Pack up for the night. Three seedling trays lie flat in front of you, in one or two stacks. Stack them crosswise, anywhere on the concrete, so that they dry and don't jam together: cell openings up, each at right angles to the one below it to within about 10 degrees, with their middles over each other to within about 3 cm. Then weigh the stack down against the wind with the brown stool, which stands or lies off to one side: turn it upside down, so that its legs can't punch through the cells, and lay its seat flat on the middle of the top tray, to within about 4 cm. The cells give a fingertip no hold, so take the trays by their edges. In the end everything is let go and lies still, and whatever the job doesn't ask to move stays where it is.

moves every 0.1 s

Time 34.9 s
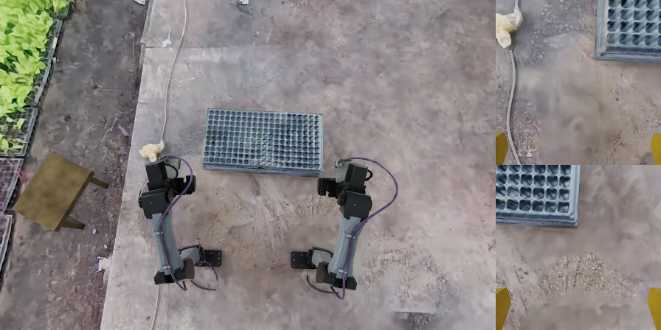C573 R566766316501589546600499499093 L422764320501588548600499499093

R499500505500504504460 L500500510502500500460
R498500511500508508460 L499499520505501499460
R498502522499514514460 L498501537508502498476
R497500531500518519460 L498503550511503497500
R498499543501523525460 L498507565513504496500
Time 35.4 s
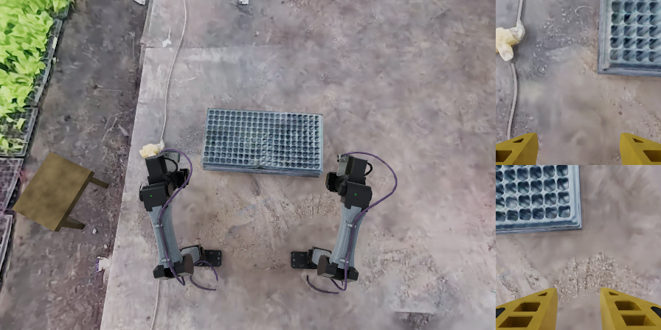C573 R566769322497591541598510486017 L421765329501585552600499498051

R499499550501528529475 L499509574516505494500
R502504558499533533492 L499513582518506494500
R502508562497536535500 L499515586519507493500
R504514563495538537500 L498517587520508493500
R505517563493539538500 L498519586521508493500
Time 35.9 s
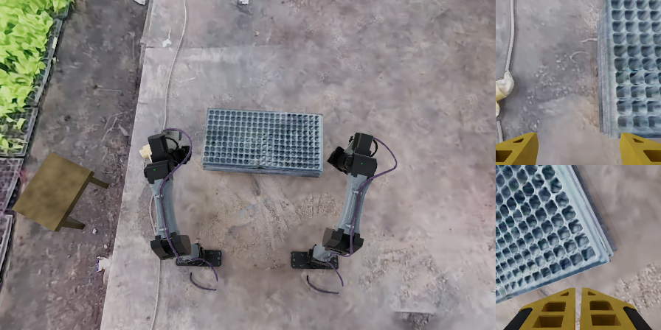C573 R568777345480590538575539446000 L419776358509577563600494493051

R507521561491539539500 L497523581521508494500
R508525561489539539500 L498525578522509494500
R509530555488537537500 L498526570521509494500
R509532550487534535500 L498527563520509495500
R509529539489529531500 L499524550517508495500
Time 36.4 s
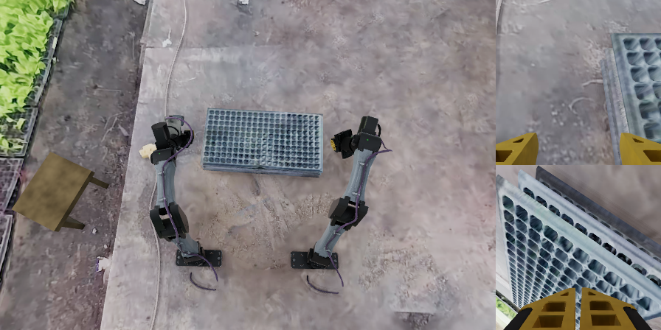C573 R573792367462585537523547415000 L417793383518566573598490485051

R508524533491524526500 L500521541514507496500
R506517522494517520500 L501515529511506496500
R505511518496512514500 L501513520508505497500
R503503511498507510500 L501507512506504497500
R501498507500504507500 L501503508505504498500
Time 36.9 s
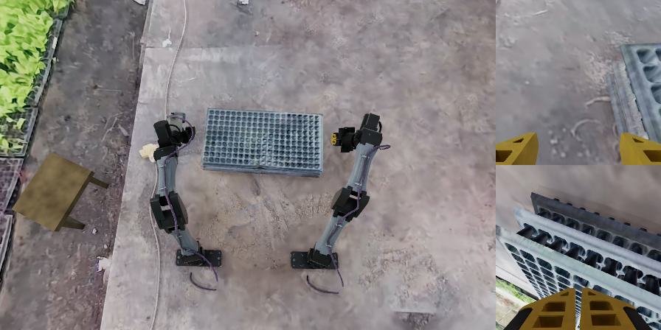C573 R576800374455581538499542409000 L417799391521560577598490481051

R500497503500502506500 L501501506504503498500
R500497501500502505500 L501502505503503498500
R501498501500501504500 L502503504502503497500
R501498501500501504500 L502504503501503497500
R501498501500501504500 L502504503502503498500
R501498501501501504500 L501504503502503498500
R501498501501501504500 L501504503501503498500
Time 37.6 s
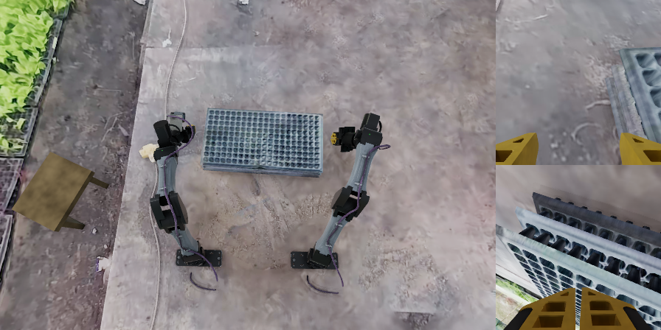C573 R576800375455581538498542409000 L417799392521559578598490481051

R501498501500501504500 L501504503501503498500
R501499500500501504500 L501504503501503497500
R500499499500500504500 L501504503501503497500
R500499499500500504500 L501504503501503498500
R500498499500500504500 L501503503501503498500
R500499499499501504500 L502503503501502498500
R501499499500501504500 L502504503501502498500
R501499499500501504500 L501504503501503498500
R500499499500500504500 L501503503501503498500
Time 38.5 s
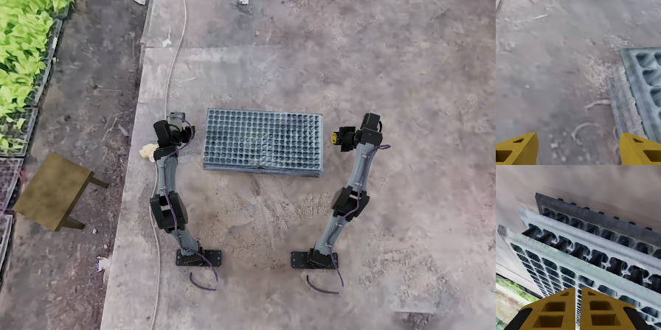C573 R576800375455580539498542409000 L417799391522559578598490481051

R500499499499500504500 L501503503501503498500
R500499499499500504500 L502503503501502498500
R500499499499500504500 L502504503501503498500
R500500498499501504500 L501503503501503498500
R500501498498500504500 L501503503501503498500
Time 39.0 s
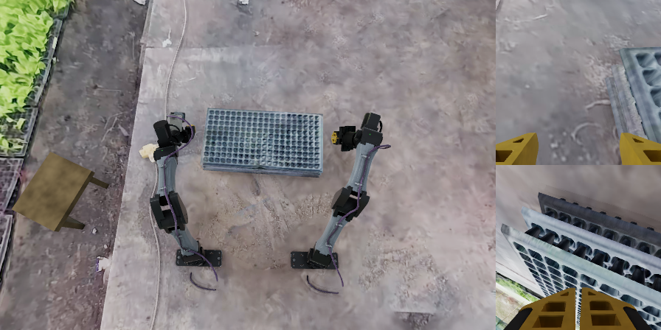C573 R576799375455580539498543410000 L417799391522559578598490481051

R500501498498500504500 L501504503501502498500
R499501498498500504500 L502503503501502498500
R499502497498501504500 L502503503501503498500
R499502497498500504500 L501504503501503498500
R499502496498500504500 L501504503501503498500
R498511492493501505500 L501508505503503498500
R497519488488501505500 L501512508505503498500
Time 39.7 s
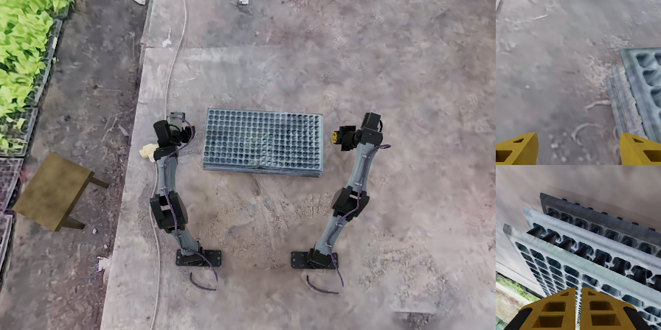C573 R576799376455580540498543410000 L417799392522558578598490480051

R496534487483501506500 L500526509505503499500
R496546488479501506500 L500538509505503498500
R494553492480500505500 L502551507504502498500
R492553495484500503500 L504556507504501498500
R489548493486500503500 L509551506504501499500
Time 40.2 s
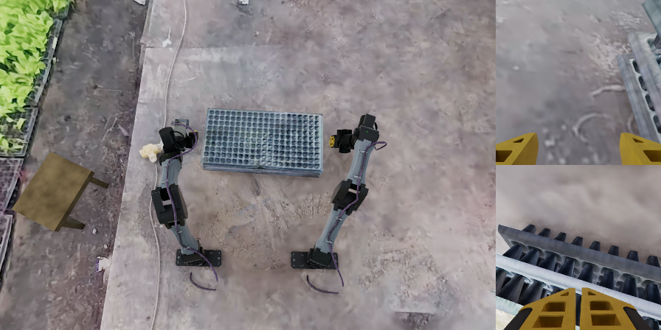C573 R577816375452584527496528404000 L417818392522559578597489480051

R484544494487500503500 L514544507504501499500
R483537498489500503500 L515532507505501499500
R483533500491500503500 L518525507505501499500
R484526499494501503500 L516519506504501499500
R486519500497501502500 L514515505503500499500
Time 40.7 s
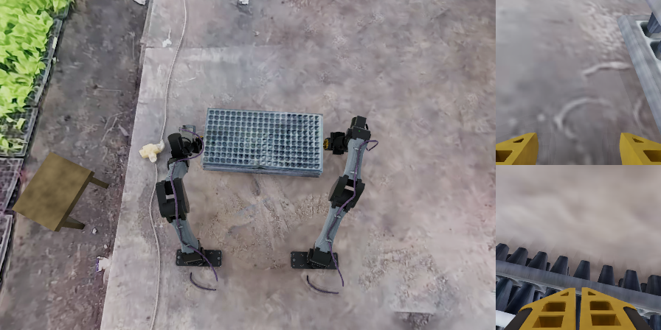C573 R572828375451585520496520402000 L422831391524559578597489479051

R483515498497501503500 L514510504503501499500
R481505499499500503500 L517508502503501498500
R474497499499499505500 L525506500502504496500
R469490497499498507500 L531505499501506495500
R462482496499496510500 L541505496500510493500
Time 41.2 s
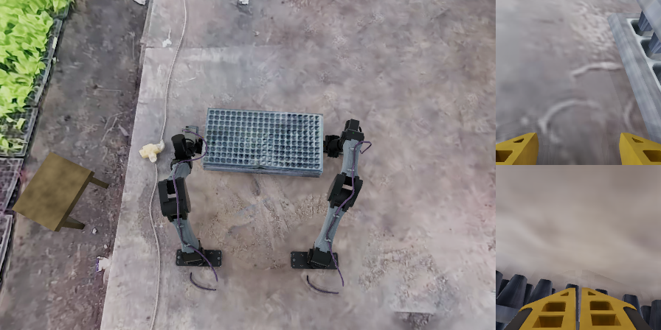C573 R569835375450585517494517402000 L424832392524557579597488479050

R451479494499494513500 L554506493499515491500
R443477493499492515500 L563507491498517490500
R435476492498491517500 L572508488497520489500
R436476492498491517500 L571508488497520489500
R436477492498491517500 L571508488497520489500
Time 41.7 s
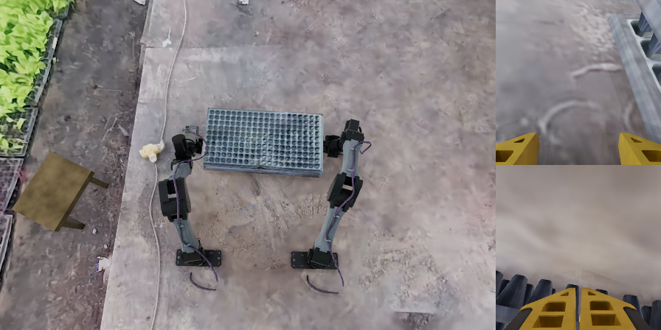C573 R569835375450585518494517402000 L425832392523556579597489479050

R437477492498491517500 L570508488497520489500
R437476492498491517500 L570508488497520489500
R437477492498491517500 L570508487496520489500
R437477492498491517500 L570508487496520489500
R436477492498490517500 L570508487496520489500
R436476492498490517500 L570508487497520489500
R441478490500493516500 L574511486495524488500
R446479488502496516500 L578513484493528488500
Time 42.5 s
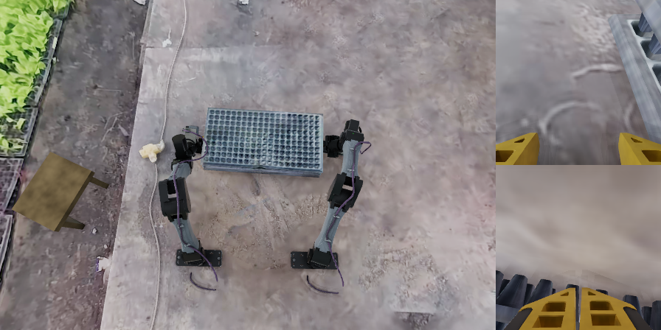C573 R569835375451585519493518402000 L425832392523556579597489480050

R449478477502499516500 L581513484492531488500
R453478466501501517500 L583514484492534487500
R455479454499503517500 L588515482491536486500
R457478450500505518500 L591515480491538485500
R458478447501506517500 L593515477490539485500
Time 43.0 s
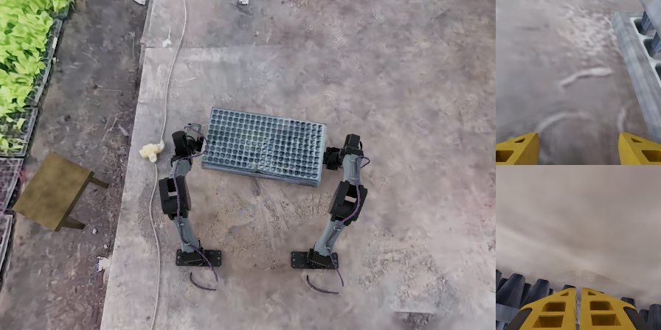C573 R568835359454585526482520404000 L427832394530558576595491470049

R460478447502507517500 L594516475490540484500
R461478448503507517500 L596516472489540484500
R463478450505508517500 L596517469489539483500
R463478451505508516500 L596517467488539483500
R464478451506508516500 L596517465487539483500
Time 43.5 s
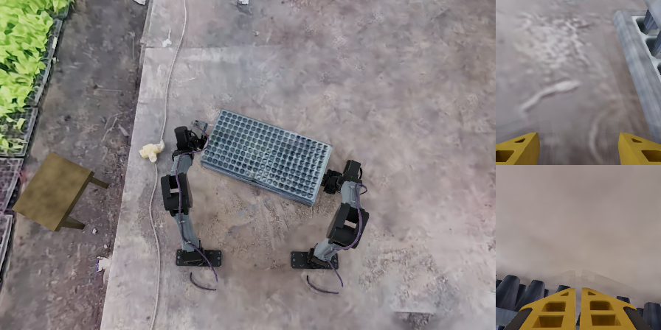C573 R567835334459585532464518408000 L435833397543558569588491452049

R465479453507509516500 L596516463486539483500
R466479454507509515500 L596516460486538483500
R466480455507509515500 L595516457485537483500
R466482456506508515500 L593516456485536482500
R467484461507507515500 L590516455484534483500
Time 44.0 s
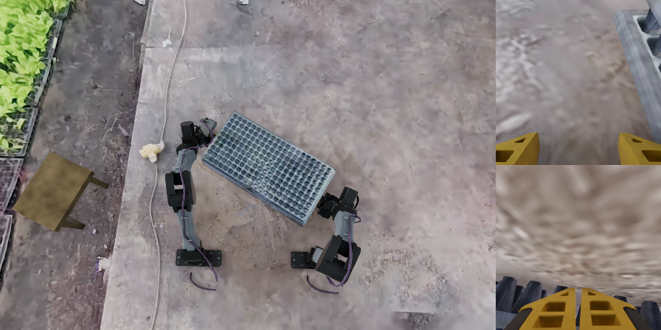C573 R562835309465586538447516417000 L446833398556558559576491436049

R468485466507506515500 L586517454484532483500
R469486476507503514500 L581517454483529483500
R471486483507501514500 L576518454483527484500
R473486492506498514500 L570517455483524484500
R475486498506497515500 L566517454483522484500
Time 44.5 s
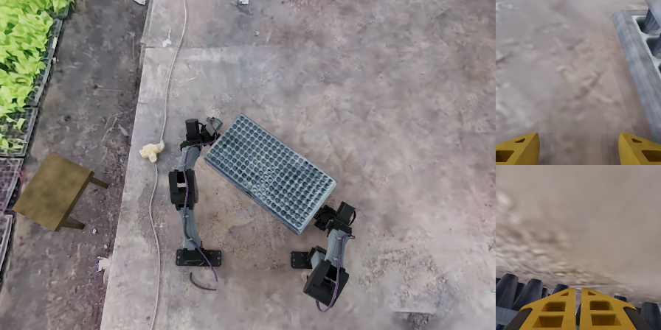C573 R560835300470585544440519423000 L452833398562558553570491429049

R476486502505495515500 L564517454483521484500
R476486503506495515500 L563517454483521484500
R476486503506495514500 L563517454483521484500
R476486503506495514500 L563517454483521484500
R476486503506495514500 L563517454483521484500
R476486503506495514500 L563517454483521484500
R480488502505496513500 L556516460485519487500
R483490502504497511500 L548515466488516489500
R487492500502497508500 L534513475491512492500
R492494498500498505500 L521510483494509494500
R496492492498497505500 L508506489495506496500
R501490486496497504500 L496502494495504497500
R503474481495497506500 L491487496493504497500
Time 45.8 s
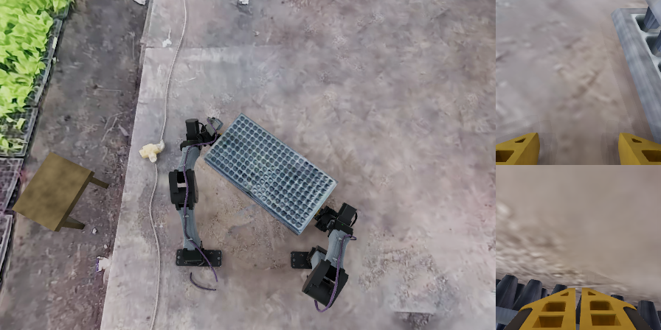C573 R561834298469585543439517423000 L452833397562559552569490429049

R504458478495497507500 L488472499492504496500
R500438480496497507500 L488452500493504496500
R495427480497496507500 L490444496492504495500
R492421484499494505500 L492441495491500496500
R492421486501492504500 L493439497491497498500
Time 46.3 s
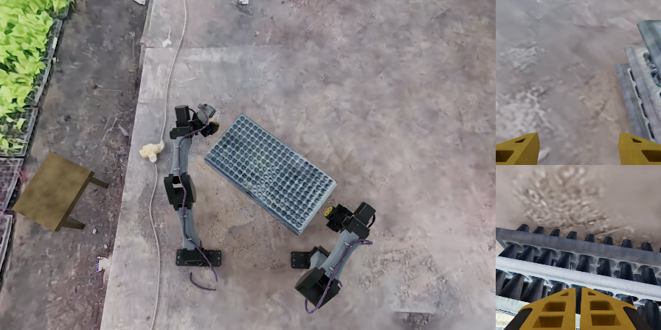C573 R569810297472585545439520423000 L447807403561559553570492429049

R495432504508479497540 L504445499490482502460
R499443522515467491540 L512454500489466507460
R499460538518457488535 L524465488488456506470
R499470548521452485512 L538450480495454506491
R495475553524450483506 L537433469505454502500
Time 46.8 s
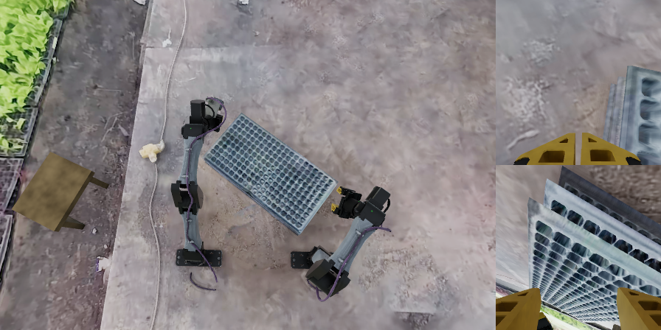C573 R573792310466582546477540411049 L457795399533572562591493460000

R495473557529450481500 L527421468515454500500
R494473562532450480500 L516427460518455496500
R493477565533451481500 L513434458521458494500
R488481566535451481500 L510447452521462492500
R485483566536451481500 L513454446521466491500
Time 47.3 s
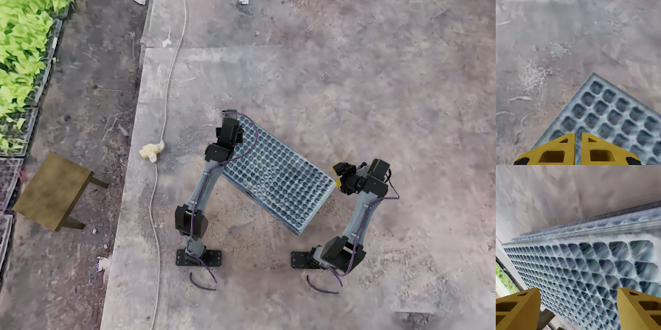C573 R571788334455576548538564433049 L471778379502563578600497500000

R481485566537452481500 L512462441521472490500
R478487567538452481500 L510466439521475489500
R474491565540453481500 L506476437520480489500
R470494564540454482500 L505483437519483490500
R465497561541454483500 L503494436516488492500
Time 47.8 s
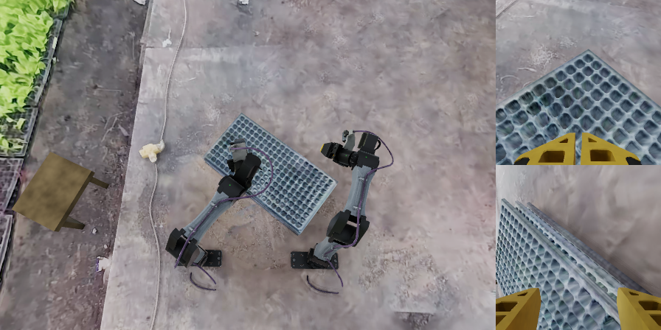C573 R563789358444568548575566494049 L480776351490551586598491517000

R462498561542454484500 L502501437514492493500
R458502558543455485500 L499511438511496495500
R455505555544456486500 L498517439509499497500
R452509548543458488500 L496524442506503500500
R450510544542460489500 L495529445504506502500
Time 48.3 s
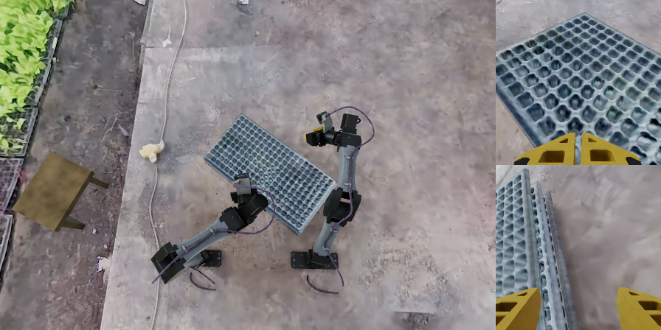C573 R548796379432559544572539558049 L482789324495547588599493510000

R454509536536466492500 L492528454503507503500
R459507529531471494500 L492524462503507503500
R469503520523479498500 L493515474503505502500
R476501513517484500500 L494509482503503501500
R484498508511489502500 L495500492504500499500
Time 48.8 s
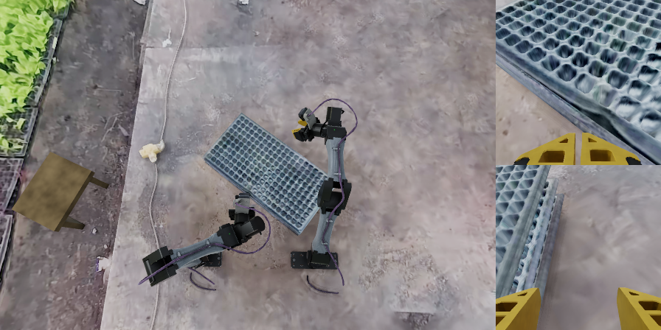C573 R536802388426554540554514583049 L481802310502549587600501497000

R489495505508492502500 L496495497504498498500
R491494503506494503500 L496491501504497497500
R491495501504495503500 L497491501504497497500
R491495501504495504500 L497491501504498497500
R491495501503495504500 L497491501504498497500
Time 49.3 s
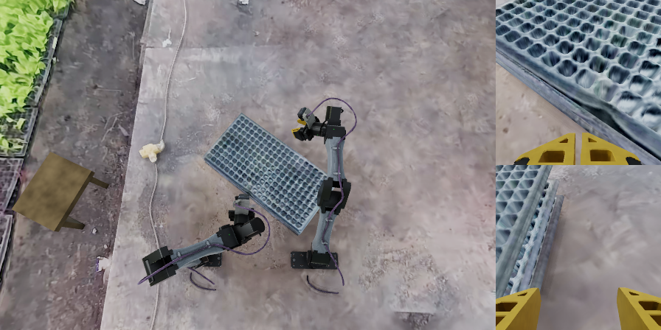C573 R536802389426554540553511584049 L481802309502549587600501497000

R491495500503495504500 L497491501504498498500
R491496500503496504500 L496492501504498498500
R491496500503496504500 L496492501504498498500
R491496500502496504500 L496492500504498498500
R491497498501496504500 L496492500504498498500
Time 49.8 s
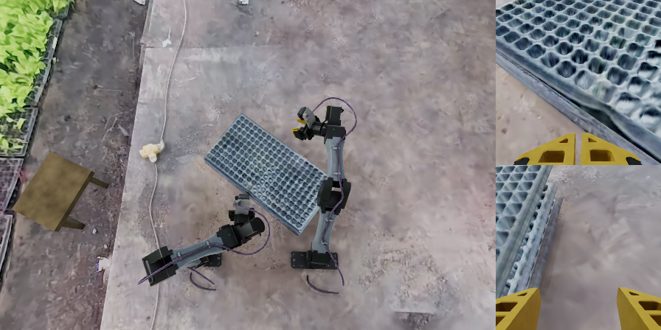C573 R536802390426553541553509584049 L481802309503549587600500497000

R491498498501496504500 L496492500504498499500
R491498498501496504500 L496492500504498499500
R491498498501496504500 L496492500504498499500
R491498497501496504500 L496492500503498498500
R491498497501496504500 L496492500503498499500
R492499498500496503500 L496494500503498499500
R493499497500496503500 L497495500502498499500
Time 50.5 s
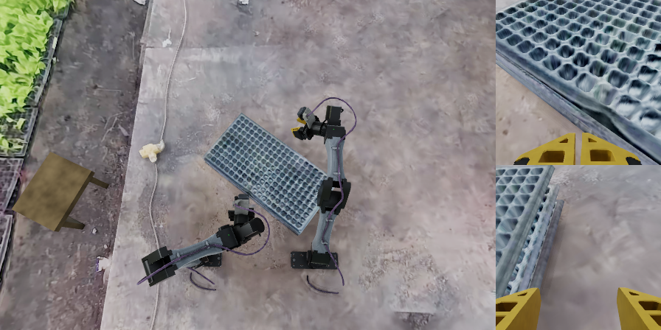C573 R535801390425552541552509585049 L481801309502548588600500498000

R493499498500497503500 L497495500
R493500498500497503500 L497496500
R494500498500497502500 L497496500
R494500498500497502500 L497496500
R494500498500497502500 L497496500
R494500498500497502500 L497496500
R494500498500497502500 L497496500
R494500498499497502500 L498497500
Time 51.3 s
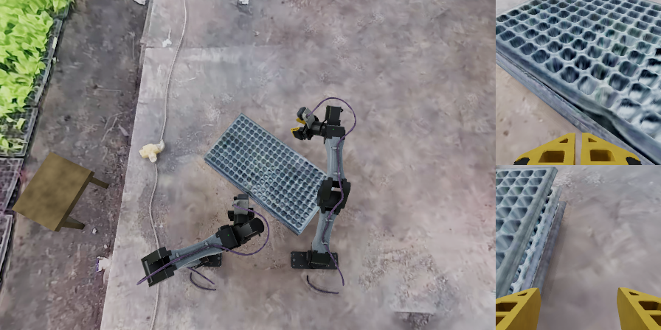C573 R534801390424551540551509586049 L480800309502546589600498499000

R496501498
R498501498
R499501498
R500501498
hold
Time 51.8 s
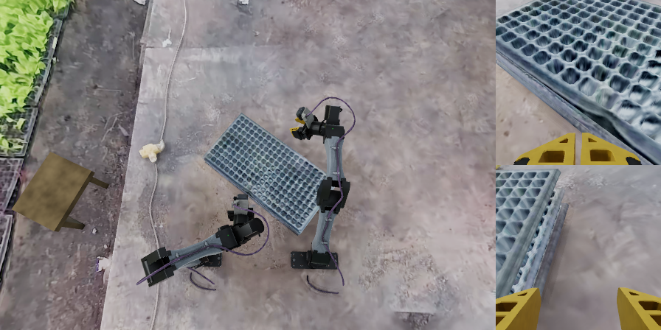C573 R534801390423550539549509587049 L480800309502546589600498499000

R500501498
R500501498
R500504499500500501500 L502506500501500500500
R501507499 L504511501501500499500
R501517499501501500500 L507525502
R501523499503501500500 L510536504500501498500
R499528497504502499500 L512547508499502499500
R497521497506503499500 L513549511499503498500
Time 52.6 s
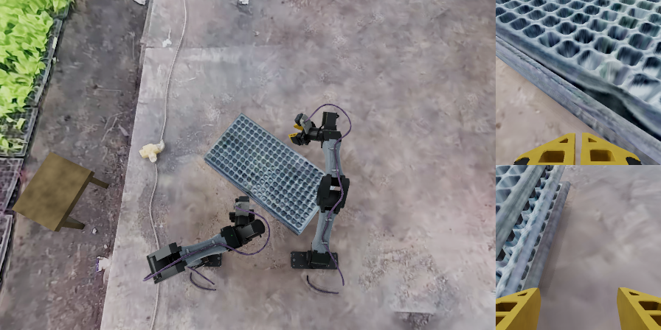C573 R533815387422551536549514586049 L480812309500547588600501499000

R496511497507503498500 L514541513499502497500
R495500498508503498500 L514534513499502497500
R497488501509503497500 L515522513500502496500
R499484501508503497500 L514517511500503497500
R499482500507503498500 L513512511499503497500
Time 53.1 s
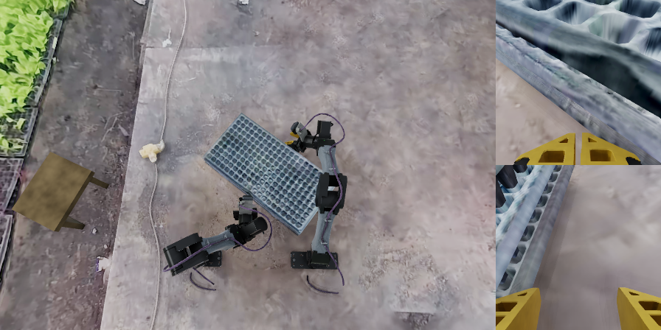C573 R530826383422551536548513587049 L483823313500546589600501500000

R498484498506503498500 L514510511499503497500
R494485493503503499500 L517506513499503496500
R490485490501502500500 L521503515500504495500
R482486482497499503500 L527494516501504491500
R474489474492496506500 L531487516502505488500
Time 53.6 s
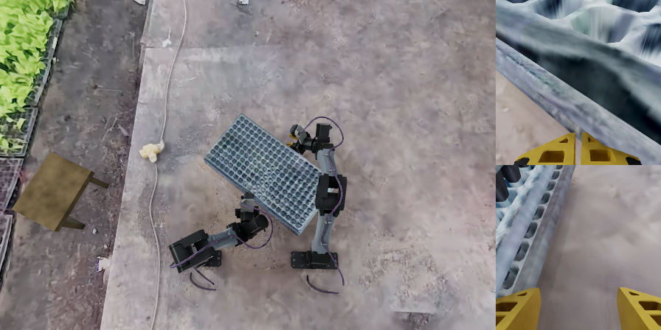C573 R529826382423550539550510586049 L485824315500546589600500500000

R466492468488493507500 L534482517503505485500
R460494462484491509500 L538477519504506483500
R460494462484491509500 L538477518504506483500
R461494462484491509500 L538477518504505483500
R461494462484491509500 L537477519504505483500
R461494462484491509500 L537477518504505483500
R461494462484491509500 L537477518504505483500
R461494462484491509500 L537477518504505483500
R461494462484491509500 L537477518504505483500
R461494461484491509500 L537477518504505483500
R461485460482491509500 L531470515503505486500
R461475458479491509500 L526463512501505489500
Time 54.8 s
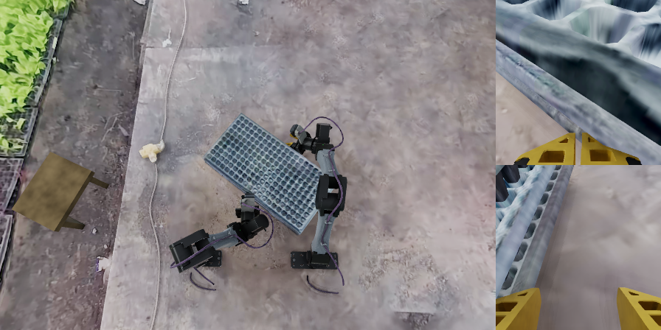C573 R530826382424551540551509586049 L485824315500546589600502499000

R461460460481491509500 L527447513502505487500
R461444463484491510500 L529433514504505483500
R462447463486491511500 L529442515505504482500
R462456462488490511500 L527457515505503484500
R462470462487490511500 L527469514505503485500
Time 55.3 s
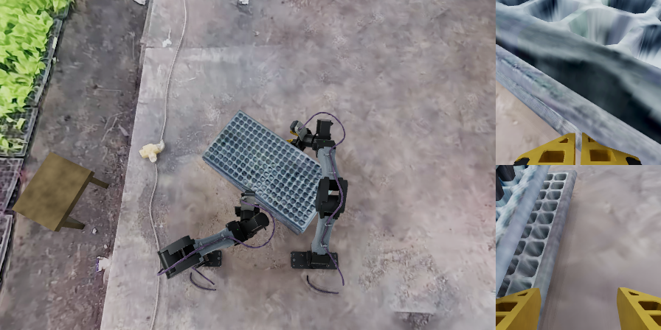C573 R529818383425552540551509585049 L486814315501547588600501498000

R462478461485490511500 L527472514504503485500
R462479461485490511500 L527472514505503485500
R462479461485490511500 L527472514505503484500
R462478461485490511500 L527472514505503484500
R462478461485490511500 L527472514505503484500
R473480464488497511500 L532469517506515484500
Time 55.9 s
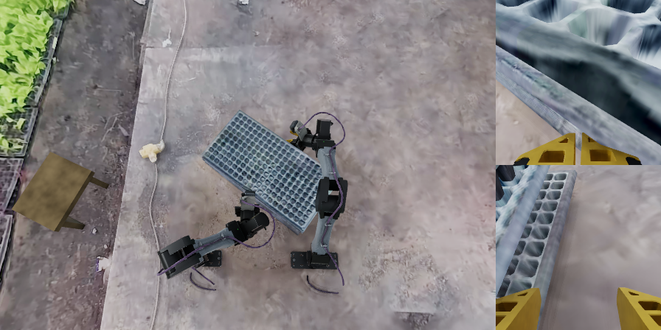C573 R529818383425552540552509585049 L486814315502548588600502497000

R483481467491504511500 L536466519508528483500
R492482460491511512500 L531463523511538484500
R498479455492516513500 L530455526515545483500
R498476453493517514500 L531452527517546484500
R495474455495517514500 L534450526518548484500
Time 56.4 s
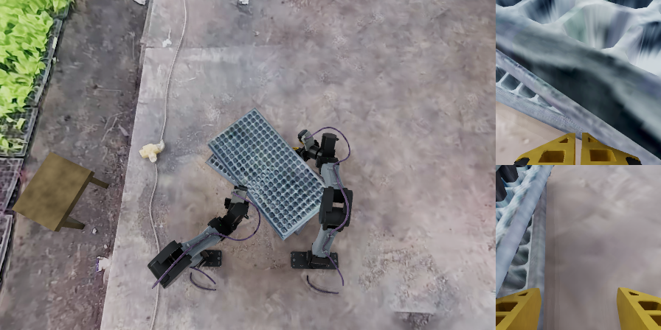C573 R539820373439554558573509568049 L477819321522555581596504472000

R491474458497516513500 L540450525518550484500
R490477458498516513500 L543449524518552484500
R489479457499518512500 L544455521516555484500
R489480457501519512500 L544461519514557485500
R490480455502523511500 L544460521513559483500
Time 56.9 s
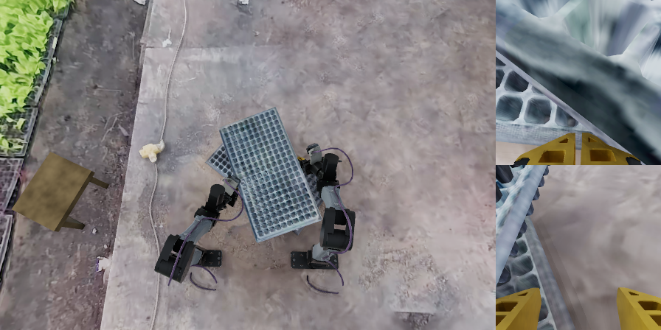C573 R548819359463554576592510538049 L472824330548560564581497442000

R490480454503526511500 L542460520511560481500
R488481452504529511500 L542462519510560479500
R486481451505530511500 L543467515507561477500
R482480455507529511500 L546470510505558477500
R481478460509527512500 L547473501502554476500
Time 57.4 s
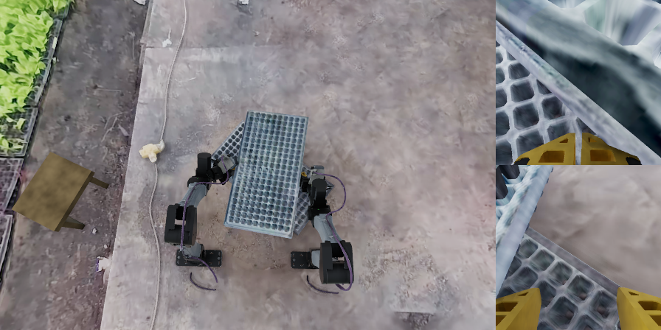C573 R553819338503556583599507492049 L472821350573557538550494413000

R479474468511525513500 L548477490498550476500
R479472473513523514500 L549481483494546476500
R477469481514522515500 L550482478491541477500
R476466486516521517500 L550482474489538477500
R472468492518520518500 L551486474488535478500
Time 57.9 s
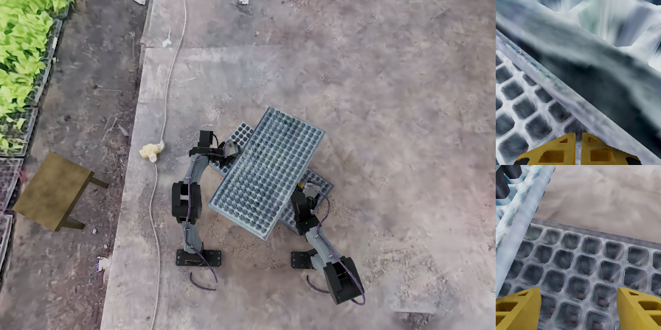C573 R549819325528554579592507462049 L477820362582556511515498401000

R468466497520518518500 L554490477488532478500
R469474507521511518500 L550504473488525479500
R469483517521505518500 L546515468487518479500
R473488521519501518500 L543516461484514479500
R473487523520499518500 L542514461483512479500
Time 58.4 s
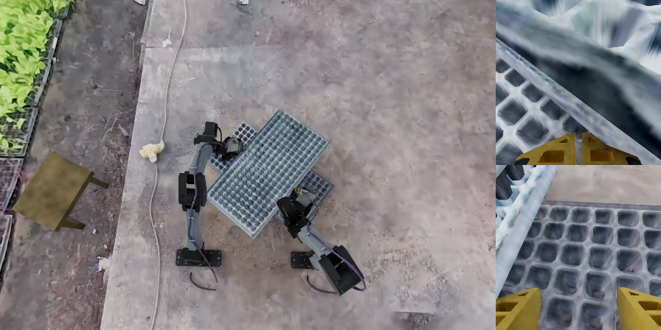C573 R547825320539554575586506450049 L480825366584554500499502400000

R473484522520497517500 L540518460483511481500
R473484522519496516500 L539523459482510483500
R472483521517495516500 L538523459481510484500
R470483520515494517500 L537522459481510486500
R470483519514493517500 L536522458480510488500
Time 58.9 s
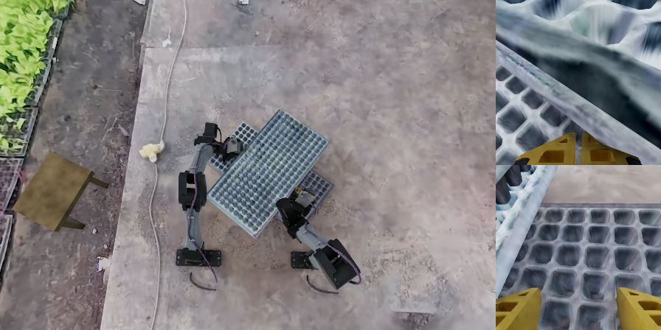C573 R548826320542549576585508448049 L481825366587549501499504400000

R470483519513492518500 L536522458480510488500
R470483519513492518500 L536522458480510488500
R469483519513492518500 L536522458480510489500
R469483518513492518500 L536523458480510489500
R470483518512492518500 L536522458480510489500
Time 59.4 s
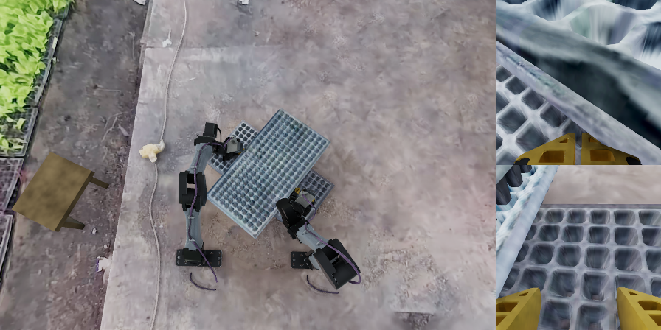C573 R548826320542548577585508448049 L481825366587549501499504400000

R475487515509493514500 L531521463482509490500
R481490511506495510500 L526519468484508492500
R489493505502496505500 L516513476486505494500
R497496499498497501500 L507507484489503496500
R506492491495497499500 L498497489489503497500
R514489484492498497500 L490488494489502497500
R520473480492499496500 L487471498490502495500
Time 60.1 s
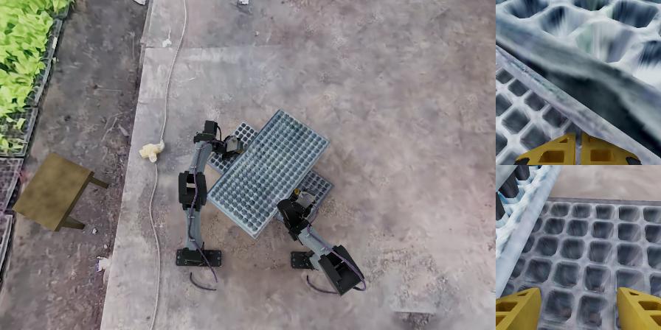C573 R547824318537552577588507453049 L481821367586551498497502400000

R526459478494502495500 L484459500490501494500
R524444482496503496500 L483451502497501493500
R521436484496503498500 L484447503503502493500
R512454489489503504460 L490464500514507498500
R505473493482503510460 L496479500524512504500
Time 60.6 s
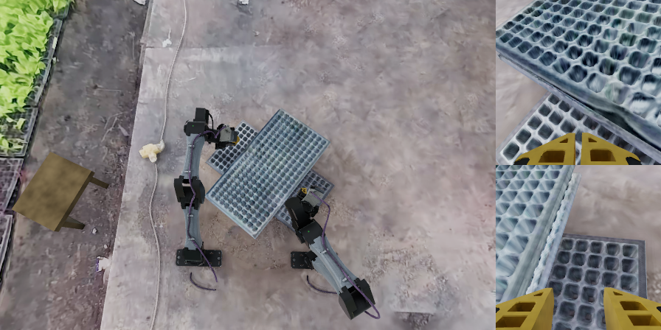C573 R549802317532556576588512455020 L475800372585552504494517402000

R501494495478504511470 L499498497523514507500
R500504496479505512490 L500498496522513508500
R503506496485506509500 L504493494517511504500
R506500497491507506500 L507488493513509501500
R508493498497507503500 L506485495510507498500
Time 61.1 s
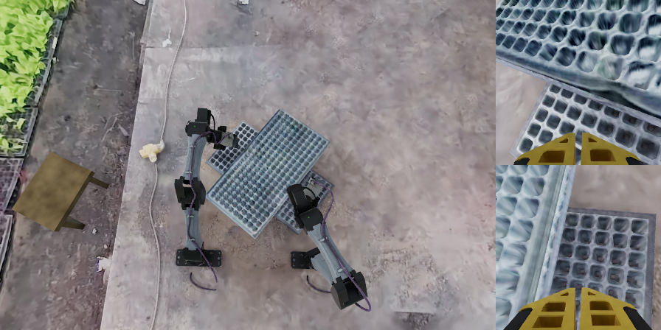C573 R545803318524576560587511452000 L474803372578562505479534408000

R509492499500507501500 L505485496507505496500
R512492498502507500500 L504487497504503495500
R513492498502507499500 L504487497503503494500
R513491499503507499500 L504486496503503494500
R512491499503507499500 L504486496503503494500
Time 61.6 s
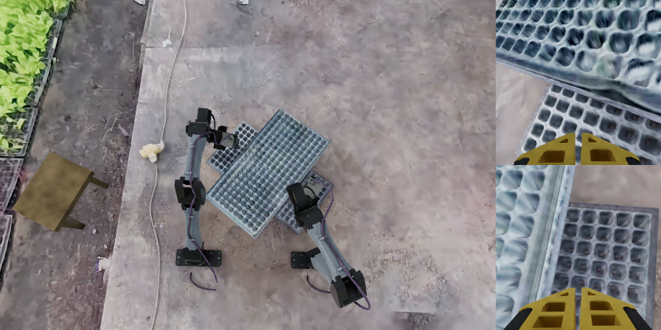C573 R545804317522578559586512451000 L474803372577563506477536409000

R512490500503507499500 L505486496502502494500
R513490500503506498500 L505486496502502493500
R513490500504506498500 L505486496502502493500
R513490500504506498500 L505485497502502493500
R512490500504506498500 L505484497502502493500
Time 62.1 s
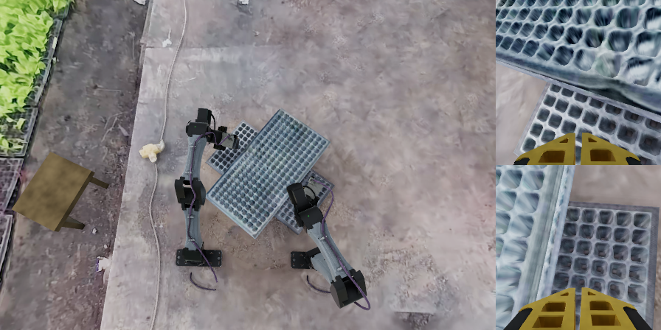C573 R545804317522578558586512451000 L474804372577563506477536409000

R512490500504506498500 L505484497502502493500
R513490500504506498500 L505484497502502493500
R513490500504506498500 L505484497502502493500
R512490500504506498500 L505484497502502493500
R513490500504506498500 L505484497502502493500
R513490500504506498500 L505484497502502493500
R512490500504506498500 L505485497502502494500
R512490500504506498500 L504489497501502495500
R513490500504506498500 L502494498500501496500
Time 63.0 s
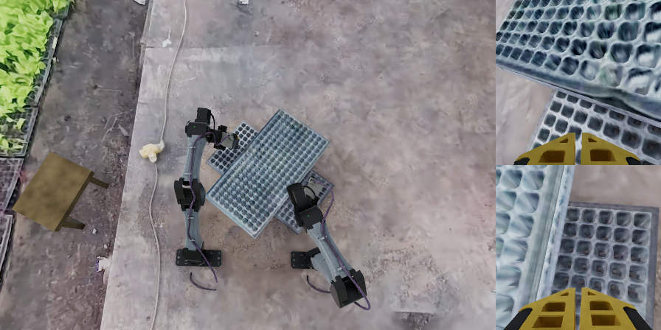C573 R545804317522578558586512451000 L475800371579561506477539411000

R513490500504506498500 L502497498500501497500
R513490500504506498500 L501498499
R512490500504506498500 L501499499
R512490500504506498500
R511490500504506498500
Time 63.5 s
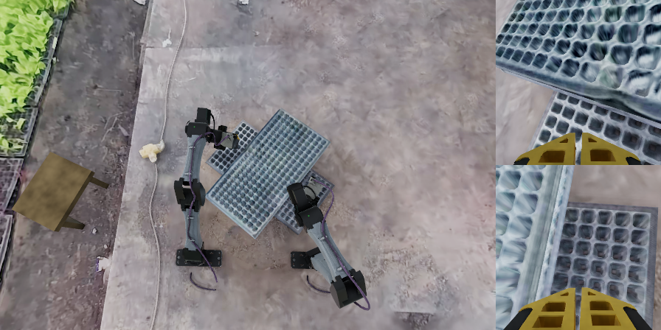C573 R545804317522578558586512451000 L475800371580560506477539411000

R511490500504506498500
R510491503505506498500 L501506498494500499500
R509492506507506499500 L500512497489500501500
R507504507508507498500 L502519499490499501500
R506516509509507498500 L505534501491499502500
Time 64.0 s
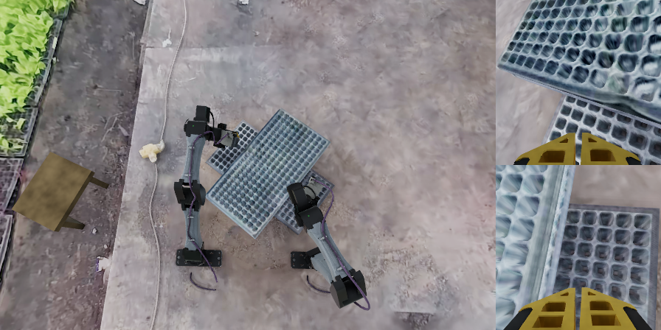C573 R545804318523577559585514450000 L475796371580559507477541411000

R506523508508507497500 L507549496489499502500
R504523507506507496500 L510547496491499501500
R501511510507506497500 L511536496494499501500
R500505512507506498500 L510522498
R500500513508506498500 L510511498
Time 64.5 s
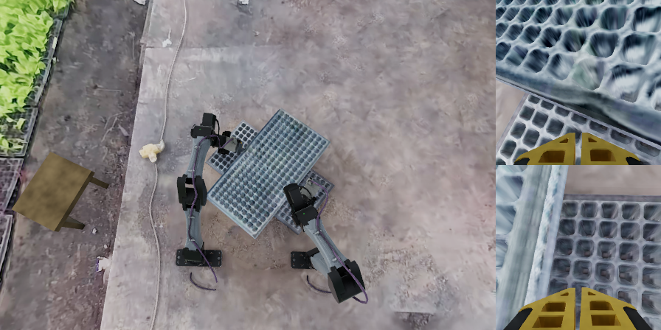C573 R544813320525577559584512448000 L478811368580560500477531408000

R498498513507505498500 L511505496
R494493515508504499500 L513501493500499500500
R491489519510504501500 L515501491498500500500
R485480525513503505500 L520500485495502498500
R479473530516502508500 L525501478492503497500
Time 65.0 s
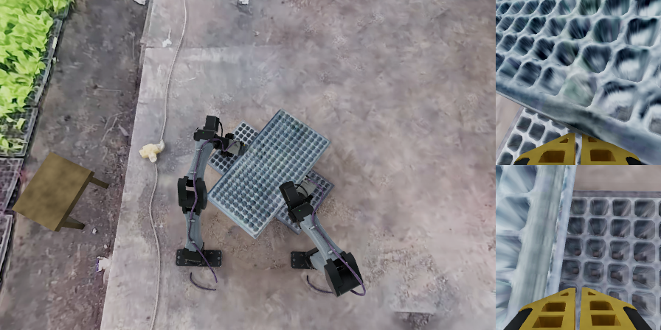C573 R542815322526577558584512447000 L481811366580560501477533409000

R472467532518500511500 L532501470488506496500
R465462535521497514500 L539500462485508495500
R465462534521496515500 L538500462484508495500
R465462534521496515500 L537501463484508495500
R465462534521496515500 L537501463485508495500
R465462534521496515500 L537501463485508495500
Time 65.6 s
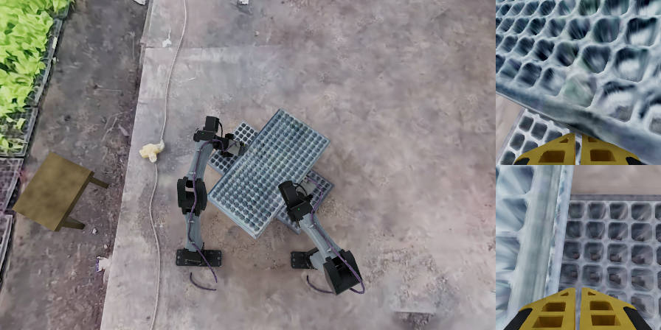C573 R542815323529576558583510445000 L481811366580560503477535409000

R465462534521496515500 L537501463484508495500
R465462534521496515500 L537501463484508495500
R465462534521496515500 L537501463484508495500
R465462534521496515500 L537501463484508495500
R469457527518496514500 L537490459481508495500
R473452520515496512500 L536480456479508496500
R472437522517496513500 L536470459480508496500
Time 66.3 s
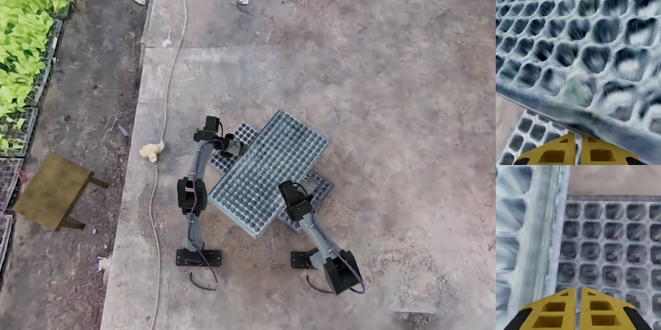C573 R543813322530577556583508444000 L482809365580560502477533409000

R469423526521496515500 L536462465483508495500
R468432527521495516500 L535473465483507494500
R469447525520495515500 L535488463481507495500
R469462523518494515500 L535502459478508495500
R468465524518495515500 L534502460479508495500
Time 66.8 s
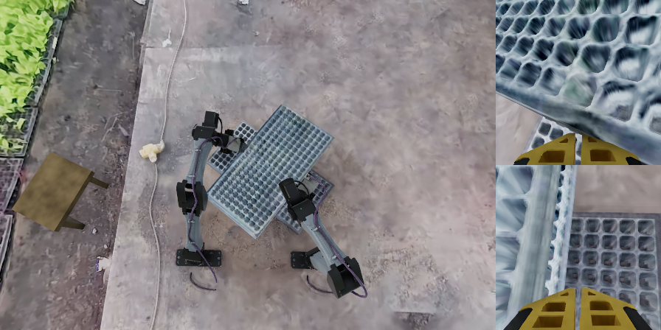C573 R543804322530576558583509444000 L482800365580560503477535409000

R468464526519495515500 L534501463480507495500
R468464527519495516500 L534501464481507494500
R467463527520495516500 L534501465482507494500
R467463527520495516500 L534501465482507494500
R465465532519487515500 L532500470485503493500
R462467537519479515500 L529499476489499493500
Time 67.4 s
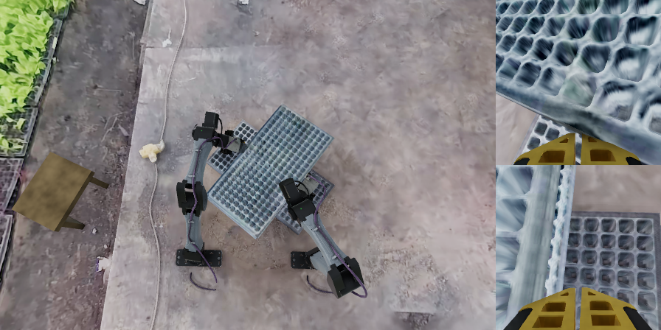C573 R544804322530576557583508445000 L482802365580561502478533408000

R464470543518471514500 L524497473490493492500
R464472548518465514500 L519488472493488491500
R463473552518459513500 L517482468494484490500
R460472556518455512500 L518480469496481490500
R458473557517450512500 L519482468497478490500
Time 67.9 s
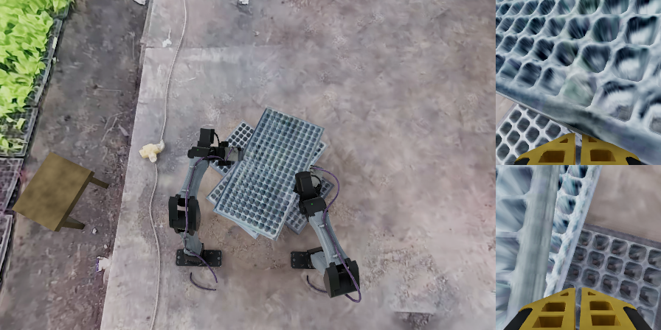C573 R548806329515580559594507467000 L477803355576561521502530405000

R455476556515447511500 L520486468498476490500
R452476552513444512500 L521486469500473490500
R450475548512444513500 L522484473503471491500
R445478542509444515500 L523480476504468490500
R441483534506444517500 L522478479506466489500
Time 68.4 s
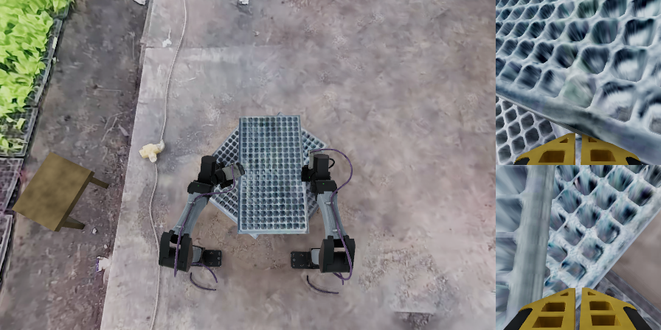C573 R549809346489582556599508509000 L475804339560564549541528413000

R437486527503446518500 L523478481506465488500
R435488519500448519500 L522478482506464487500
R433489510497451519500 L523477487506463487500
R432492501493454519500 L523475491507462486500
R431496491490456518500 L524472496508460485500
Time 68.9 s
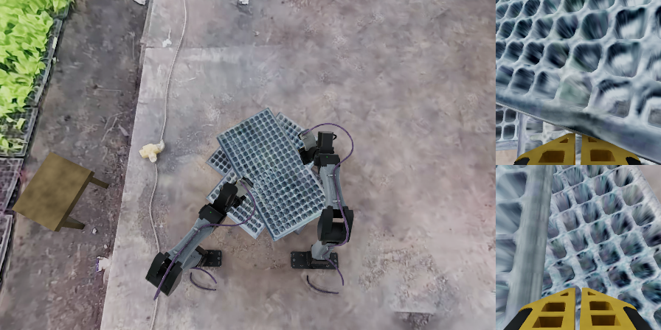C573 R541806365462579548584508553000 L479806323533567566571528436000

R430500483486457517500 L525471499510458484500
R430502482486459516500 L528469503512458483500
R433501484487461514500 L532467507514458483500
R443511481488470513500 L533476515516467482500
R451521476488477511500 L531487519518475481500
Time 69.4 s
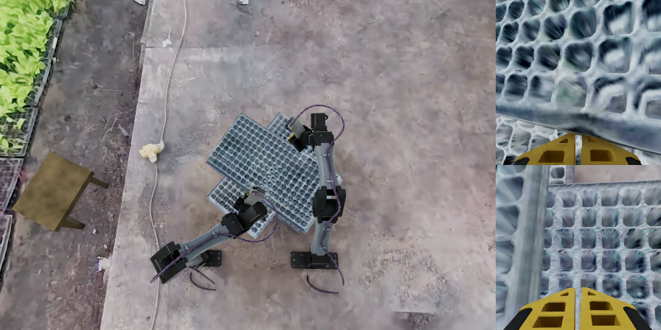C573 R530807376445577533559508580000 L488809313511568572587528460000

R459528466485484511500 L522493523517482483500
R463529464484489510500 L520493524516487485500
R464527463483491511500 L518490525516490485500
R464528462482492511500 L518493525515491486500
R464527459480492511500 L517496523514492488500
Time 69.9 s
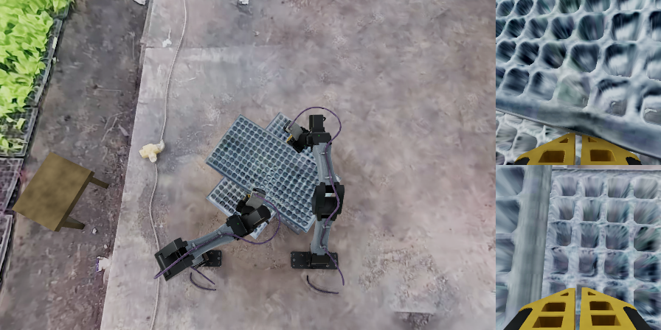C573 R529814377444577532555506583000 L489812313508565576591527467000

R464530457478492511500 L516499522512493489500
R464526456478492511500 L516498521511493489500
R464520455478492511500 L516497520510494490500
R464520455478492511500 L516496520509494490500
R464520455478493511500 L516497520509494490500
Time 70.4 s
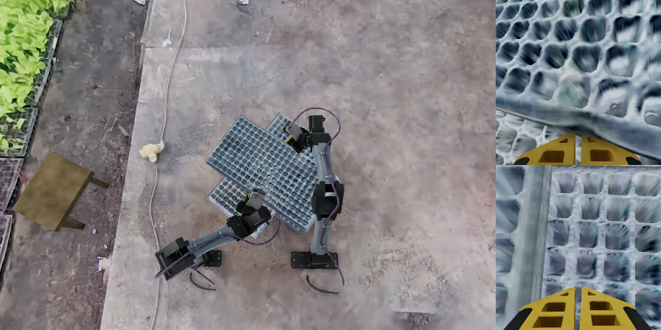C573 R529816377444576532555506583000 L489812314507563578591527469000

R464521454478493510500 L516497519508495490500
R465521454478493510500 L516497519508495490500
R465521454477493510500 L516497519508495490500
R465521453477493510500 L516497519508495490500
R465520453477493510500 L516498519508495490500
R471517459480494508500 L510500516507495494500
R476515465482495507500 L504502514505495498500
R486508474485497506500 L495502509503494502500
R496501483488499504500 L485502505502494506500
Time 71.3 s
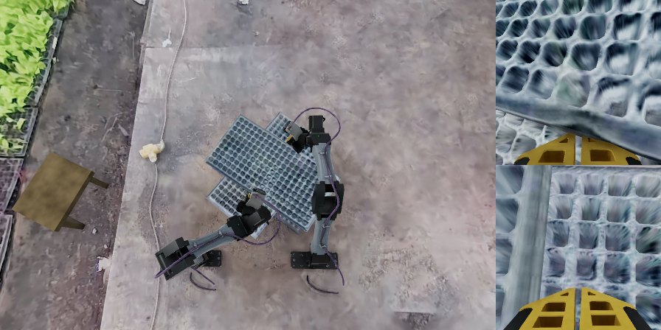C573 R529816377443576532555506583000 L489812314507563578591528469000

R505495490488500504500 L477497497501494508500
R513487499490500503500 L469492489501493508500
R515474508495500503500 L468475486502494506500
R520465510499501503500 L470463486503494505500
R524453498503503501500 L469458499505489503500
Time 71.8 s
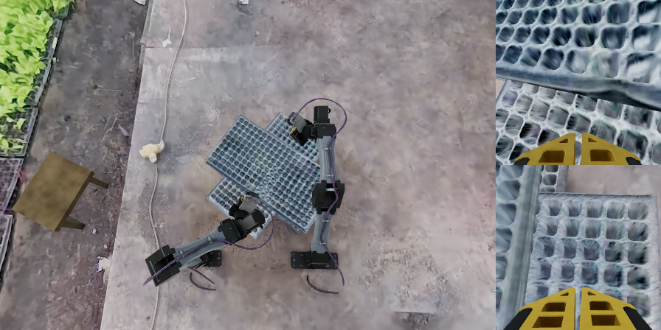C573 R533804383442575533555506583000 L481806308505565576591529469000

R525445486506504499500 L467454514506484500500
R530442467505507496500 L454463531508475497500
R536428454507509493500 L441473542508469495500
R541423443509511490500 L432482545509464493500
R544427440509513489500 L431484544510463491500
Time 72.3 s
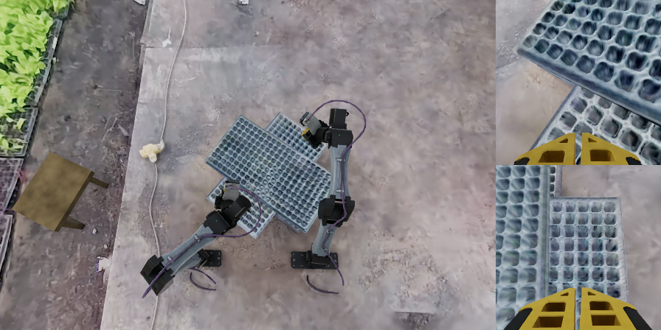C573 R544782371450574544563497577000 L462797319486564576597523499000

R544445435506514488514 L430484543513462487514
R543459434504515488513 L429483544516461483513
R540473433501516488525 L427483543519461481525
R538478435501516487515 L425485541522461480515
R536485438500516487522 L424488539524463480522
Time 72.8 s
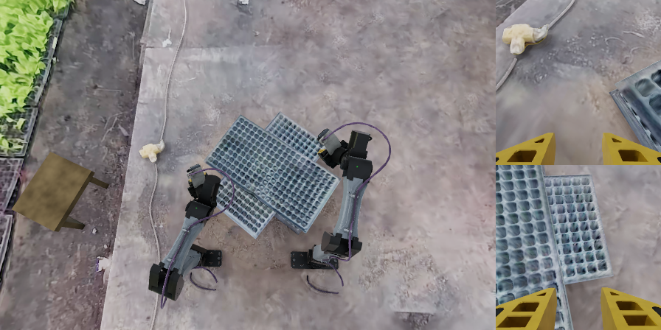C573 R559765348469575558575482564030 L430793332460559570587500549031

R534490441500516488515 L423492538525464480515
R533497447498516489522 L421496535527465481522
R531500451497516489514 L420498531528467482514
R530503456497515490520 L418498526530468483520
R529506459496515490513 L415498522532470484513
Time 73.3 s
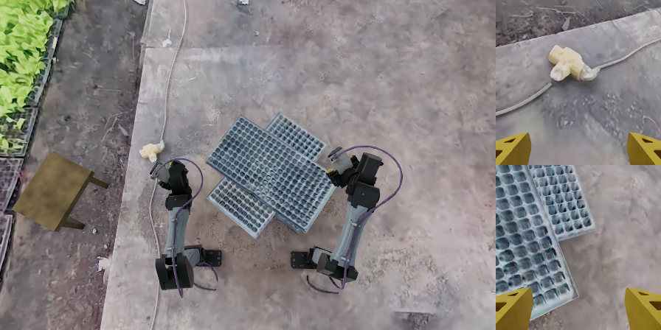C573 R570763330488578562583473549064 L397792340443552564554465577064

R528508462495515491519 L414498517533471486519
R527508465495514491513 L413499512534473488513
R527509468494514492515 L414499505536475490515
R527510469494514492509 L413498500537476492509
R527510472493513492505 L414497492538478494505
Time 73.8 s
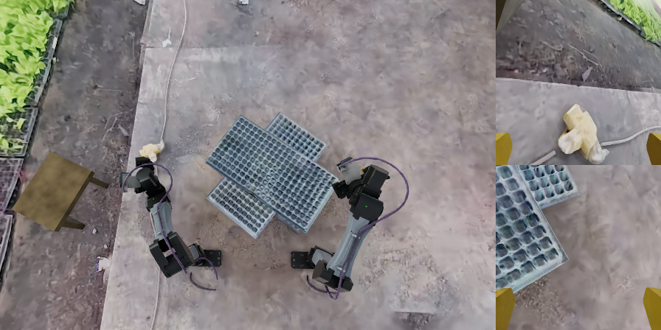C573 R580765320504581559587468537087 L362795338429542557518433572088

R527510473493513493500 L415496487538479496500
R527509474493513493500 L418496478539481498500
R526510474492513493500 L420496472539483499500
R525510475492512493500 L425496464539485502500
R526510476492512494500 L429496458539486504500
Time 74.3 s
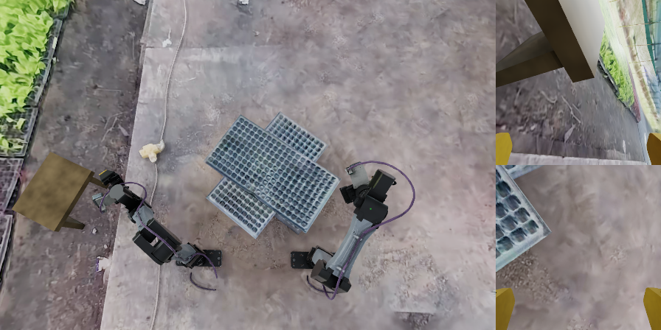C573 R589768315517584551590465527087 L331798325418525551498409541088

R526510477491512494500 L437497452537488505500
R526511479491512495500 L444498448535489507500
R523512482491510496500 L455500450530491507500
R522513485491509497500 L465503454525492507500
R517511488492507498500 L476505465518494506500
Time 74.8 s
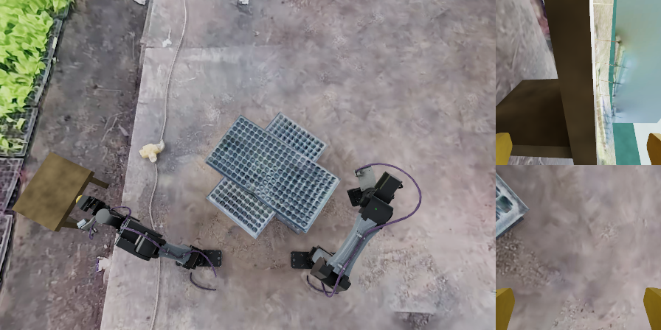C573 R597770311525587543591464520087 L311801304411508544495401509088

R514509490493506498500 L483508472513495505500
R510505491495505498500 L490506483508496504500
R507503491496504498500 L494505489506497503500
R506501491497503498500 L496504493504497503500
R505501491497503498500 L496505494503496503500
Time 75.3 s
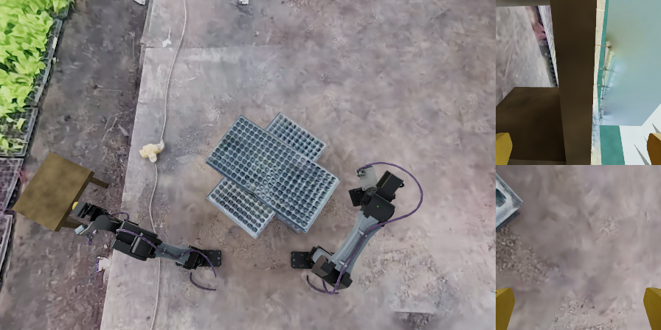C573 R599772310526588541591464519087 L309801300410503544497400502088

R505501492497503498500 L495507493503496502500
R505501492497503498500 L495508493502496502500
R505501492498503498500 L495508492502496502500
R505501492498503498500 L495509492502496501500
R505501492498503498500 L495509492502496501500
R504501492498503498500 L495509492502496501500
R504501493498503498500 L495509492502495501500
R503501493498502499500 L495509492502495501500
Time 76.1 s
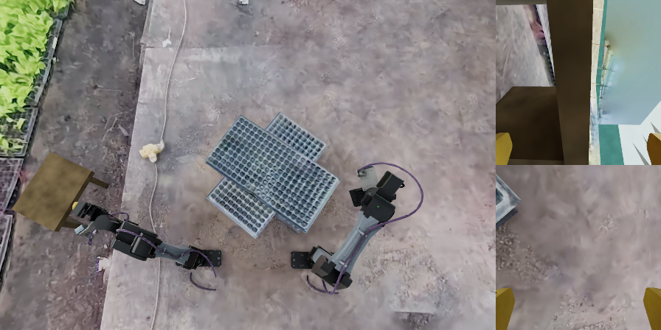C573 R599772310526588540591464519087 L309801300410503544498400501088

R503501494498502499500 L495509492502495501500
R503501494 L495509492502495501500
R502501494 L495509492502495501500
R502501494 L495507492502495501500
R502501494 L496502493502496502500
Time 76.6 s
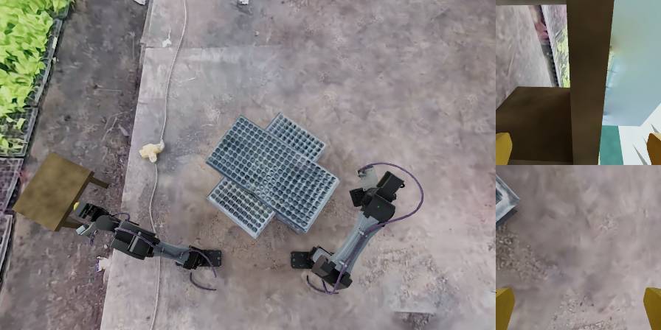C573 R599772310527588540591464519087 L309804300410503544496400501088

R502501494 L497497493501496503500
R502501494 L497496494501497503500
R502500495 L497498494501497502500
R501500496 L497499494500497501500
R500500498 L497500494500497501500
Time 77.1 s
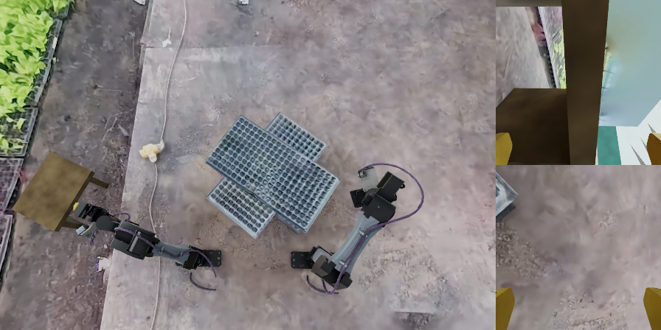C573 R600772309527588538591464518087 L308803300410502543498400500088

L497499495
L497499495
L498500495
L488500497500496500500
L479501500499494499500
L468500505499495499500
L461498510500496499500
L461500512499497499500
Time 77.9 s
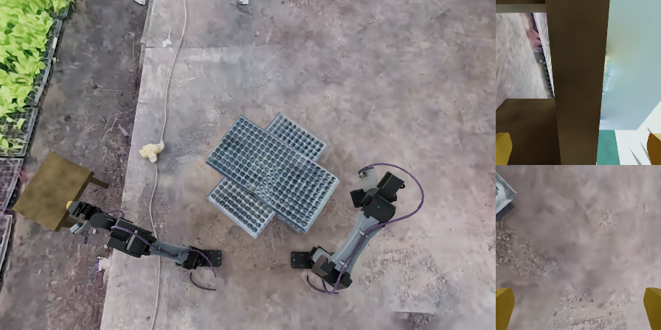C573 R600772308528588538591464518087 L300802302409500541500400499088

L464503512499497498500
L469505510499497497500
L472503508499497498500
L481501505500498499460
L488499502500498500460
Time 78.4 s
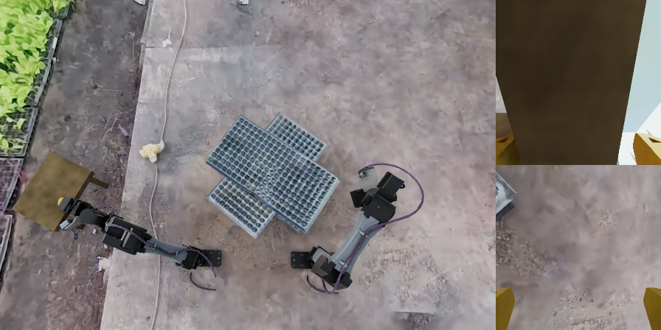C573 R600772308528588538591464518087 L290802305409499540500400499059

L494477500503498506460
L494453500506498512460
L495436500507498515461
L496418500509498519471
L498401499509498520471
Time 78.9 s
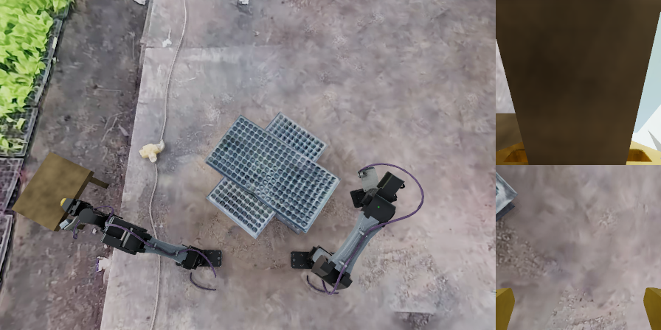C573 R600772308528588538591464518087 L290802305408500540499400499030

L500385497509497522471
L503366498505495526490
L506350498501492531490
L511334510490487541490
L519322523480483549490
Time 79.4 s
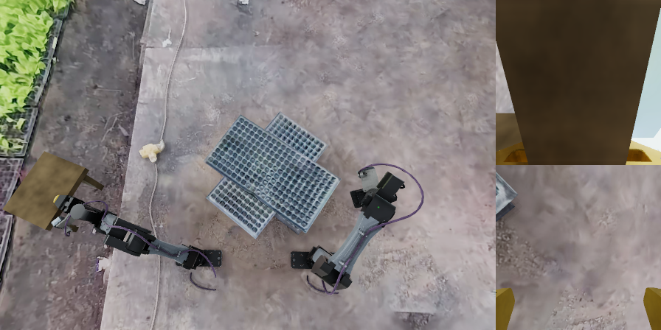C573 R600772308528588538591463518087 L288790307406503535501401513030

L527326539471480551490
L535337547465477549490
L537365549462476542490
L535391547461475535490
L529427542461475527490
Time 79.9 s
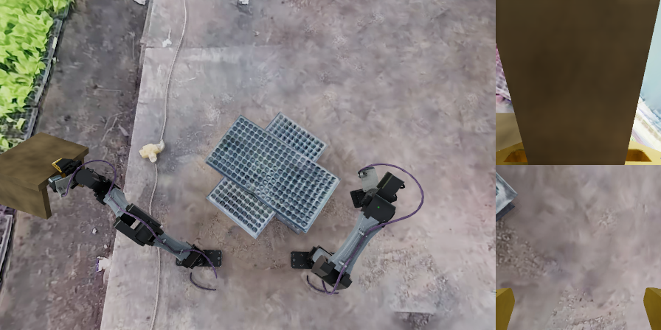C573 R600772308528588538591463518087 L298764335405487528529428564030

L521460540461476520490
L516491537463479513490
L514509536465482508490
L514505530472486507490
L514490525480490508490
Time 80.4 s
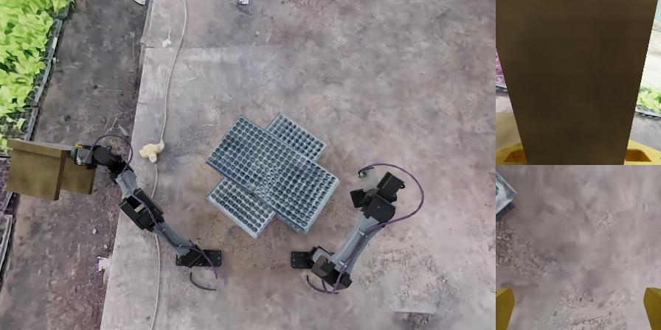C573 R600772308528588538591463518087 L304784354402499520519474595030

L512467517491493511490
L509450511500495513490
L505438503507495514490
L502435499510495514490
L502437498510496514490
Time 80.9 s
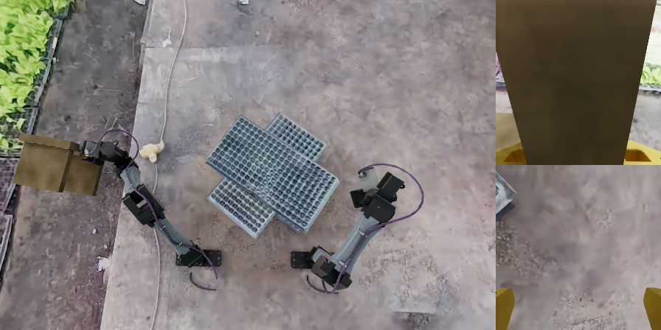C573 R600772308528588538591463518087 L306789359402502518518487598030

L502440498510497513490
L502441499510497513490
L502441499511497513490
L502442499511497513490
L503442499511497513490
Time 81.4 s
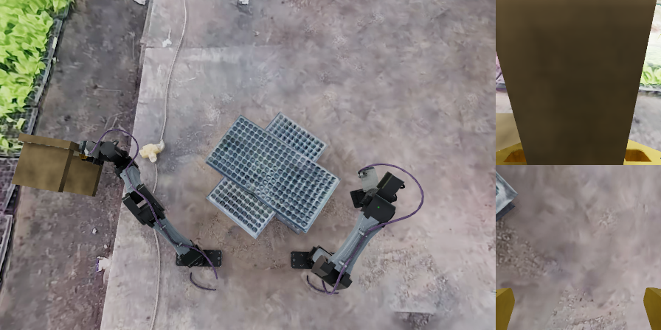C573 R600772308528588538591463518087 L306789359402502517517488598030

L503441500511498513490
L503441500511498513490
L503441500512498513490
L503448500513498514490
L504454500514498515490
L505467501513498515490
L507478500512498514490
L508486500511498512490
L508490500510498511490
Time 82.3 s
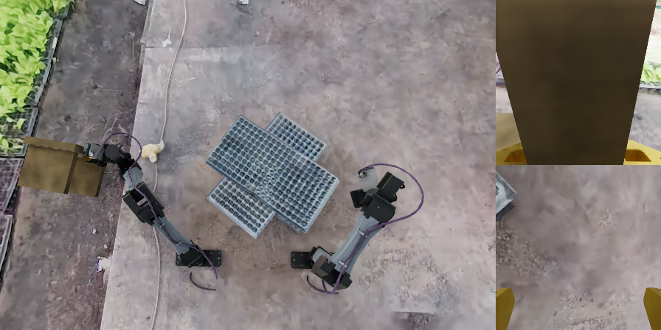C573 R600772308528588538591463518087 L306797359401501517517487598030

L507488501509498511490
L506483501509499511490
L505478501509499511490
L504475502509498510490
L503478502508499509490
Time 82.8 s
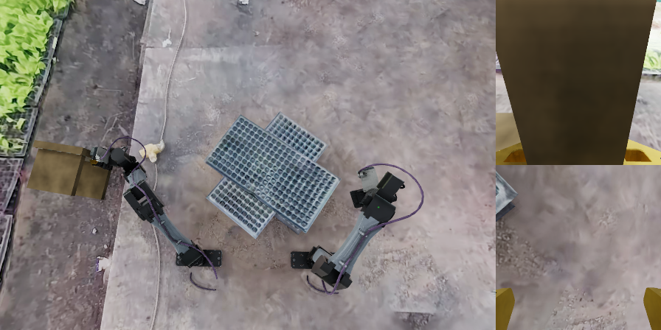C573 R600772308528588538591463518087 L307808358401502517517489598030

L503485503507499508490
L503492503505499506490
L503497503503499505490
L503503503502499503490
L502509502
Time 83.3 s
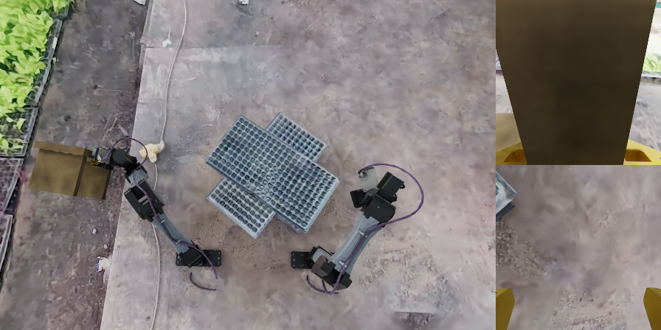C573 R600772308528588538591463518087 L308809359401499517516488598030

L502515502500500501490
L502522502499500500490
L501519502499500499514
L501516502498500498508
L501514502498500497540
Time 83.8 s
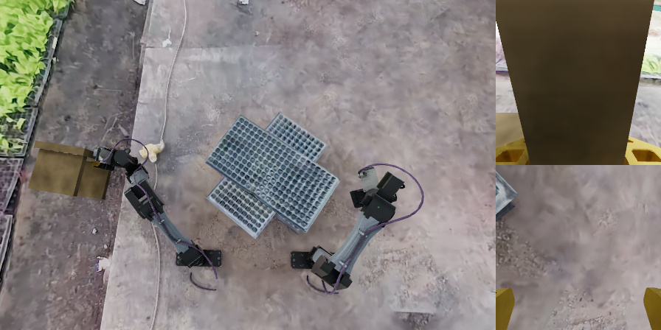C573 R600772308528588538591463518087 L308810358401498516516488598046

L500506501498500497540
L500500501499500497535
L500496501499500498514
L507494499500500498505
L515491498500499499500
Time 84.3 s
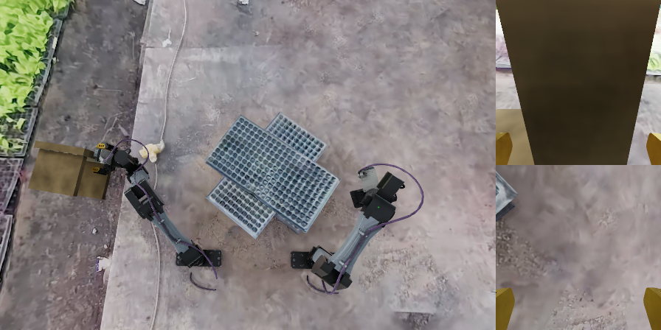C573 R600772308528588538591463518087 L308813358401500516516489598087

L527488494501499500500
L538475496504499502500
L547458495511499503500
L550447493517499504500
L538429482532499502500
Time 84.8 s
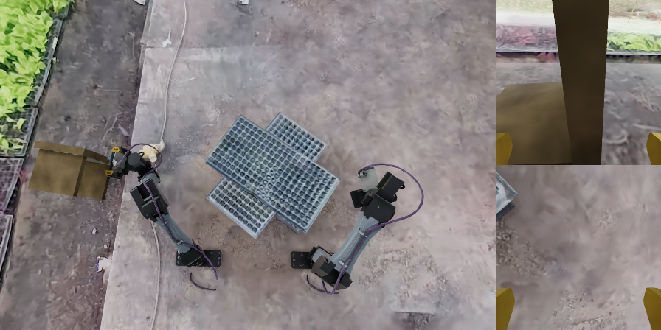C573 R600772308528588538591463518087 L324815355402505519519489598087

L524417472544499501500
L512410463555498499500
L507411457561499498500
L504427457562500496500
L502443460561502494500
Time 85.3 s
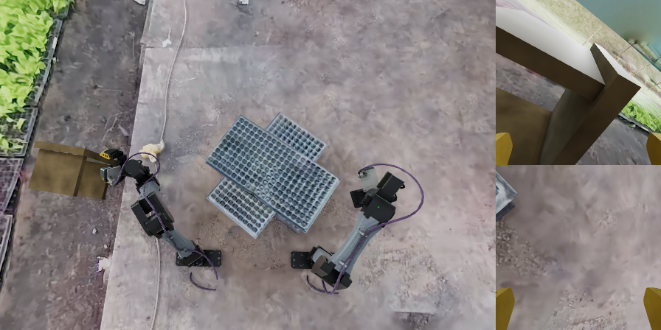C573 R600772308528588538591463518087 L330788340401496517515433573087

L499463471559504492500
L496477479558506491500
L490493489554506489500
L485505495550505488500
L483513501541505488500
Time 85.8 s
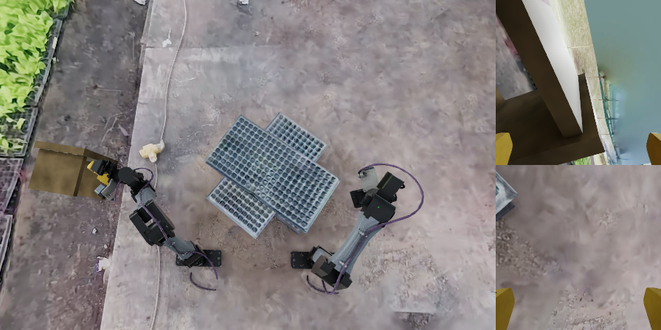C573 R600772308528588538591463518087 L326782332401495515508401514087

L480519506533504489500
L481522510522503491500
L483522511513503492500
L490513509507502494500
L493504507504502497500
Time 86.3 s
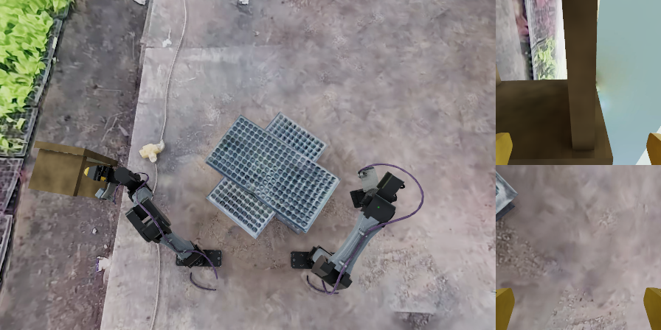C573 R600772308528588538591463518087 L321790332401499515499401489087

L495500506502502498500
L496500506
L496500506
L496500505
L496500505
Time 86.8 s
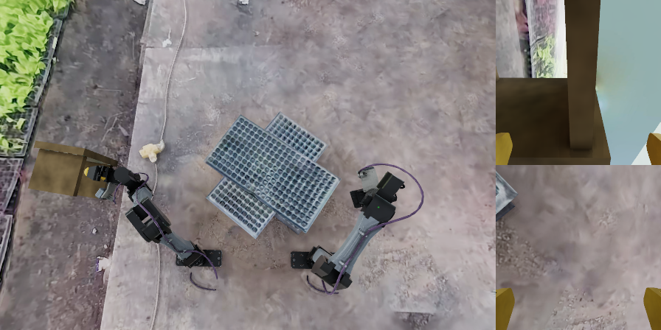C573 R600772308528588538591463518087 L321789332401499516499401487087

L496500505
L496500505
L496500505
L496501504
L498503502
L499504501
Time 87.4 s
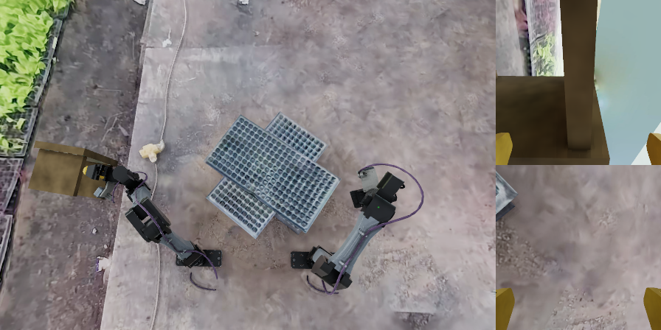C573 R600772308528588538591463518087 L320789333401500517498401487087

L499503501
L499503501
L499502501
hold
hold
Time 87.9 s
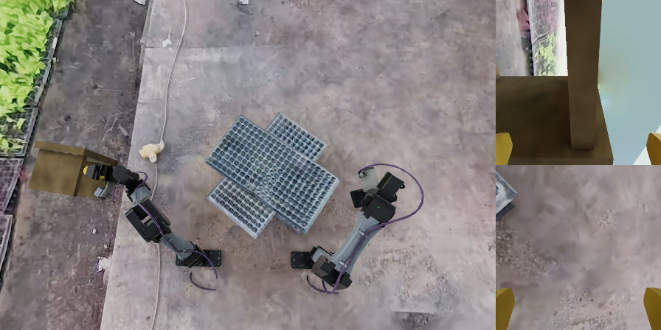C573 R600772308528588538591463518087 L320789334401501517497401488087

hold
hold
L490501503499499500500
L481501506498499499500
L471501507
L466502507
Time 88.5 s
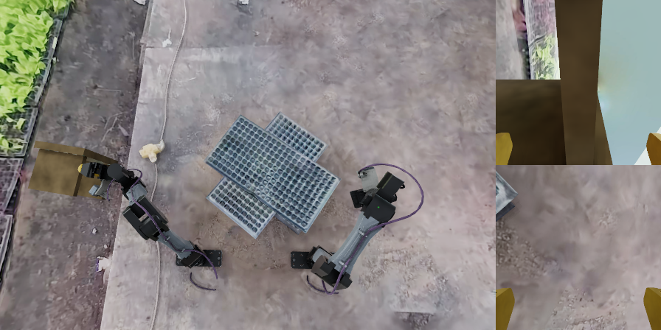C573 R600772308528588538591463518087 L313788335401500515498401488087

L466503506
L468504506
L474504505498501499500
L478503505
L487502504500501500460
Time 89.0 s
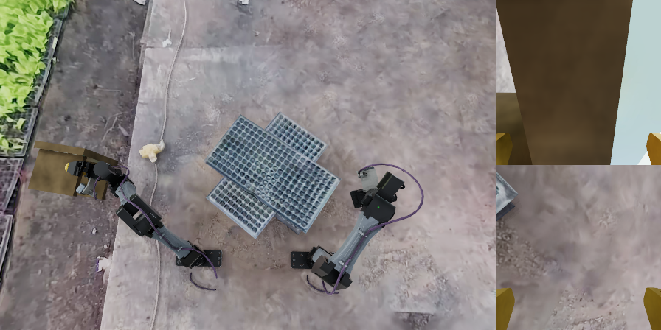C573 R600772308528588538591463518087 L301788337401500515498401488078

L494500503500501500460
L501475501506501506460
L503450500512501511460
L504431498515500513461
L506411496518500516476
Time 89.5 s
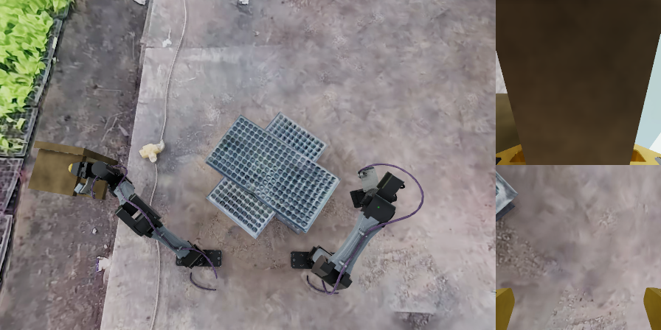C573 R600772308528588538591463518087 L300788337401501515497401488025

L509389495519501517476
L513369492521501519476
L532348496524504522490
L550329498528507526490
L571317501531511530490
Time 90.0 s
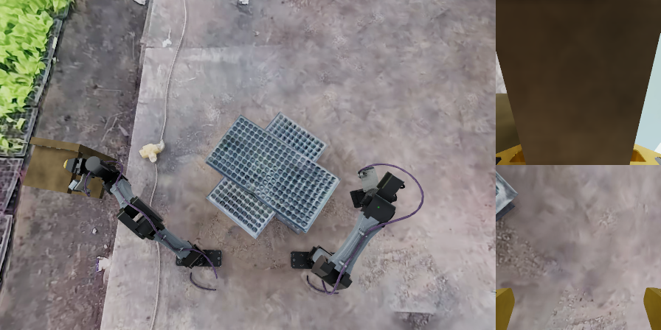C573 R600772308528588538591463518087 L302776339402503517495401490025

L589314508533515532490
L602325508532519532490
L606343503528521529490
L607363495524521527490
L605374489521521527490
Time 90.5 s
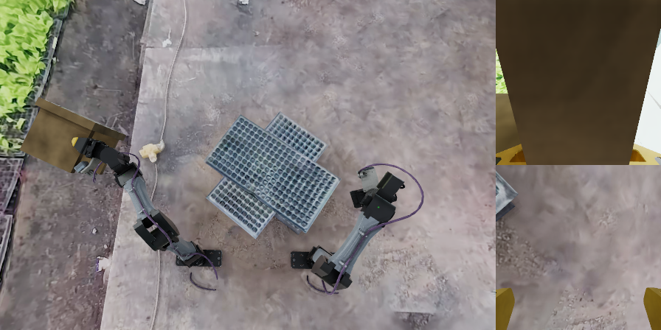C573 R600772308528588538591463518087 L333740351410484540507403476025

L609382483518522528490
L613384480517523529490
L619388475516525532490
L622391471515527534490
L623401467514528537490
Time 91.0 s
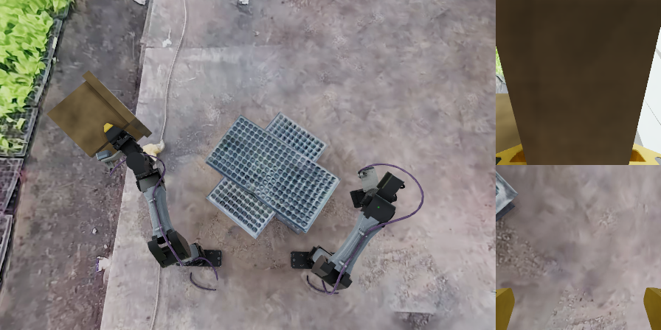C573 R600772308528588538591463518087 L371724358433473569517404479025

L623409464513528539490
L623422462512528542490
L622431460512528544490
L620442455514529546490
L617449452516528548490
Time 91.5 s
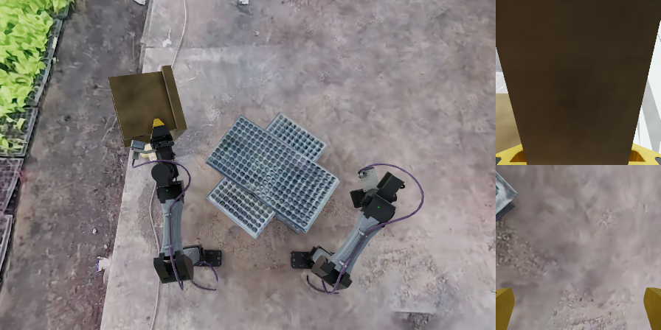C573 R600772308528588538591463518087 L415721360481468593544412479025

L612456447520528549490
L609461443524529549490
L603466437529529549490
L599470433533530547490
L593474427538531545490
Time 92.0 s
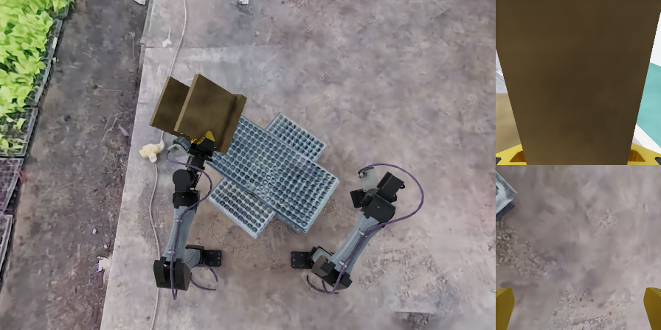C573 R600772308528588538591463518087 L456735354540480590566439457025

L588476423542533542490
L580479416547535538490
L574481413550537535490
L564484410553538529490
L556485409555539523490
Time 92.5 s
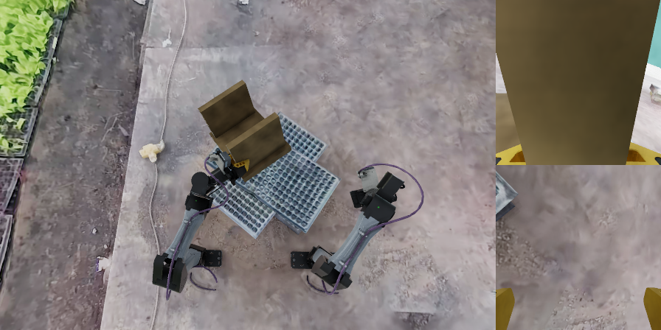C573 R600772308528588538591463518087 L489753334585496552550473417025

L542482417552535515490
L532480426549531508490
L519473443543522502490
L511469458539515498490
L503463471535508495490
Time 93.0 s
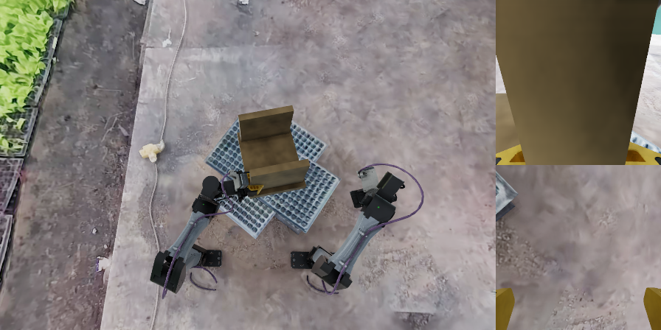C573 R600772308528588538591463518087 L501762316598502519519493402025

L499460479532504493490
L498460483530502492490
L498460483529501492490
L498459484529501492490
L498458484530501492490
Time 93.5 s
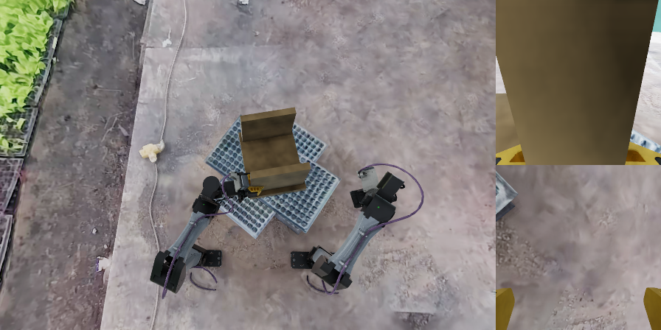C573 R600772308528588538591463518087 L501762315598502517517494402025

L498458484530501492490
L498458484530501492490
L498458484529501492490
L498458484529501492490
L498458484529501492490
L498458484529501492490
L498457484529501492490
L498458484529501492490
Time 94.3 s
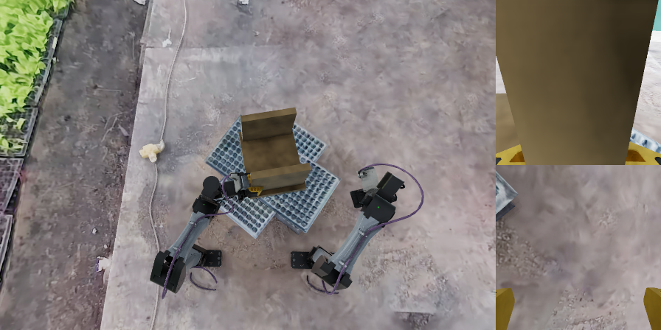C573 R600772308528588538591463518087 L501762315599502517517496402025

L498458485528501492490
L497458486527500491490
L497458486527500491490
L497458486527501491490
L497457486527500491490
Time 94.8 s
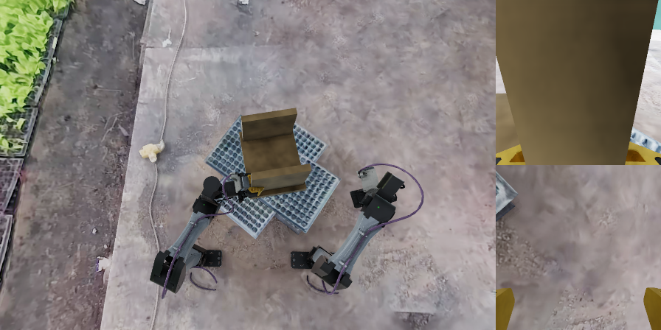C573 R600772308528588538591463518087 L501763314599502517517496401025

L497457486527500491490
L497457486527500491490
L497462487530500490490
L497468487532499488490
L497481488531499488490
L497491490528498488490
L498498493524498490490
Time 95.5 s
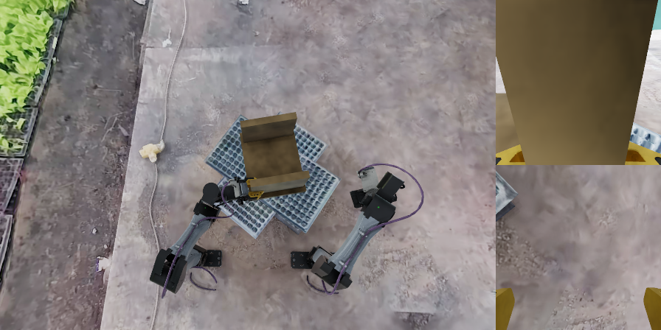C573 R600772308528588538591463518087 L501768311599497516516505401025

L499503496521498491490
L499503498517498493490
L499501499515498494490
L499498500513498494490
L500497501513498494490
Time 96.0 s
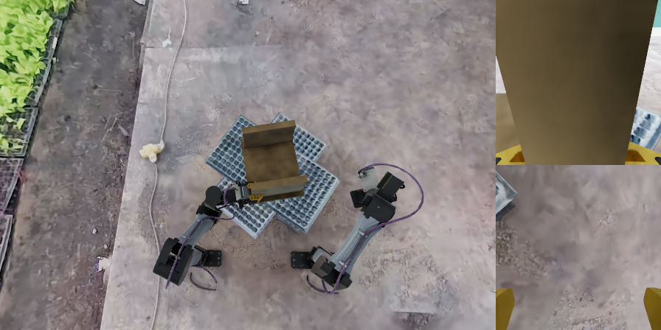C573 R600772308528588538591463518087 L501780311599500515515501401025

L500498501511498494490
L500498501510498495490
L500497501509498495490
L500501501507498495490
L500507501505498497490
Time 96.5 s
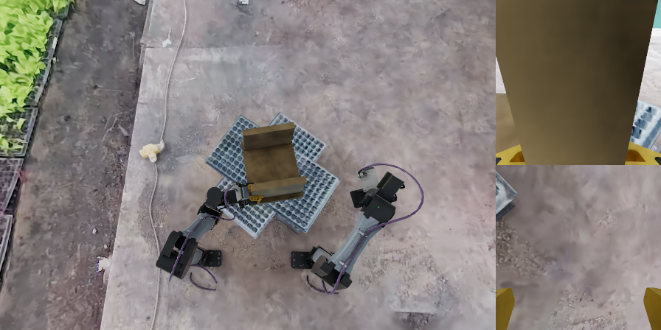C573 R600772308528588538591463518087 L501785311599499515515500401025

L500513500502498498490
L500511501501498500514
L500510502499499501513
L501508503498499502540
L501508503494499503540
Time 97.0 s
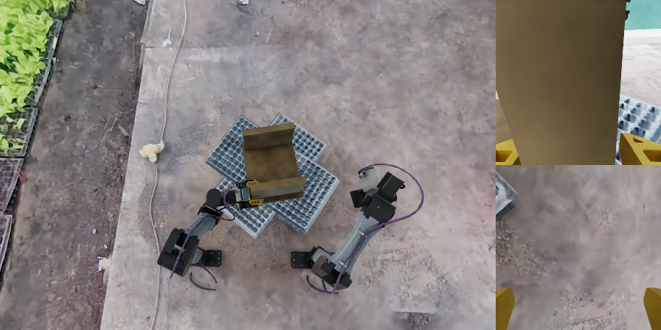C573 R600772308528588538591463518087 L501785311599497515516505401060

L501506503493499503538
L501504503492500503518
L493504499492501502506
L485504496493502502500
L472507491492503502500
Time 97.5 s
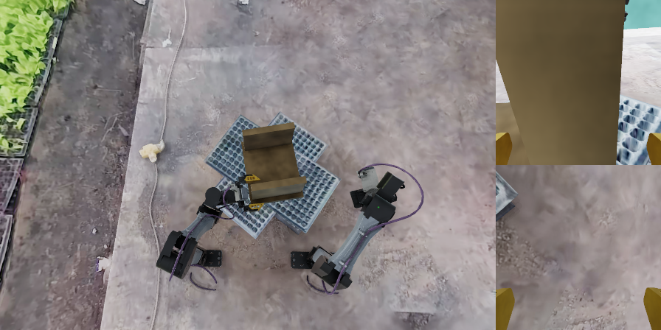C573 R600772308528588538591463518087 L499782311599497514515507401088

L461510488490504503500
L452511483487504503500
L448510481485505503500
L452501482485504503500
L459493484484503502500
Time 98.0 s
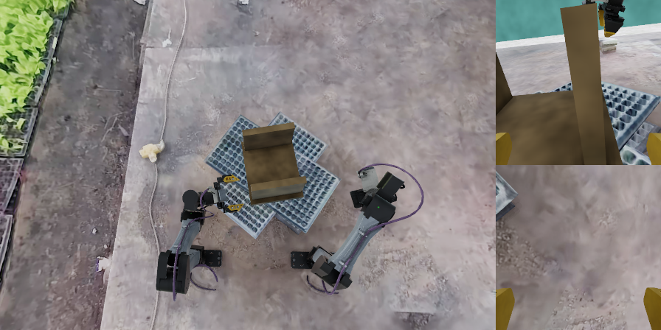C573 R600772308528588538591463518087 L479777309599498517517511402088

L472492488485503501500
L479491494488501500500
L489500498487501499500
L494506499487501499500
L498508500486501499500
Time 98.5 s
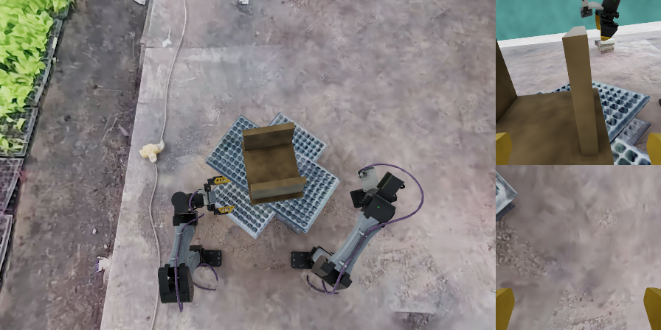C573 R600772308528588538591463518087 L472772307599499516516511402088

L498508501487500499500
L498508502488499499500
L498507502488499499500
L498507502489499499500
L498507502489499499500
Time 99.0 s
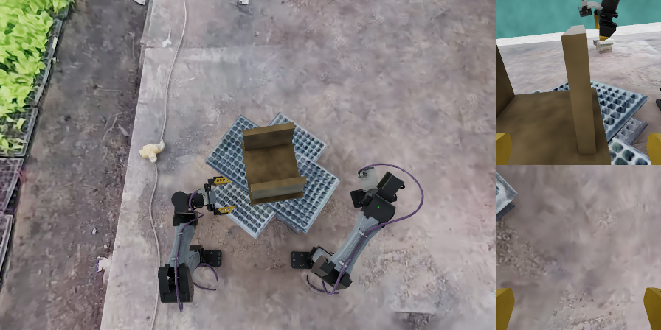C573 R600772308528588538591463518087 L472772306599499515515510402088

L498507502489499499500
L498507502489499499500
L498507502489499499500
L498506502490499499500
L499505501492500499500
L500504501494500499500
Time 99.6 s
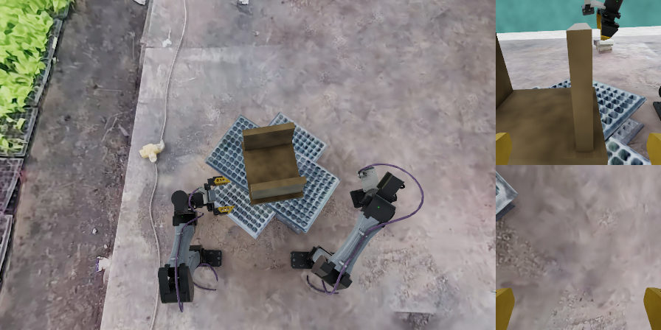C573 R600772308528588538591463518087 L472773307599499516516503401088

L500503501496500499500
L500503501
L500503501
L500505501
L500505501
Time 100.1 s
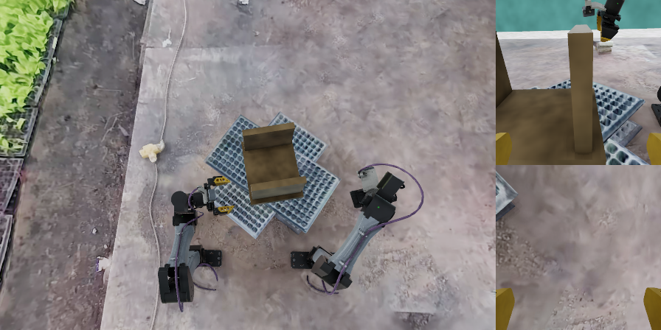C573 R600772308528588538591463518087 L472772307599499516516502401088

L500505501
L500506500
L500506500
L500506500
L500506500
L500506500
L500506500
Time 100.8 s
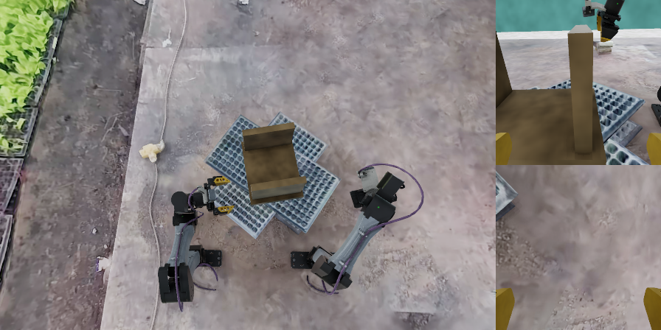C573 R600772308528588538591463518087 L472773307599499516516502401088

L500505500
L500503501
hold
hold
hold
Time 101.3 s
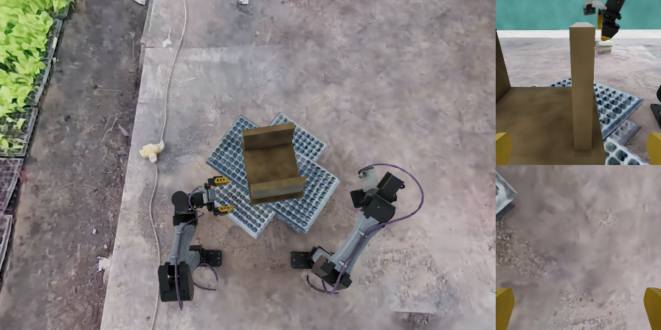C573 R600772308528588538591463518087 L472774307599499516516500401088

hold
hold
hold
hold
hold
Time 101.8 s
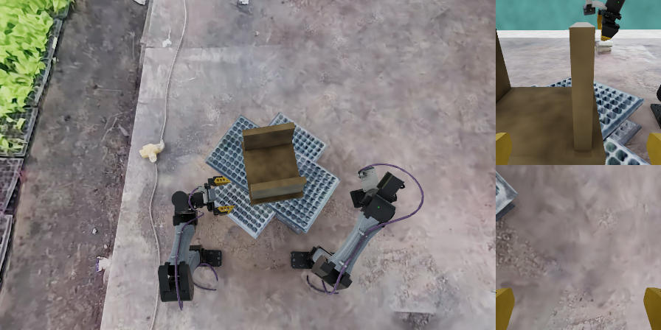C573 R600772308528588538591463518087 L472774307599499516516500401088

done
